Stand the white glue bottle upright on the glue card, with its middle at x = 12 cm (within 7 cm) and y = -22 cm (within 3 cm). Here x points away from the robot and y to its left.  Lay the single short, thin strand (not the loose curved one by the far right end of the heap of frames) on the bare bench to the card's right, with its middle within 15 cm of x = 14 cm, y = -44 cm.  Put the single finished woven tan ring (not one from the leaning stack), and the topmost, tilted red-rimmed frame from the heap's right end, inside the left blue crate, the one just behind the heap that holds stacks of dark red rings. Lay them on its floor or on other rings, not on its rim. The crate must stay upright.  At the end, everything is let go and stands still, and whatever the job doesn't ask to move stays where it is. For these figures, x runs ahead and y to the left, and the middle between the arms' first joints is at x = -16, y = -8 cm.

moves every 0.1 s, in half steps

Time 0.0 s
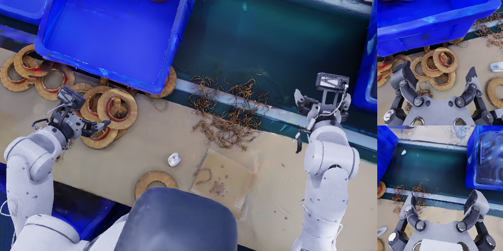C579 R584747328521557579597496477121e577759214 L426771321548557566583496444121e400761203

R480508489496496499500
R458516479493492498500
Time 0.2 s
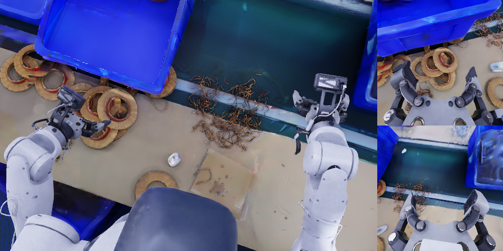C579 R582747327520558579598496478121e577759214 L426771321548557566583496444121e400761203

R424528464489484497492
R402538452482480497492e525494473
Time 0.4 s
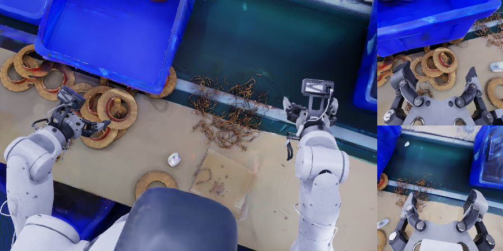C579 R573750323516562577599494484116e577760212 L426771321548557566583496444121e400761203

R388542446480476498488e534488475
R388542442481474493492
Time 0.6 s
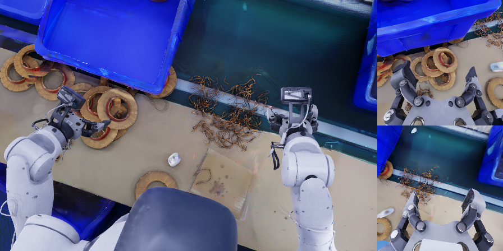C579 R561755317510567574599492493109e580758210 L426771321548557566583496444121e400761203

R384540443482474495490
R382546442480474496493e566444505
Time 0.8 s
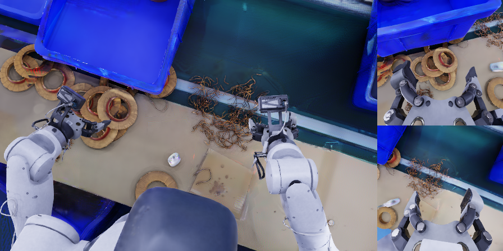C579 R548760311503572569600493503103e584755209 L426771321548557566583496444121e400761203

R393540445481476493490e563432523
R393536445483476491493
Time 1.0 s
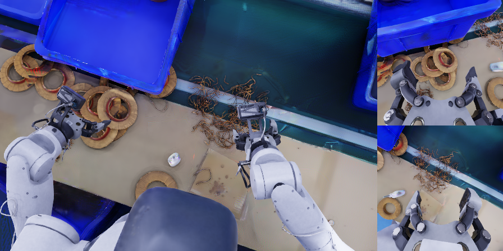C579 R537765305500577564599491511097e590749212 L426771321548557566583496444121e400761203

R389536446483474493490
R387534444482472495493
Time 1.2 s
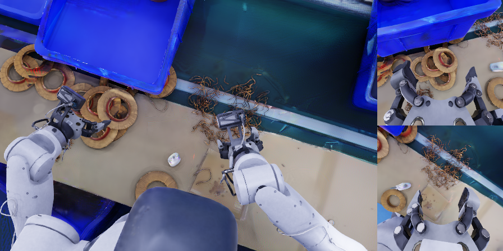C579 R525769299495581558597491521092e591745217 L426771321548557566583496444121e400761203

R385534445482474495489e498446576
R386534447484474495492e481452583
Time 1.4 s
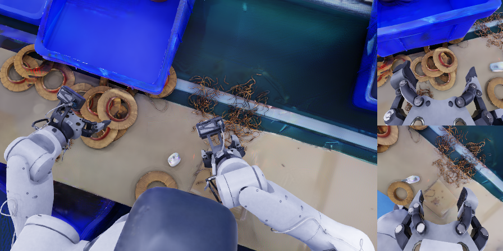C579 R513774292491585551595492530085e590740224 L426771321548557566583496444121e400761203

R389534450484474495490
R391534452484476495494
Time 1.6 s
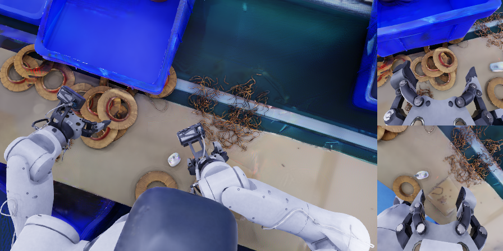C579 R502778287489589545592492538079e586738231 L426771321548557566583496444121e400761203

R406528458484480496493e451480565
R422522465489482497495
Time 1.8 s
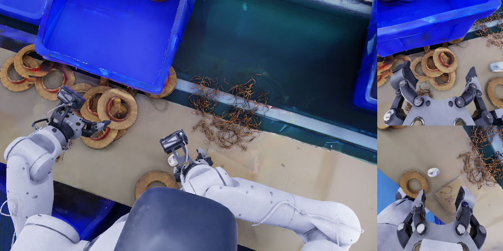C579 R493781282487591539589494545075e581737237 L426771321548557566583496444121e400761203

R449514482495488497500
R464510486496492499500
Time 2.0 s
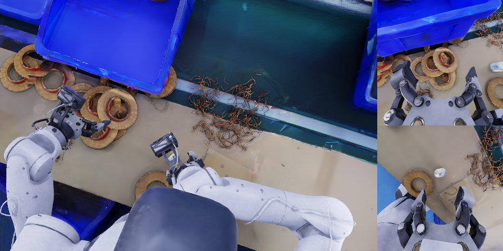C579 R488782280486592537587494548074e578736240 L426771321548557566583496444121e400761203

R484504495e495476518
R495502497e504476513
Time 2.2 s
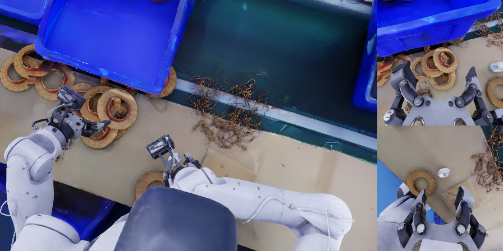C579 R487783279485592535587495549073e577735241 L426771321548557566583496444121e400761203

R506498505
R503500503
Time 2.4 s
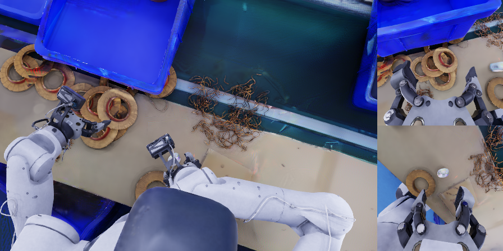C579 R487783279485592536587495549073e578734242 L426771321548557566583496444121e400761203

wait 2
R499520511
R498540520
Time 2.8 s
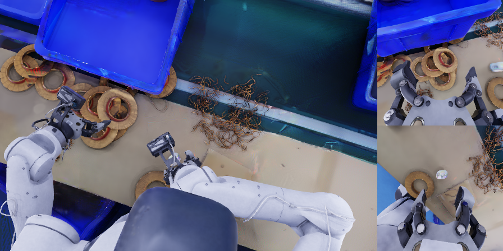C579 R487784281486592537587494549073e577735242 L426771321548557566583496444121e400761203

R494564523
R489574524e485516500
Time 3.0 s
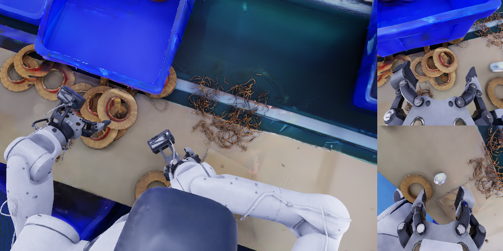C579 R486791284485592537587494549073e576737241 L426771321548557566583496444121e400761203

R487574521e482514501
R489568518
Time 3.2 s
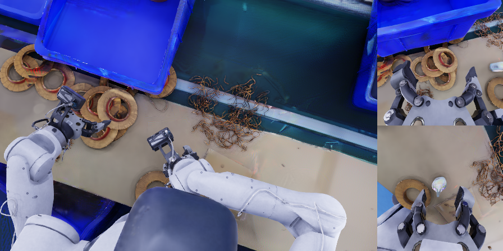C579 R485798287486592537587494549073e575738241 L426771321548557566583496444121e400761203

R488550510
R490538501
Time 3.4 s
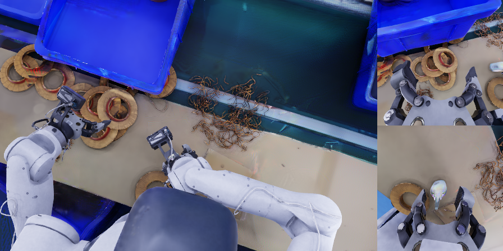C579 R485802288486592537587494549073e573740241 L426771321548557566583496444121e400761203

R494518500498500501460
R497510497498500499460
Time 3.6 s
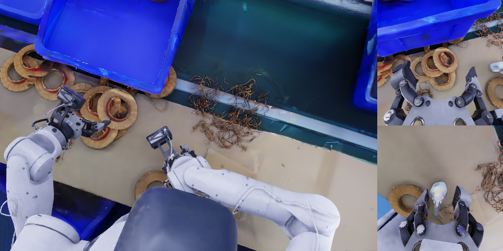C579 R484803289486592536587494549051e573741241 L426771321548557566583496444121e400761203

R496504495500498500460
R496502495500498500460
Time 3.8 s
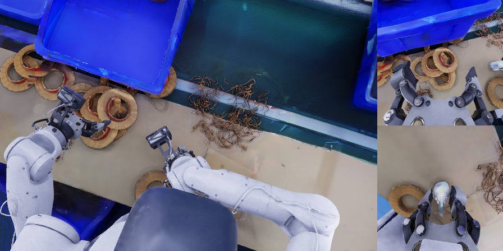C579 R484803289486592536587494549041e572741241 L426771321548557566583496444121e400761203

R498502494498500501460
R496502495498500501460
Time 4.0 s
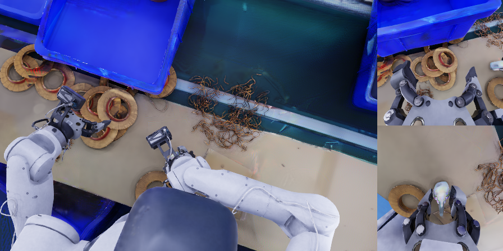C579 R484803289486592536587494549041e572741241 L426771321548557566583496444121e400761203

R497502497498500501460
R499502496
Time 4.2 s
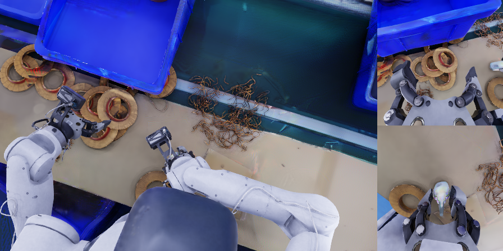C579 R484803289486592536587494549041e572741241 L426771321548557566583496444121e400761203

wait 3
R499482498
R499462498
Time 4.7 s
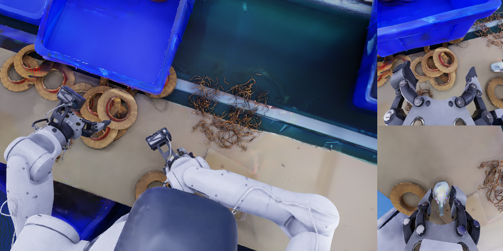C579 R484803287486593534587495549041e573740241 L426771321548557566583496444121e400761203

R518434499
R539416497
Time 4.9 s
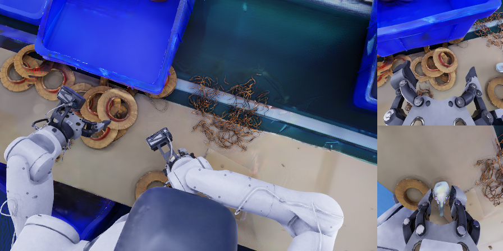C579 R486796285486593533587495549041e575738241 L426771321548557566583496444121e400761203

R577442485
R605470474
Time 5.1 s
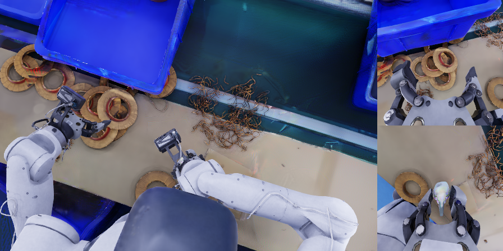C579 R494791283485593534587495550041e583735237 L426771321548557566583496444121e400761203

R621490463e604464414
R620494461e598462401
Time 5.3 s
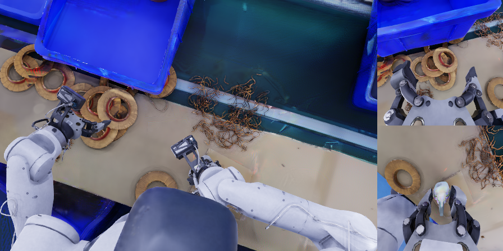C579 R505791278485593534586496550041e593732228 L426771321548557566583496444121e400761203

R622496463
R622498463
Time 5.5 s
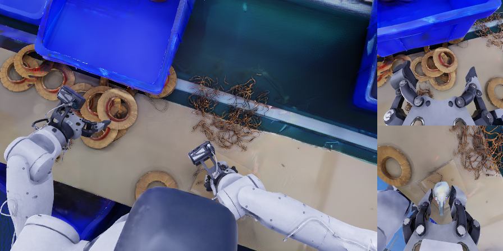C579 R517791274485592535586495550041e601728217 L426771321548557566583496444121e400761203

R612514462
R602526465
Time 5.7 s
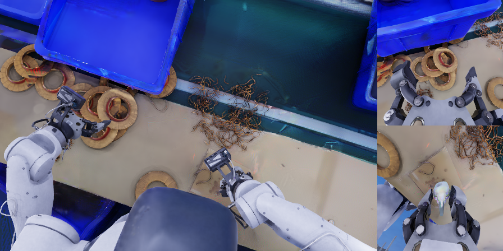C579 R527792271485592536586495550041e606725206 L426771321548557566583496444121e400761203

R564542478
R532556488
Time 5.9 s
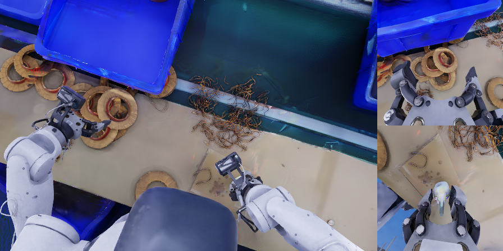C579 R533797269486592536587494549041e608723200 L426771321548557566583496444121e400761203

R510546497
R504532499
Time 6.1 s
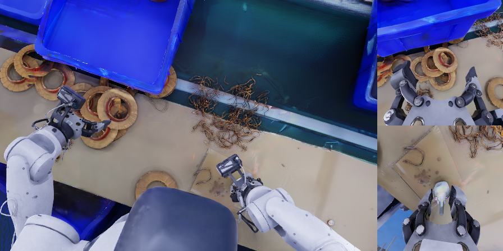C579 R534801268486593535587495549041e608724199 L426771321548557566583496444121e400761203

R499514502
R499504502
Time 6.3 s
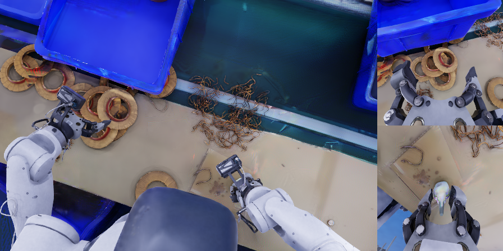C579 R534803268486593535587495549041e608725199 L426771321548557566583496444121e400761203

R499498504
R499498504
R499498504
R499498504
R501498504
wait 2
R501498502502498499524
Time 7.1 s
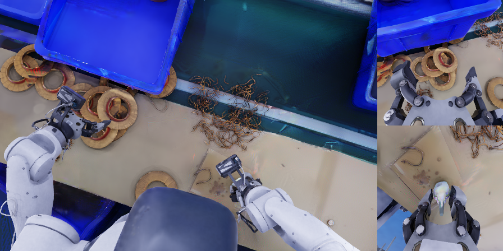C579 R533803268486592535587494549042e608725199 L426771321548557566583496444121e400761203

R501498502502498499524
R500500500500500500521
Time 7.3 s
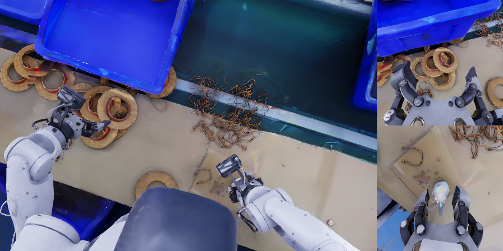C579 R533803269486592536587494549061e608725199 L426771321548557566583496444121e400761203

R500500500500500500505
hold
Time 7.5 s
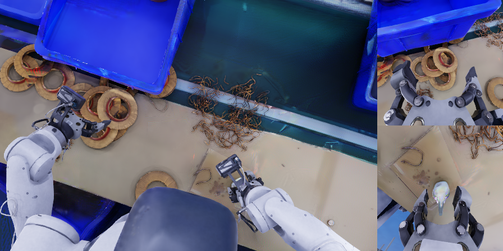C579 R533803269486592536587494549064e608725199 L426771321548557566583496444121e400761203

hold
R500478500
R500458500
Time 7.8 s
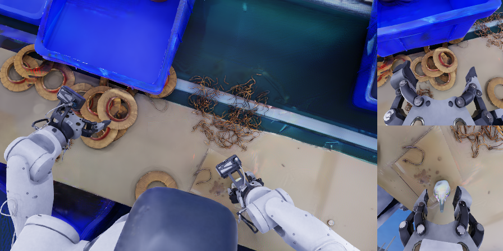C579 R533800268486593535587495550064e608724199 L426771321548557566583496444121e400761203

R490428507
R481410512502498499500
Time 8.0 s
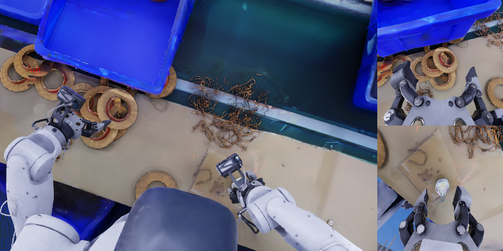C579 R532793268486593534587495549064e608723200 L426771321548557566583496444121e400761203

R472436517502472493493
R470476518502450487493
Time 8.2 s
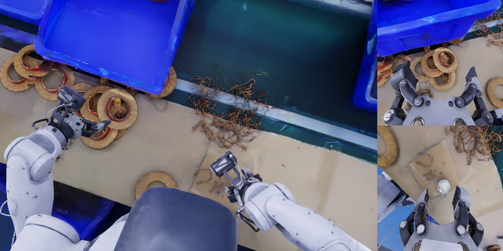C579 R529788269485593532579492561060e608722204 L426771321548557566583496444121e400761203

R467504516501444483489
R463512517501444483492
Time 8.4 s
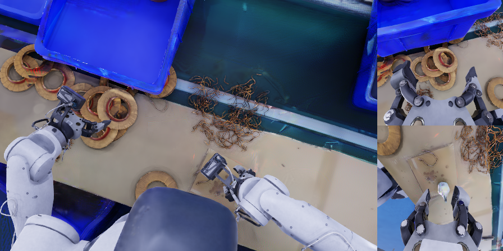C579 R526789269484594529564488576053e606722211 L426771321548557566583496444121e400761203

R457518517499444484488
R453522518499444484492
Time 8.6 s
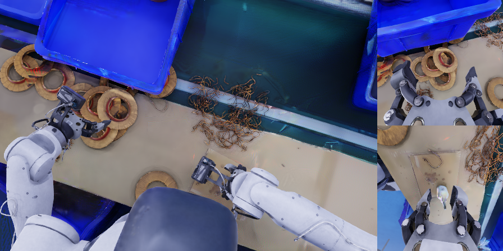C579 R522792270484595525546485587046e603723218 L426771321548557566583496444121e400761203

R451524519499444484488
R453524518499444482492e454484583
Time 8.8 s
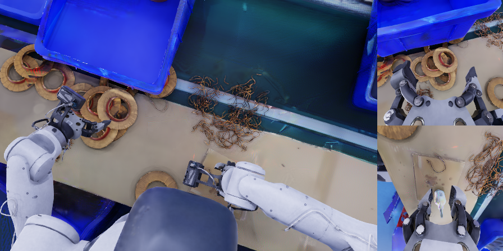C579 R518795271485597521527483595039e598723226 L426771321548557566583496444121e400761203

R453522518499442482488e450476584
R453522518499442482492
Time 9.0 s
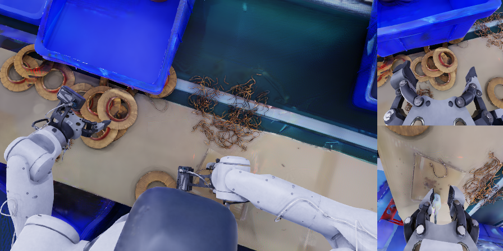C579 R514797272487598517505483598032e593722234 L426771321548557566583496444121e400761203

R455522518499446484489
R459520517500450485493
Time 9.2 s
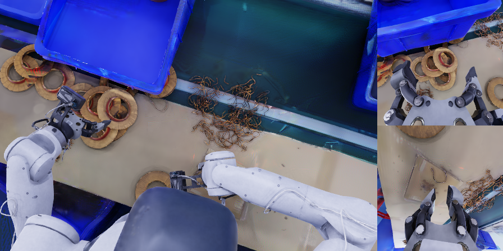C579 R510800273490598514485484598026e588721240 L426771321548557566583496444121e400761203

R467516514500460487492e451468552
R471514513501468489495e456462547
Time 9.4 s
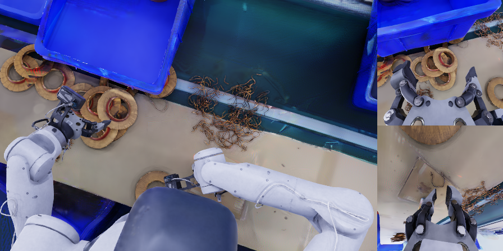C579 R507801274491599513471485595021e583719245 L426771321548557566583496444121e400761203

R485508511501476491500
R488504508501484496500
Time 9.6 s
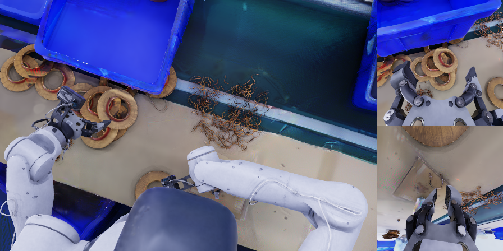C579 R506802275493599512464486592020e580717247 L426771321548557566583496444121e400761203

R495502506501492498500
R499500504e494486508
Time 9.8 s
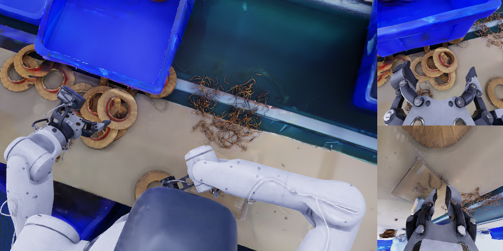C579 R505803275493599512462486591020e579716248 L426771321548557566583496444121e400761203

Re495486506
R501498504
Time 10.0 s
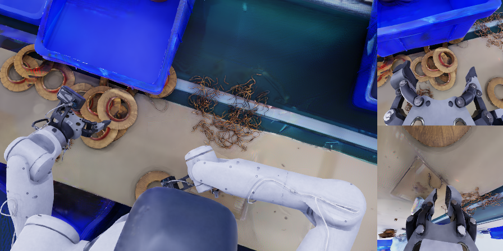C579 R505802275494599513461486591020e579715248 L426771321548557566583496444121e400761203

hold
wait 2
R499506502
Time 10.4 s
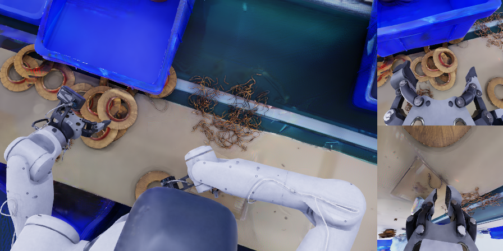C579 R505802276494599513461486591020e579715248 L426771321548557566583496444121e400761203

R499512502
R500514500
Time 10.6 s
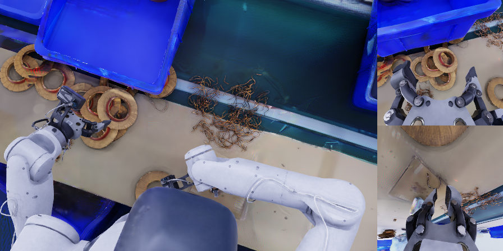C579 R505803276494599513461485591020e579715249 L426771321548557566583496444121e400761203

R499516496
R497518497e492496507
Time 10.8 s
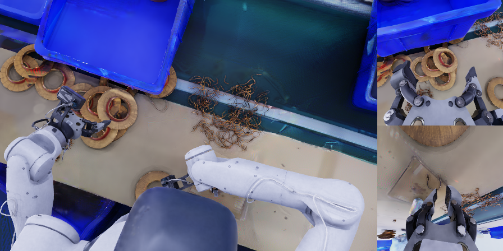C579 R505805276493599513462485591020e578716249 L426771321548557566583496444121e400761203

R497518497e492494507
R502514501
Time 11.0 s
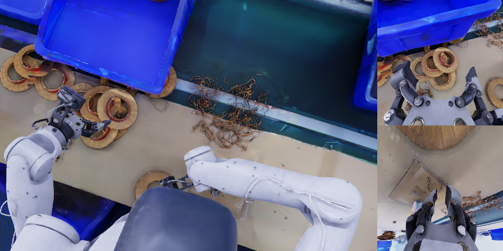C579 R505806276493599512462486591020e578715249 L426771321548557566583496444121e400761203

R501514504499502498500
R501514502
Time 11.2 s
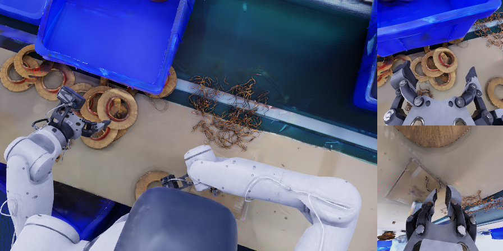C579 R505807277494599513462486591020e577715249 L426771321548557566583496444121e400761203

R499516498
R499518496
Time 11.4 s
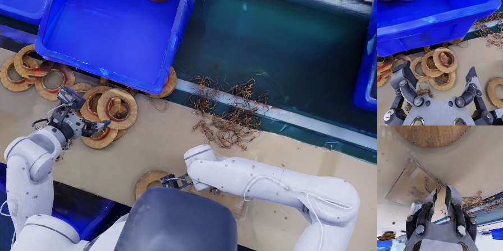C579 R505808277494599513462486592020e577716250 L426771321548557566583496444121e400761203

R499518496
R498518494
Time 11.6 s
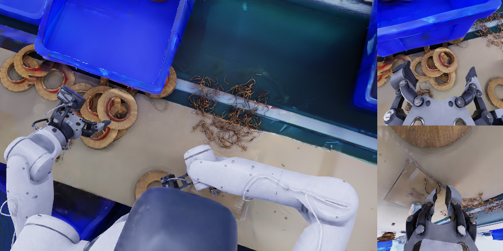C579 R505810277494599513462486592020e577717250 L426771321548557566583496444121e400761203

R498516494
R498514494
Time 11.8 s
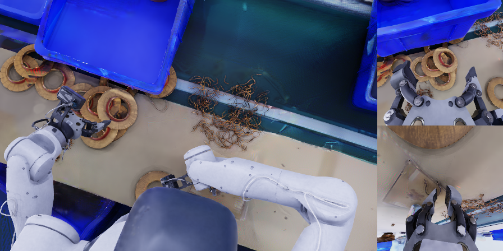C579 R505811277494599513462486592020e576717250 L426771321548557566583496444121e400761203

R499512496
R499512496
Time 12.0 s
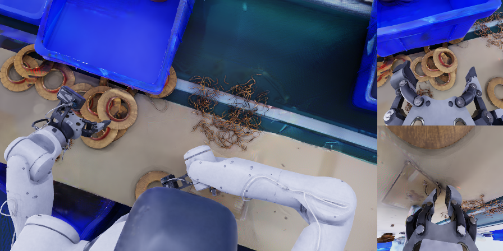C579 R505812277494599513462486592020e576718250 L426771321548557566583496444121e400761203

R499510496
R498510494
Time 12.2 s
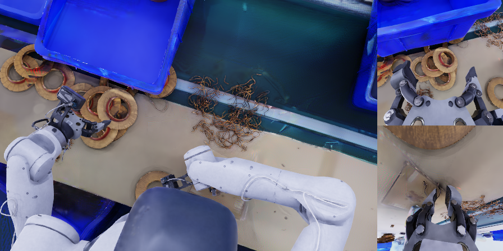C579 R505812277494599513462486592020e576718250 L426771321548557566583496444121e400761203

R499510496
R499512496
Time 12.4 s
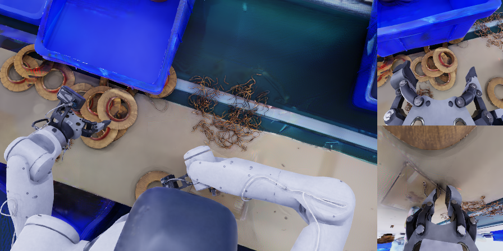C579 R505813277494599513462486592020e576718250 L426771321548557566583496444121e400761203

R499512496
R500500500
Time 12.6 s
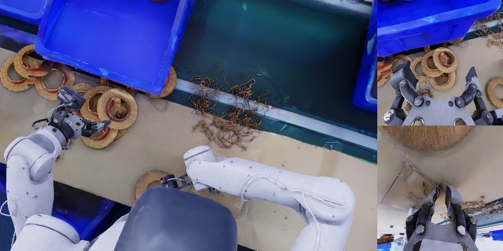C579 R505813277494599513462486592020e576718250 L426771321548557566583496444121e400761203

R500500500
hold
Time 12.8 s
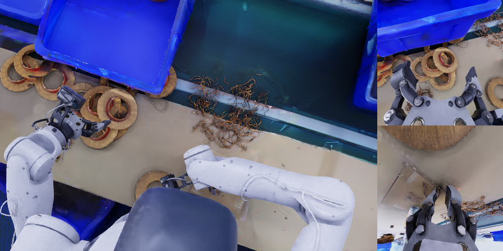C579 R505813277494599512462486592020e576718250 L426771321548557566583496444121e400761203

hold
R500502500502500499487
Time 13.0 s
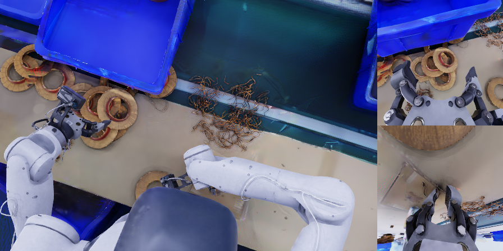C579 R505813278494599513463486592017e576718250 L426771321548557566583496444121e400761203

R499502498502500499487
R499502496500500500487
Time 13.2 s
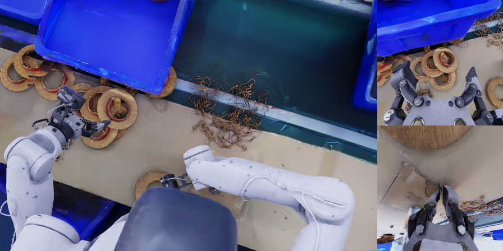C579 R505813278494599513463486592003e576718250 L426771321548557566583496444121e400761203

R499502496500498500495
hold
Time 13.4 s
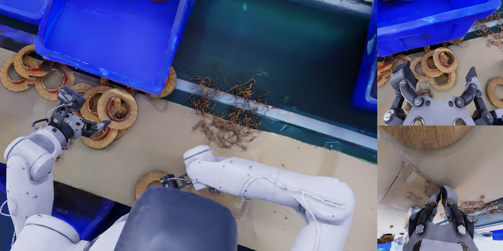C579 R505813278494599513462486591001e576718250 L426771321548557566583496444121e400761203

hold
hold
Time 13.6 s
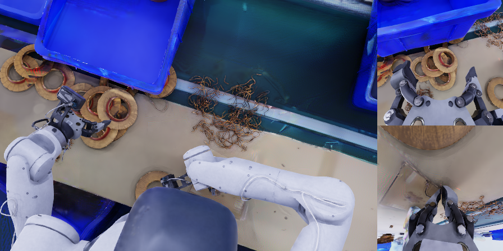C579 R505813278494599513462485591001e576718250 L426771321548557566583496444121e400761203

hold
R499482498
R499464498
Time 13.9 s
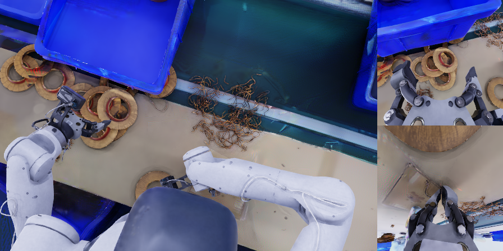C579 R504811276494599512462487591001e576718250 L426771321548557566583496444121e400761203

R500442508
R503432511
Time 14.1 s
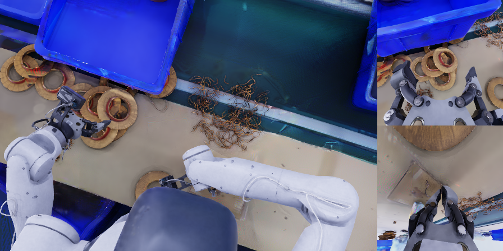C579 R504806276494599512462487592001e577715250 L426771321548557566583496444121e400761203

R502444512
R502460512
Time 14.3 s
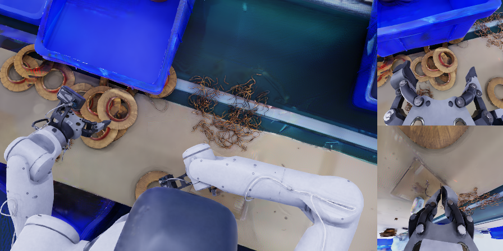C579 R504801276494599512462487591001e577712250 L426771321548557566583496444121e400761203

R502478508
R502488508
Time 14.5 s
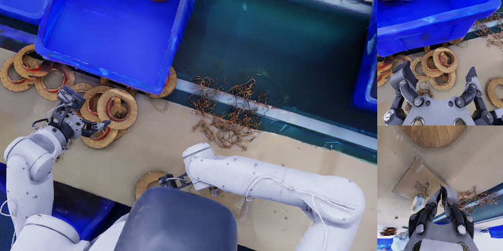C579 R504800276494599512462486591001e578711250 L426771321548557566583496444121e400761203

R504494505
R502494508
R502494508
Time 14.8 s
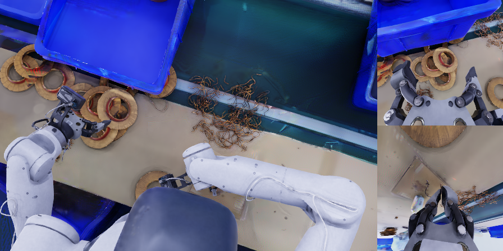C579 R504800277494599513462486591001e578711250 L426771321548557566583496444121e400761203

R502496506
R501498504
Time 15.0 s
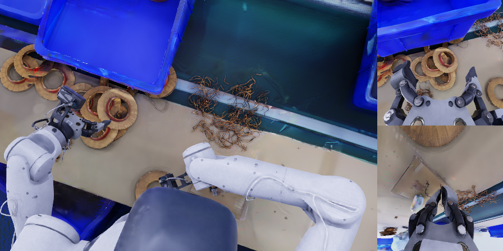C579 R504799277494599513462486591001e578711250 L426771321548557566583496444121e400761203

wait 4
R500480500
R500458500
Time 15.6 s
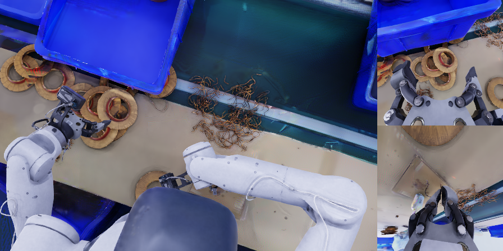C579 R505797277495599513462486592001e578709250 L426771321548557566583496444121e400761203

R512428498501502502500
R525410494
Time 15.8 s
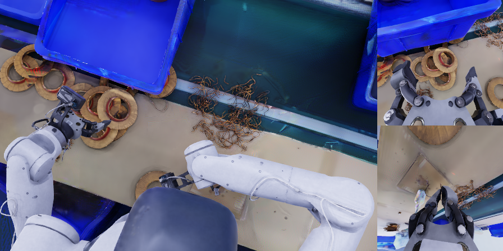C579 R506789276494599512463487592001e580704249 L426771321548557566583496444121e400761203

R563416487502514499500e552418459
R592430478504526499500e570422435
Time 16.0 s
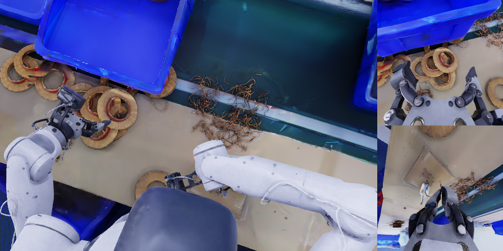C579 R512781274495599512469487594001e586697244 L426771321548557566583496444121e400761203

R613448474503530497500
R617460471502528499500
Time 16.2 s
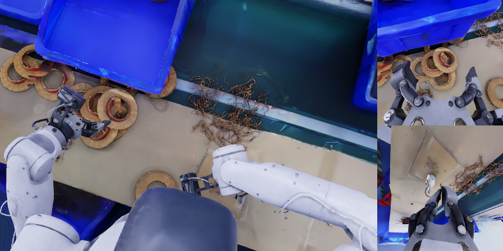C579 R524776272497599514478486597001e594693236 L426771321548557566583496444121e400761203

R619488466500530500500
R621508463500532500500e568498387
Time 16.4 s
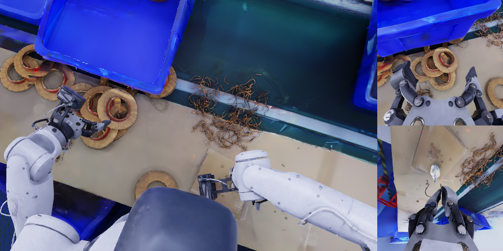C579 R535775269498599514488486598001e601692225 L426771321548557566583496444121e400761203

R614534463500530500500e557512391
R609548467500530500500
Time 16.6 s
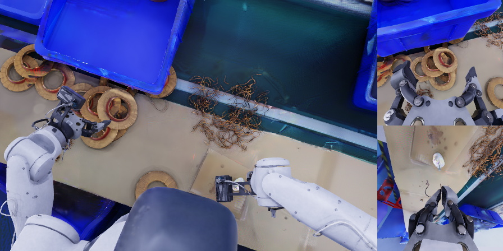C579 R547779266500599515498485599001e607694215 L426771321548557566583496444121e400761203

R603562462499530502500
R600570459497528503500
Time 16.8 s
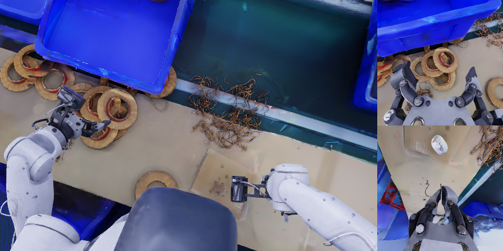C579 R557785264501599516508484598001e610697205 L426771321548557566583496444121e400761203

R597574456496530501500
R600576459496532501500
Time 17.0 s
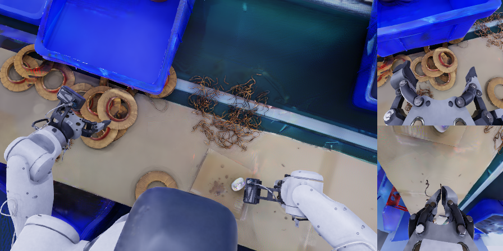C579 R567791261503599516518484597001e612701196 L426771321548557566583496444121e400761203

R585580462496528501500
R573584465496524501500
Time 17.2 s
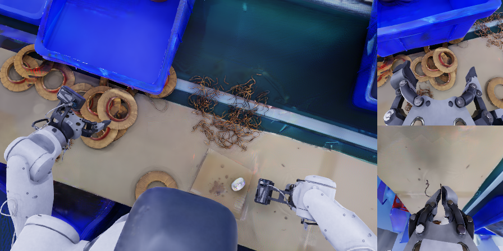C579 R576799258504599515526484595001e612704191 L426771321548557566583496444121e400761203

R541580475496516501500
R518576482496510501500
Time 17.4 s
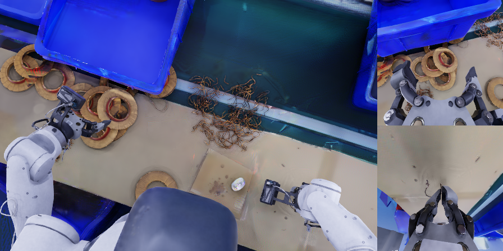C579 R580806257505599515532484594001e612705190 L426771321548557566583496444121e400761203

R498556488
R498540488
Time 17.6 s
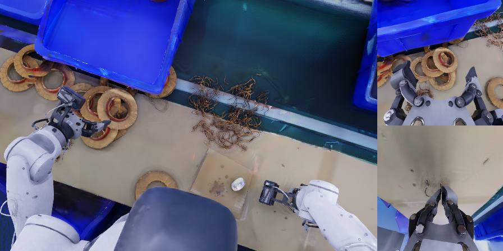C579 R580811256504599514532485593001e612706192 L426771321548557566583496444121e400761203

R496522495
R498510494
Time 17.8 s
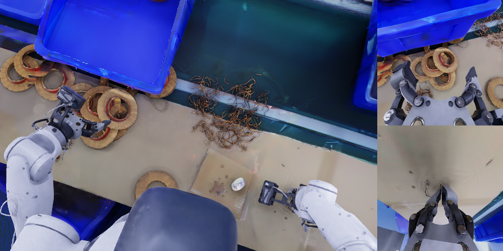C579 R580812256504599514532485594001e612706193 L426771321548557566583496444121e400761203

R496506495
R498504494
R498504494
R498504494
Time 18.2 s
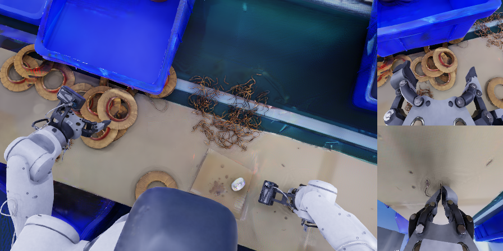C579 R580812256504599514532486594001e612706193 L426771321548557566583496444121e400761203

R498504494
R499502496
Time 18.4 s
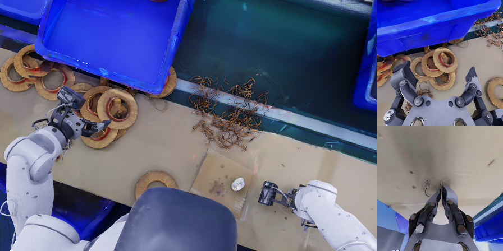C579 R580813256504599514532486594001e612706193 L426771321548557566583496444121e400761203

R498502499
hold
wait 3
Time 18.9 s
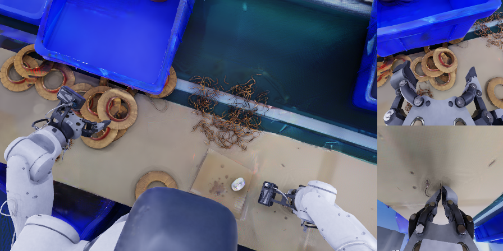C579 R579813255504599513532486594001e612707193 L426771321548557566583496444121e400761203

R500500500500500500522
R500498500500500500522
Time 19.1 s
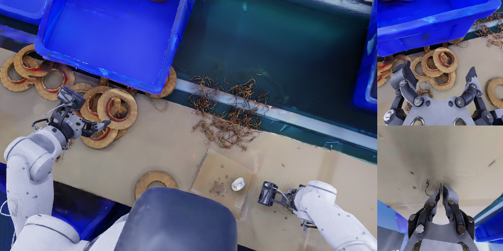C579 R579813255504599513532486594012e612707193 L426771321548557566583496444121e400761203

R500476500500500500515
R500452500
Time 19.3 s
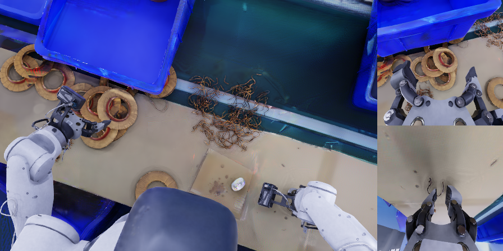C579 R579811254504599512532487594021e612706191 L426771321548557566583496444121e400761203

R503416510504502499516
R503394510504502499516
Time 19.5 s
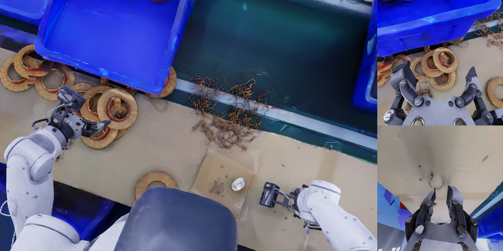C579 R579805254504599511532488594027e612705189 L426771321548557566583496444121e400761203

R503398511504500501523
R504410513504500501515
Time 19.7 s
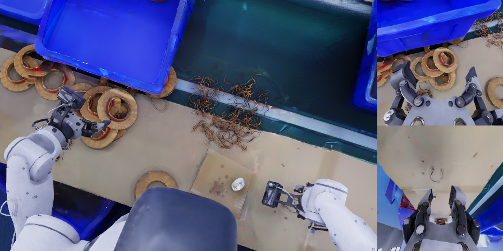C579 R579793254504599512533488594045e612703185 L426771321548557566583496444121e400761203

R503436511504500499513
R503456511506500498507
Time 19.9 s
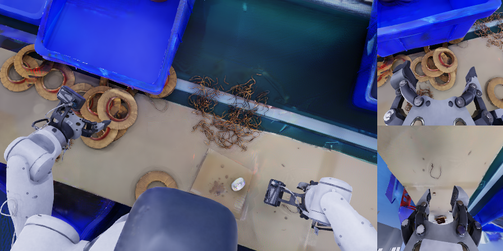C579 R579788255504599513532487594052e612703183 L426771321548557566583496444121e400761203

R502478506
R502490506
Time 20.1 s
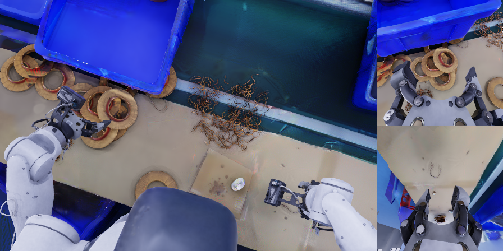C579 R579786255504599513533486594055e612703182 L426771321548557566583496444121e400761203

R503494503
R503494503
R501494504
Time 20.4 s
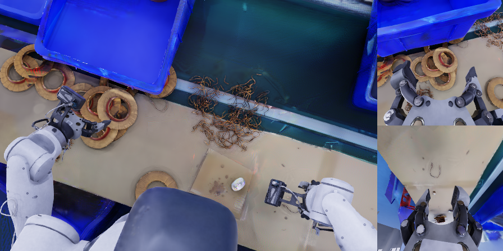C579 R579786255504599513533486593055e612703182 L426771321548557566583496444121e400761203

R501496504
hold
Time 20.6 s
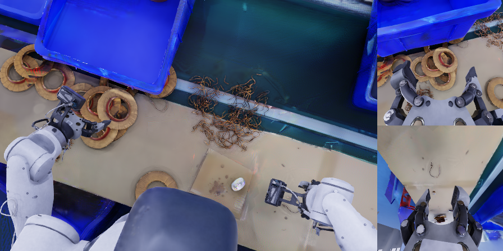C579 R579786255504599514533486593055e612703182 L426771321548557566583496444121e399761203

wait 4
L512506486497508505495
L523514474497518509495
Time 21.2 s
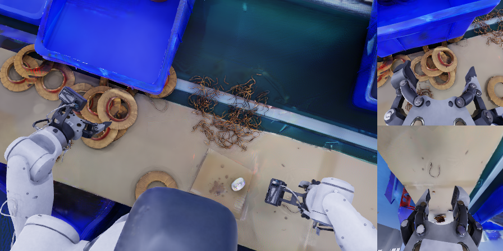C579 R579786255504599514533486593055e612703182 L426772320548558565582496442119e399761203

L544524453494532514487
L556532437489540520490
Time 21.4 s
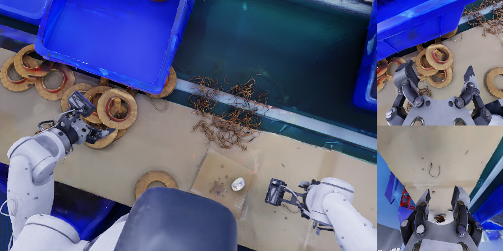C579 R579786255504599514533486593055e612703182 L432775315553564556573500431110e395759203

L567538423488546522483
L570540420489550524488
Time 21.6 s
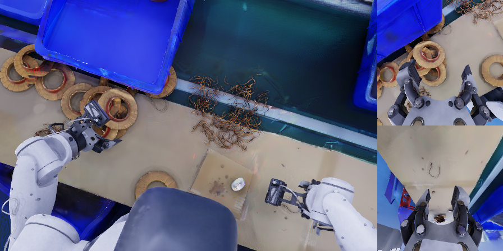C579 R579786255504599514533485593055e612703182 L439779307556570544560503420100e391757204

L571542418487552525482e424464533
L574538419489552524488e416460555
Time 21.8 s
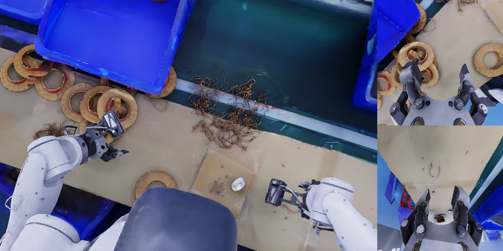C579 R579786255504599514533485593055e612703182 L447783300556577531544504410089e384754207

L572542415487554527482
L571542416487554527487
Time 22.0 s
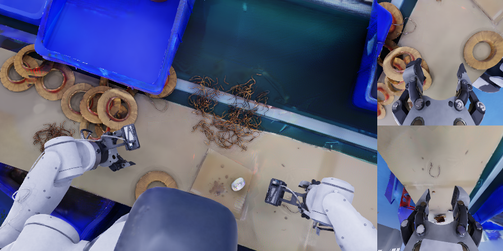C579 R579786255504599514533485593055e612703182 L452786293553582520531503405081e379751212

L569534425490550522483e464482603
L564532430491546519490e477484609
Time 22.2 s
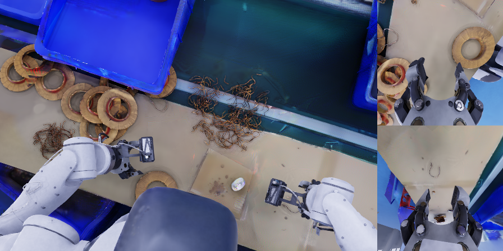C579 R579786255504599514533485593055e612703182 L461791284547588505509500400068e376750224

L547528442493540519489
L542522454494532514493
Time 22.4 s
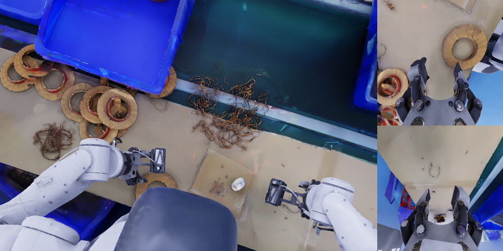C579 R579786255504599514533485593055e612703182 L465793279543590498499498400063e375750231

L531514470495522510493e509498564
L523508480495514506500e497486557
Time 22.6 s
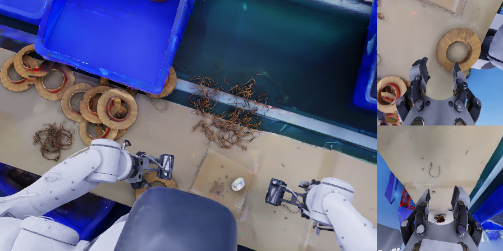C579 R579786255504599514533485593055e612703182 L469795275539592492490496401057e377750238

L506504494499508504500
hold
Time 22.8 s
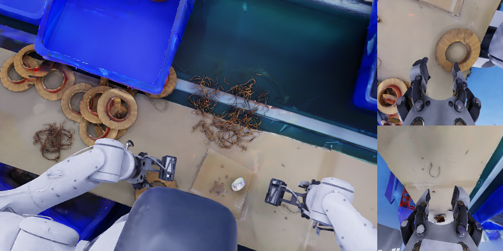C579 R579786255504599514533485593055e612703182 L470795274538592491488495401056e377750241

hold
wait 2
L504520499
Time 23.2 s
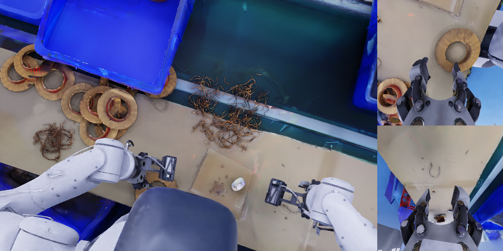C579 R579786255504599514533485593055e612703182 L470796275537592491487496401056e377750241

L508540498
L515554493e502500506
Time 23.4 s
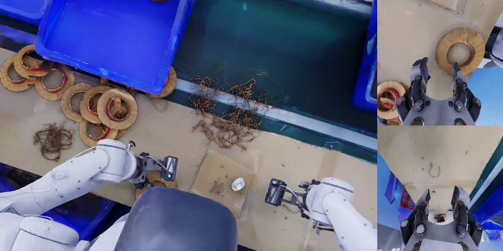C579 R579786255504599514533485593055e612703182 L471800275538592491488496401056e378750240

L519558492e505502511
L511544497
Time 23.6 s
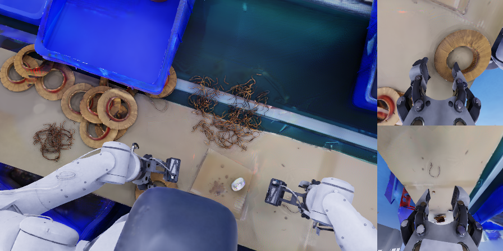C579 R579786255504599514533485593055e612703182 L473806274537592491488495401056e378751241

L511528495
L508512498502500499460
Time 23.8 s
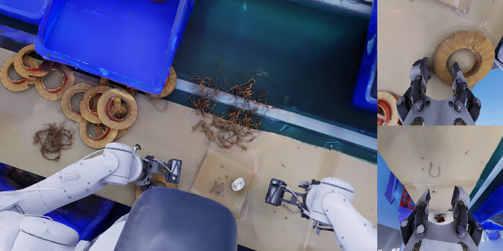C579 R579786255504599514533485593055e612703182 L473808274537592491488495401049e379751241

L504504499502500499460e498496507
L504500499500500500460e496494507
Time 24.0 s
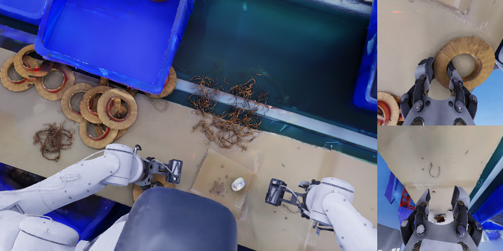C579 R579786255504599514533485593055e612703182 L474808274537592492488496401034e379751242

L500498500500500500467
L500498500500500500467
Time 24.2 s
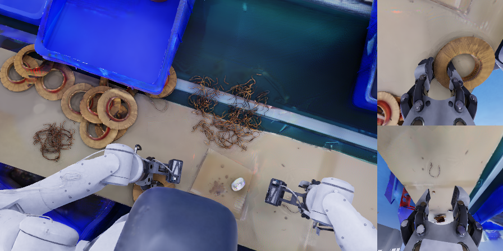C579 R579786255504599514533485593055e612703182 L474808274537593492488496401034e379751242

L500500500500500500467
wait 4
L500476500
L500454500
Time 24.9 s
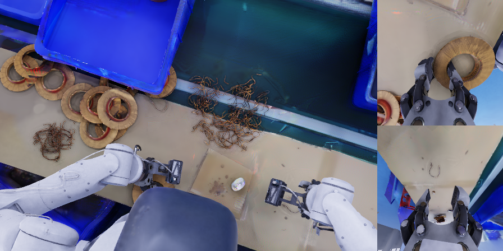C579 R579786255504599514533485593055e612703182 L474806273537593491488495401034e379750243

L498422520501496498490
L492402536501492498490e480458556
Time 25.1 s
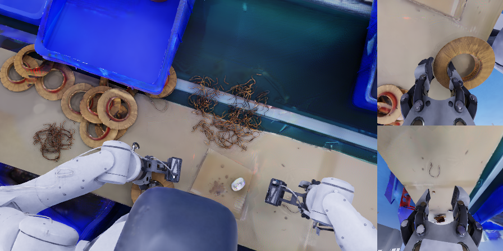C579 R579786255504599514533485593055e612703182 L473797274538592490490494401034e377748246

L485402574505478496490e472446561
L476414599507468496490
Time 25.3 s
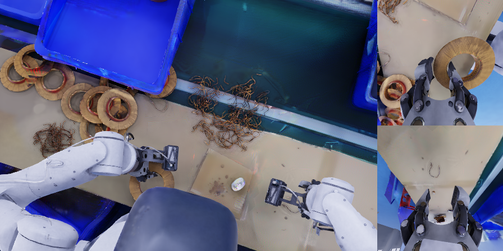C579 R579786255504599514533485593055e612703182 L472788282540591495499495400034e375743251

L472422609506464494490
L473426611505462494490e483452539
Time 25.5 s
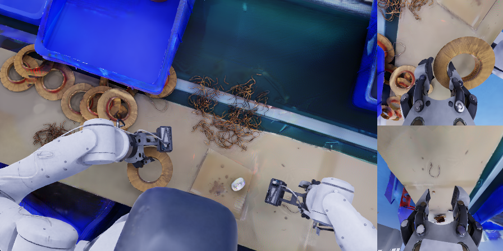C579 R579786255504599514533485593055e612703182 L469780292543590501512495401034e373739255

L471426611505462494490e484446545
L470424614505464496490
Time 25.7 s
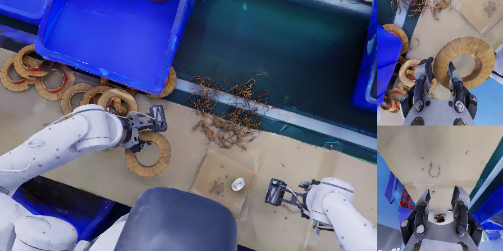C579 R579786255504599514533485593055e612703182 L466773303544590508525496403034e372735259

L473424611505464494490
L475422610504462493490e503464539
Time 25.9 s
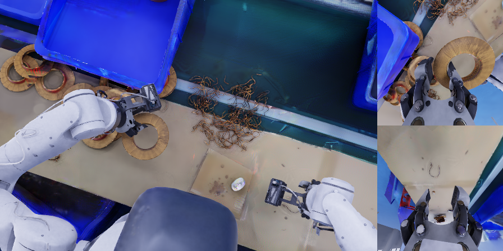C579 R579786255504599514533485593055e612703182 L463765314544589514538496408034e373732262

L475424610504464493490e505458543
L469426612505464494490
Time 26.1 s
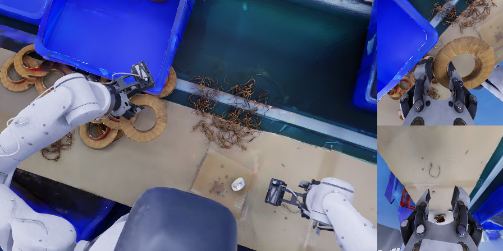C579 R579786255504599514533485593055e612703182 L460758325544587521550496413034e373729266

L470438614503462495490
L473448617501462496490
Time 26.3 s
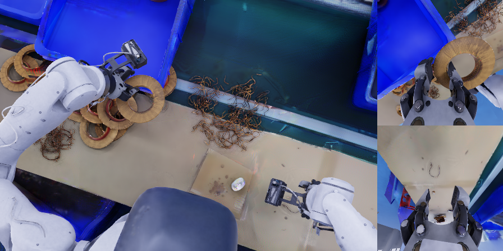C579 R579786255504599514533485593055e612703182 L457753334543587526559496419034e375728269

L473464623501462498490e532472549
L473474623502464499490e532466551
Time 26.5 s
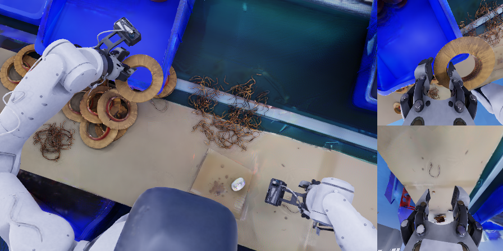C579 R579786255504599514533485593055e612703182 L454749349539586533572495430034e380725275

L465486626501462502490
L469494626500462500490
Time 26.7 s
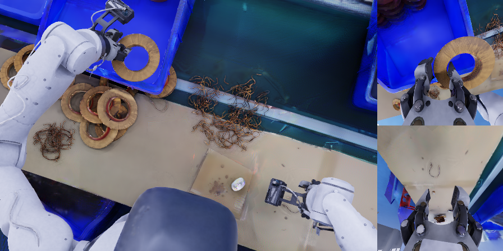C579 R579786255504599514533485593055e612703182 L450748363533586539581496441034e385724280

L476530612496462501490
L478560601494462502490e551486537
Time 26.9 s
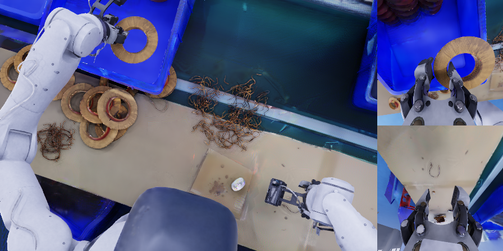C579 R579786255504599514533485593055e612703182 L447749372529586542586496450034e389723284

L486600558490474503490e536500521
L489618526489482505490
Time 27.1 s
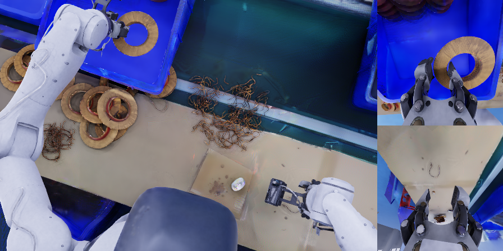C579 R579786255504599514533485593055e612703182 L446761380523588542592495461034e394723286

L495628504487486506490
L499628496487488506490
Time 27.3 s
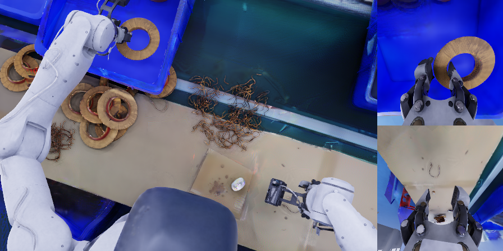C579 R579786255504599514533485593055e612703182 L446774380520590540594495465034e397726286

L499606496489490505490
L498588494490492503490
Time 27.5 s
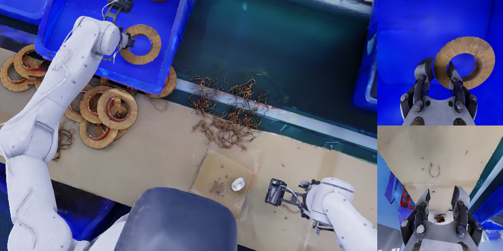C579 R579786255504599514533485593055e612703182 L446782380517591537595495468034e400729286

L499558496494496502490
L497540497497496503490
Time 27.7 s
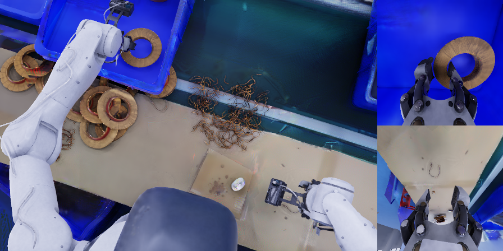C579 R579786255504599514533485593055e612703182 L445789380516592536595495470034e402730286

L499518498
L499508498
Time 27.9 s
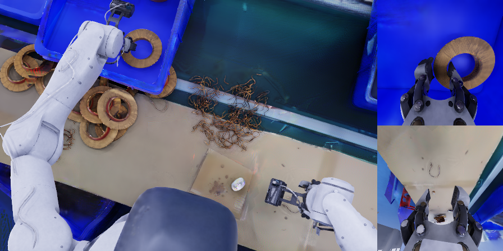C579 R579786255504599514533485593055e612703182 L446790380515592536596495471034e402731286

L498504499
L498504499
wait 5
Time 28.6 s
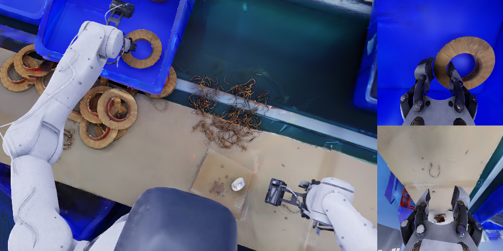C579 R579786255504599514533485593055e612703182 L445790380515592536596495471034e402731286

hold
L500500500500500500521
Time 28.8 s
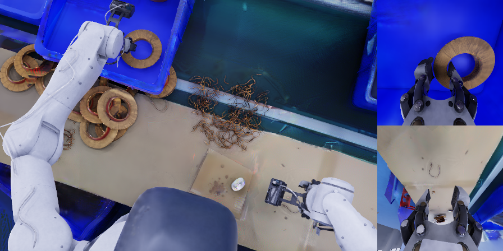C579 R579786255504599514533485593055e612703182 L445790380515592536596496471035e402731286

L500498500500500500521
L500498500500500500518
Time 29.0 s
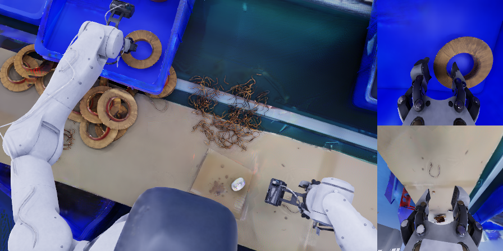C579 R579786255504599514533485593055e612703182 L445790380515592536596496471052e402731286

hold
hold
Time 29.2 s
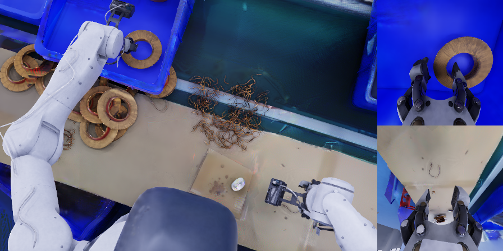C579 R579786255504599514533485593055e612703182 L445790379515592536596496471054e402731286

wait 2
L499476498
L501452498
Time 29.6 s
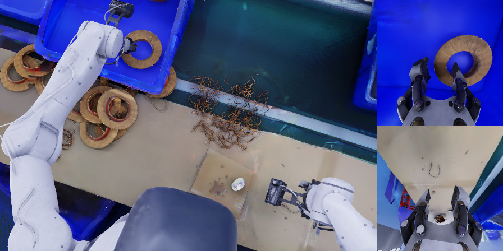C579 R579786255504599514533485593055e612703182 L445788379514593535596496471054e401730286

L502424480497518505500
L500408460495534510500
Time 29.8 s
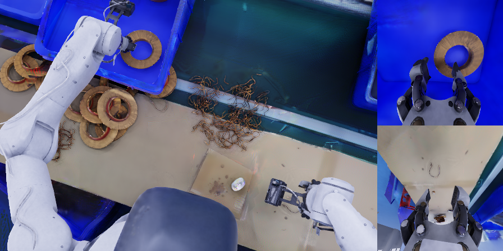C579 R579786255504599514533485593055e612703182 L445780376515594532593498463054e399727287

L497396442496546516493
L497392430495554518493
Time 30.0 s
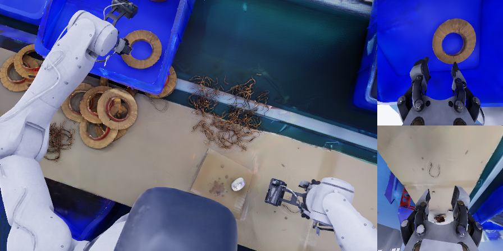C579 R579786255504599514533485593055e612703182 L445770369514595526585502447050e394722287

L496400420494558521490e444410500
L495410414494558521494e437372498
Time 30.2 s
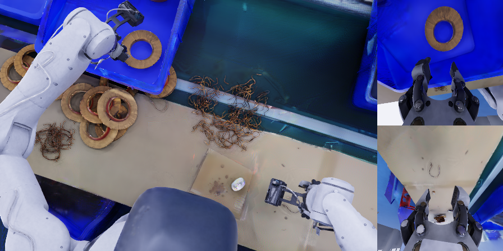C579 R579786255504599514533485593055e612703182 L446762362514597522574504433046e390717287

L485444402493558525494
L487470395495558525500
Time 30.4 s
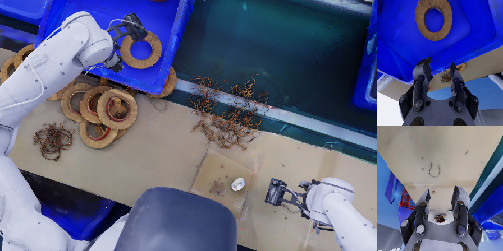C579 R579786255504599514533485593055e612703182 L445755349508598516553509416041e383703285

L489508382492558523495
L490528378492558523500
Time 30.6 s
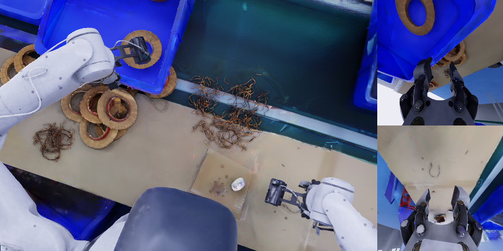C579 R579786255504599514533485593055e612703182 L445757337503599512534510406038e379699282

L491552388490558522500
L493562400490558522500
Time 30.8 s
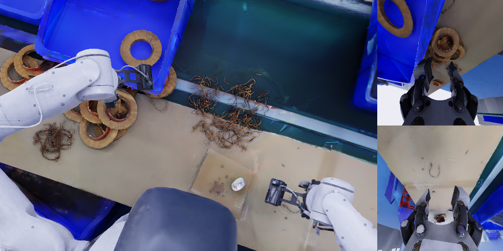C579 R579786255504599514533485593055e612703182 L444762326497600509512509401037e377699280

L495588428493540517500
L498608451495524510500e506514505
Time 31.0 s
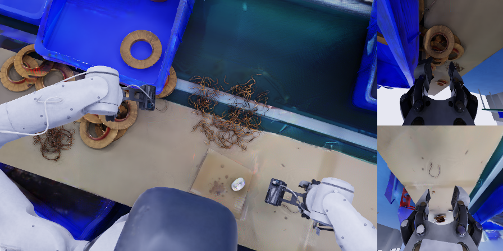C579 R579786255504599514533485593055e612703182 L444772320493599508499508400037e377700280

L498602471494516506500e511512509
L496584487495514506500
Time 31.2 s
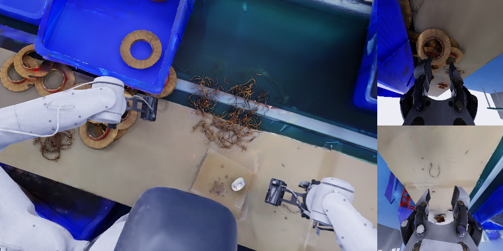C579 R579786255504599514533485593055e612703182 L444780318492599507495506400037e378701281

L499558498497510505500
L500542494497506503500
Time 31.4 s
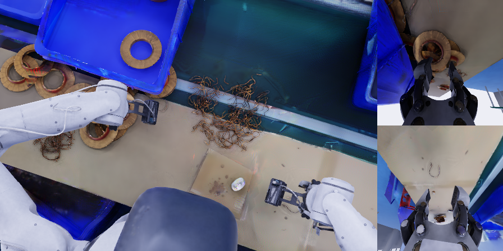C579 R579786255504599514533485593055e612703182 L444787318490599507490506401037e379703282

L502518499
L499506498
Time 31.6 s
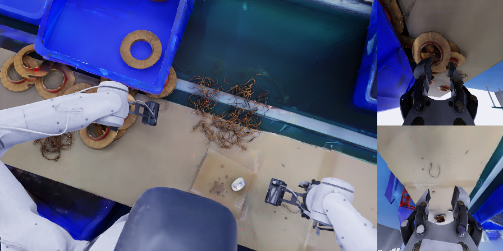C579 R579786255504599514533485593055e612703182 L444788318490599506490505401037e379704282

hold
hold
L501520502
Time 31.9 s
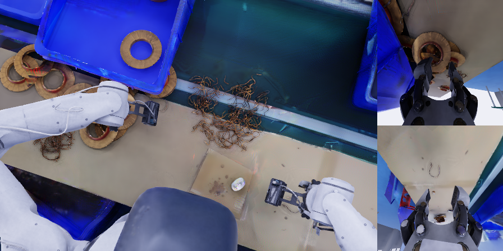C579 R579786255504599514533485593055e612703182 L444789318491599506490505401037e380704282

L497540505502500501500
L493556504
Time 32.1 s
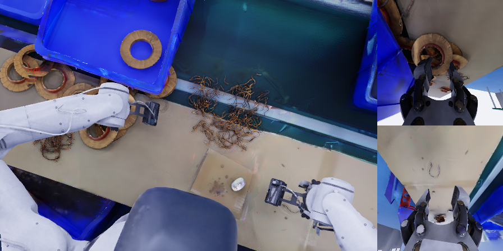C579 R579786255504599514533485593055e612703182 L444793319490599508490507401037e380705283

L494560502
L494548502
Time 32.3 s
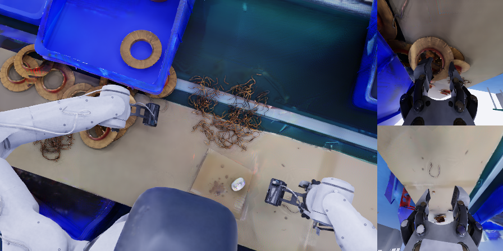C579 R579786255504599514533485593055e612703182 L443799319490599508490507401037e381707283

L496532499
L498516501500500500463
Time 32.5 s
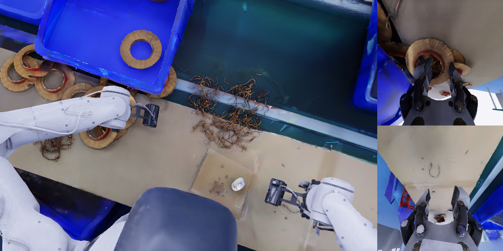C579 R579786255504599514533485593055e612703182 L443801319490599507490506401030e382708283

L500506500500500500463
L500502500500500500477
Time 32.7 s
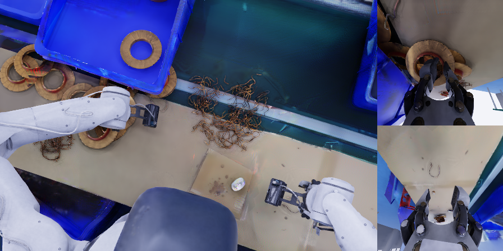C579 R579786255504599514533485593055e612703182 L443802319490599508490506401011e382708283

L500500500500500500490
L500500500500500500490
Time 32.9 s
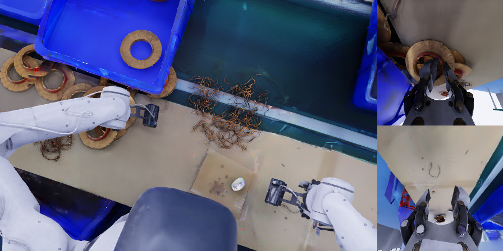C579 R579786255504599514533485593055e612703182 L443802319490599508490506401011e382708283

L502500499500500500490
hold
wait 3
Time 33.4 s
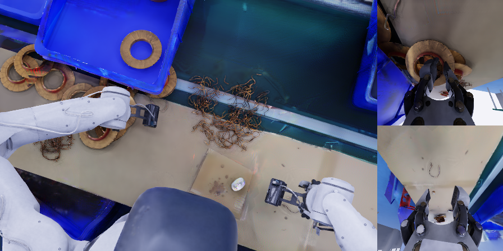C579 R579786255504599514533485593055e612703182 L443802319490599508490507401011e382708283

L497480489
L493460477
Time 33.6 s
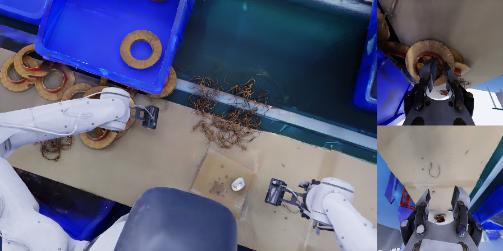C579 R579786255504599514533485593055e612703182 L442800317489599507489506401011e380707282

L490422467503496495490
L488396462504492493490
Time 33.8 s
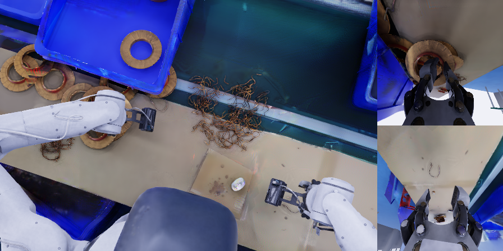C579 R579786255504599514533485593055e612703182 L441791313490599507492506401011e376704279

L492376467508478479490
L496370474511466467490
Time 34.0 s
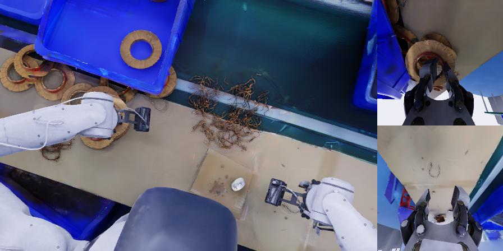C579 R579786255504599514533485593055e612703182 L440779309498600509502509400011e369700272

L492370500514460462490
L489374520515456460490
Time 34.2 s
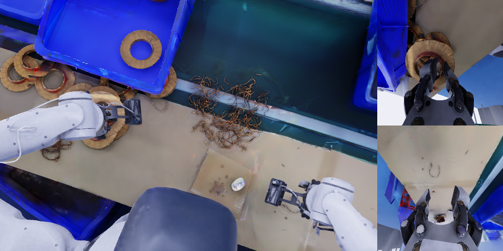C579 R579786255504599514533485593055e612703182 L439769309507599512514510402011e364697265

L484406570515450468490
L481438610514450477490
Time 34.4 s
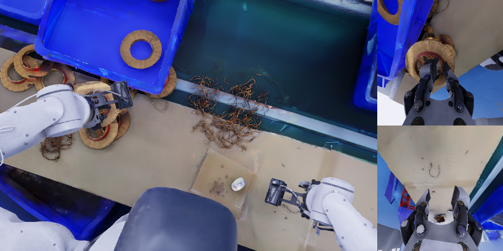C579 R579786255504599514533485593055e612703182 L436758318518596521537513408011e361696259

L481468631511454482490
L486482634510460484490
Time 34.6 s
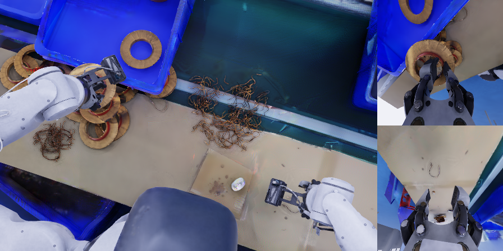C579 R579786255504599514533485593055e612703182 L434755331520594527553513416011e362696262

L486490634508460485490
L484490632508460485490
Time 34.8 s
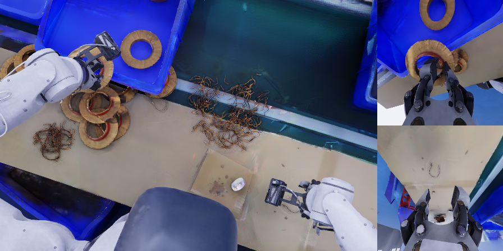C579 R579786255504599514533485593055e612703182 L433754345520592533565513425011e365696267

L484490632508460485490
L486492632508460485490e544526556
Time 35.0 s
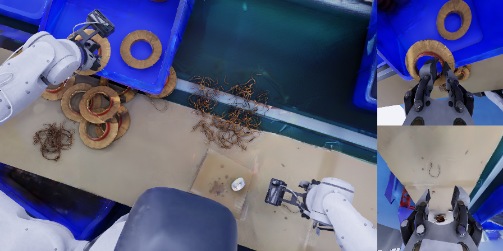C579 R579786255504599514533485593055e612703182 L431753358520590539576511436011e369697272

L486498632507458483490e550534556
L487508629507456481490
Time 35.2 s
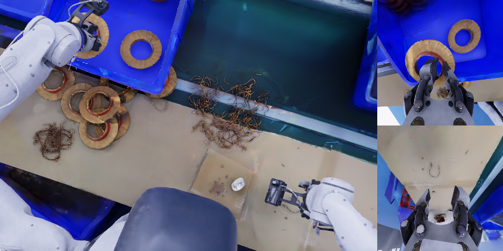C579 R579786255504599514533485593055e612703182 L429753372519587545585508449011e374700278

L487546608501462489490
L491582586494468494490
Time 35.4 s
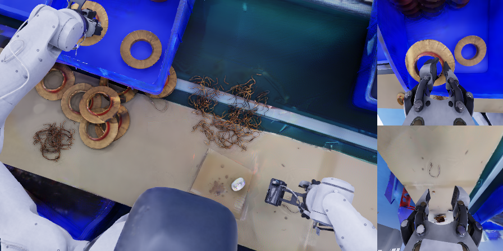C579 R579786255504599514533485593055e612703182 L428758383516587547592504460011e381703283

L493614544487478500490
L495624512484488503490
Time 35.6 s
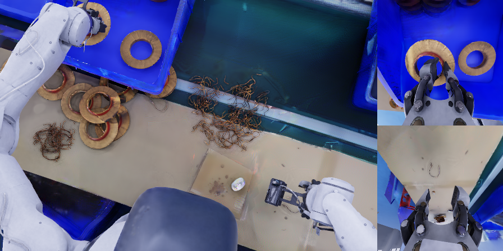C579 R579786255504599514533485593055e612703182 L427770387513589544594503466011e387707287

L498610499484492503490
L499590498488494502490e541546512
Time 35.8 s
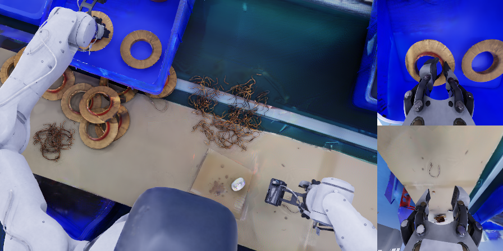C579 R579786255504599514533485593055e612703182 L427780387511591540595503468011e392711289

L500558500492496502490e530536508
L501540498494496500490
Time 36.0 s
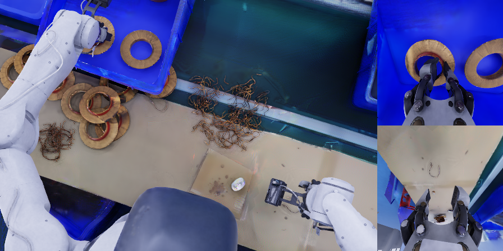C579 R579786255504599514533485593055e612703182 L427785386510592538595502469011e394714290

L500516500
L498504501
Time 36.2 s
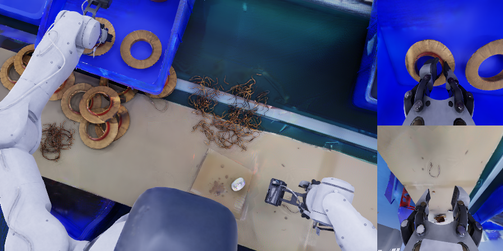C579 R579786255504599514533485593055e612703182 L427788386510592537595502470011e396715290

hold
hold
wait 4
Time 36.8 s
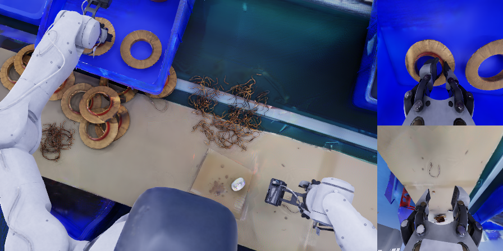C579 R579786255504599514533485593055e612703182 L427787386510592537595502470011e396715290

L500498500500500500518
L500498500500500500518
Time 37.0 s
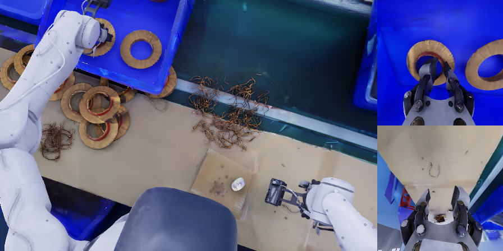C579 R579786255504599514533485593055e612703182 L427787386510592537595502470019e396715290

L500478500500500500514
L500458500
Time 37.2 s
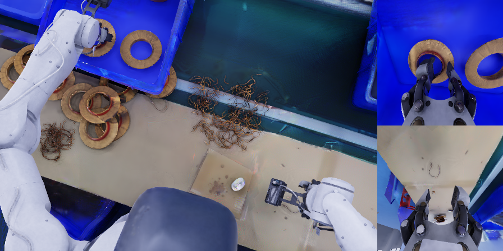C579 R579786255504599514533485593055e612703182 L427785386510592537595502470027e395714290

L501424504502500499509
L501404502502500499508
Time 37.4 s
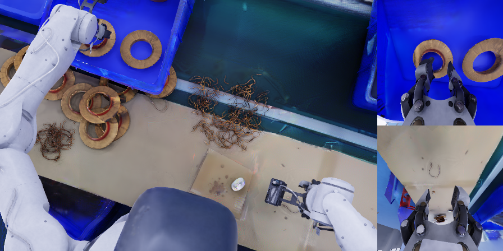C579 R579786255504599514533485593055e612703182 L427777386510593537595502470033e393711290

L503392503502500499515
L503392503502500499511
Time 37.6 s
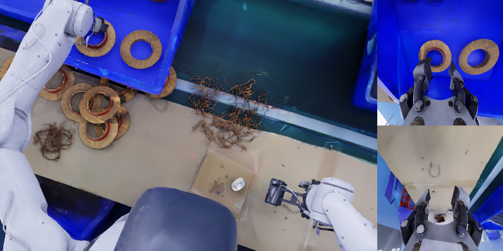C579 R579786255504599514533485593055e612703182 L427767386510593537595502470042e392707290

L503408503502500499513
L499426504502500499508
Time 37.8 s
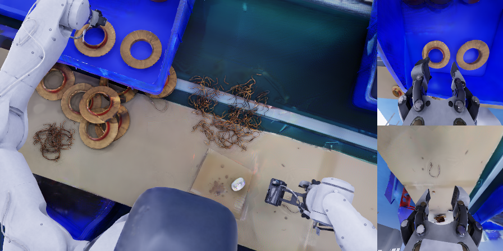C579 R579786255504599514533485593055e612703182 L427758386510592537595502470050e392704290

L499452502502500499507
L501466502
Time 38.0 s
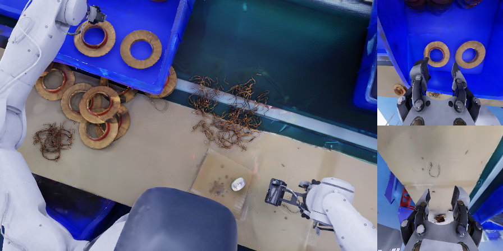C579 R579786255504599514533485593055e612703182 L427754386510592537595501470054e391702290

L500484500
L500494500
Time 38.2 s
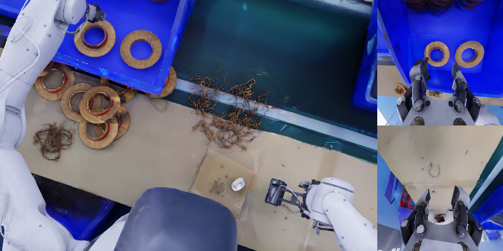C579 R579786255504599514533485593055e612703182 L427752386511592538595501470055e391702290

hold
hold
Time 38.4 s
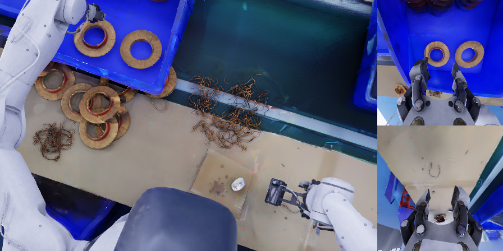C579 R579786255504599514533485593055e612703182 L427752386511592538595501470055e391702290

hold
hold
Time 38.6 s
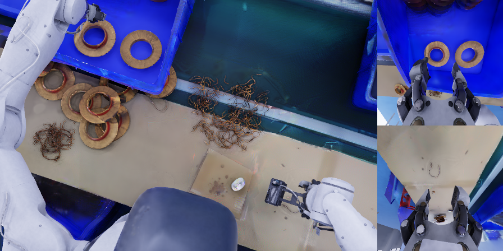C579 R579786255504599514533485593055e612703182 L427752386511592538595501470055e391702290

hold
hold
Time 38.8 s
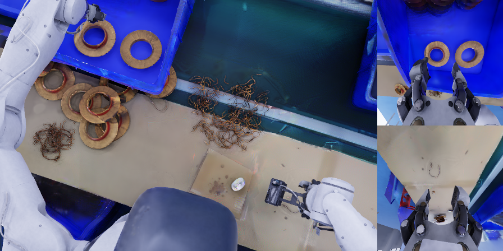C579 R579786255504599514533485593055e612703182 L427752386510592538595501470055e391702290

hold
hold
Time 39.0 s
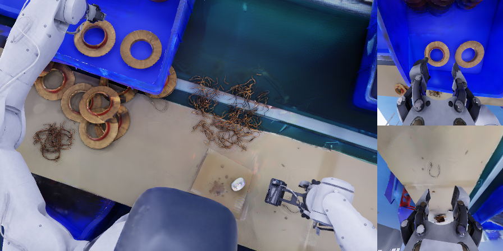C579 R579786255504599514533485593055e612703182 L427752386510592538595501470055e391702290

hold
hold
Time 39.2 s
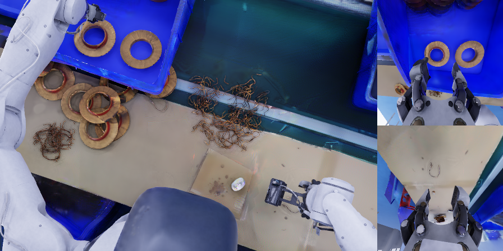C579 R579786255504599514533485593055e612703182 L427752386510592538595502470055e391702290

hold
hold
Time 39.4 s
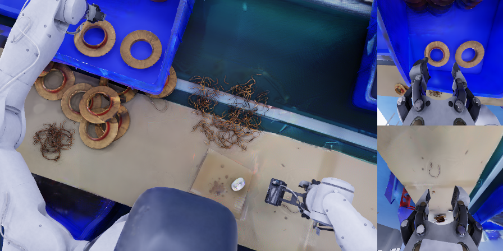C579 R579786255504599514533485593055e612703182 L427752386510592538595502470055e391702290

done
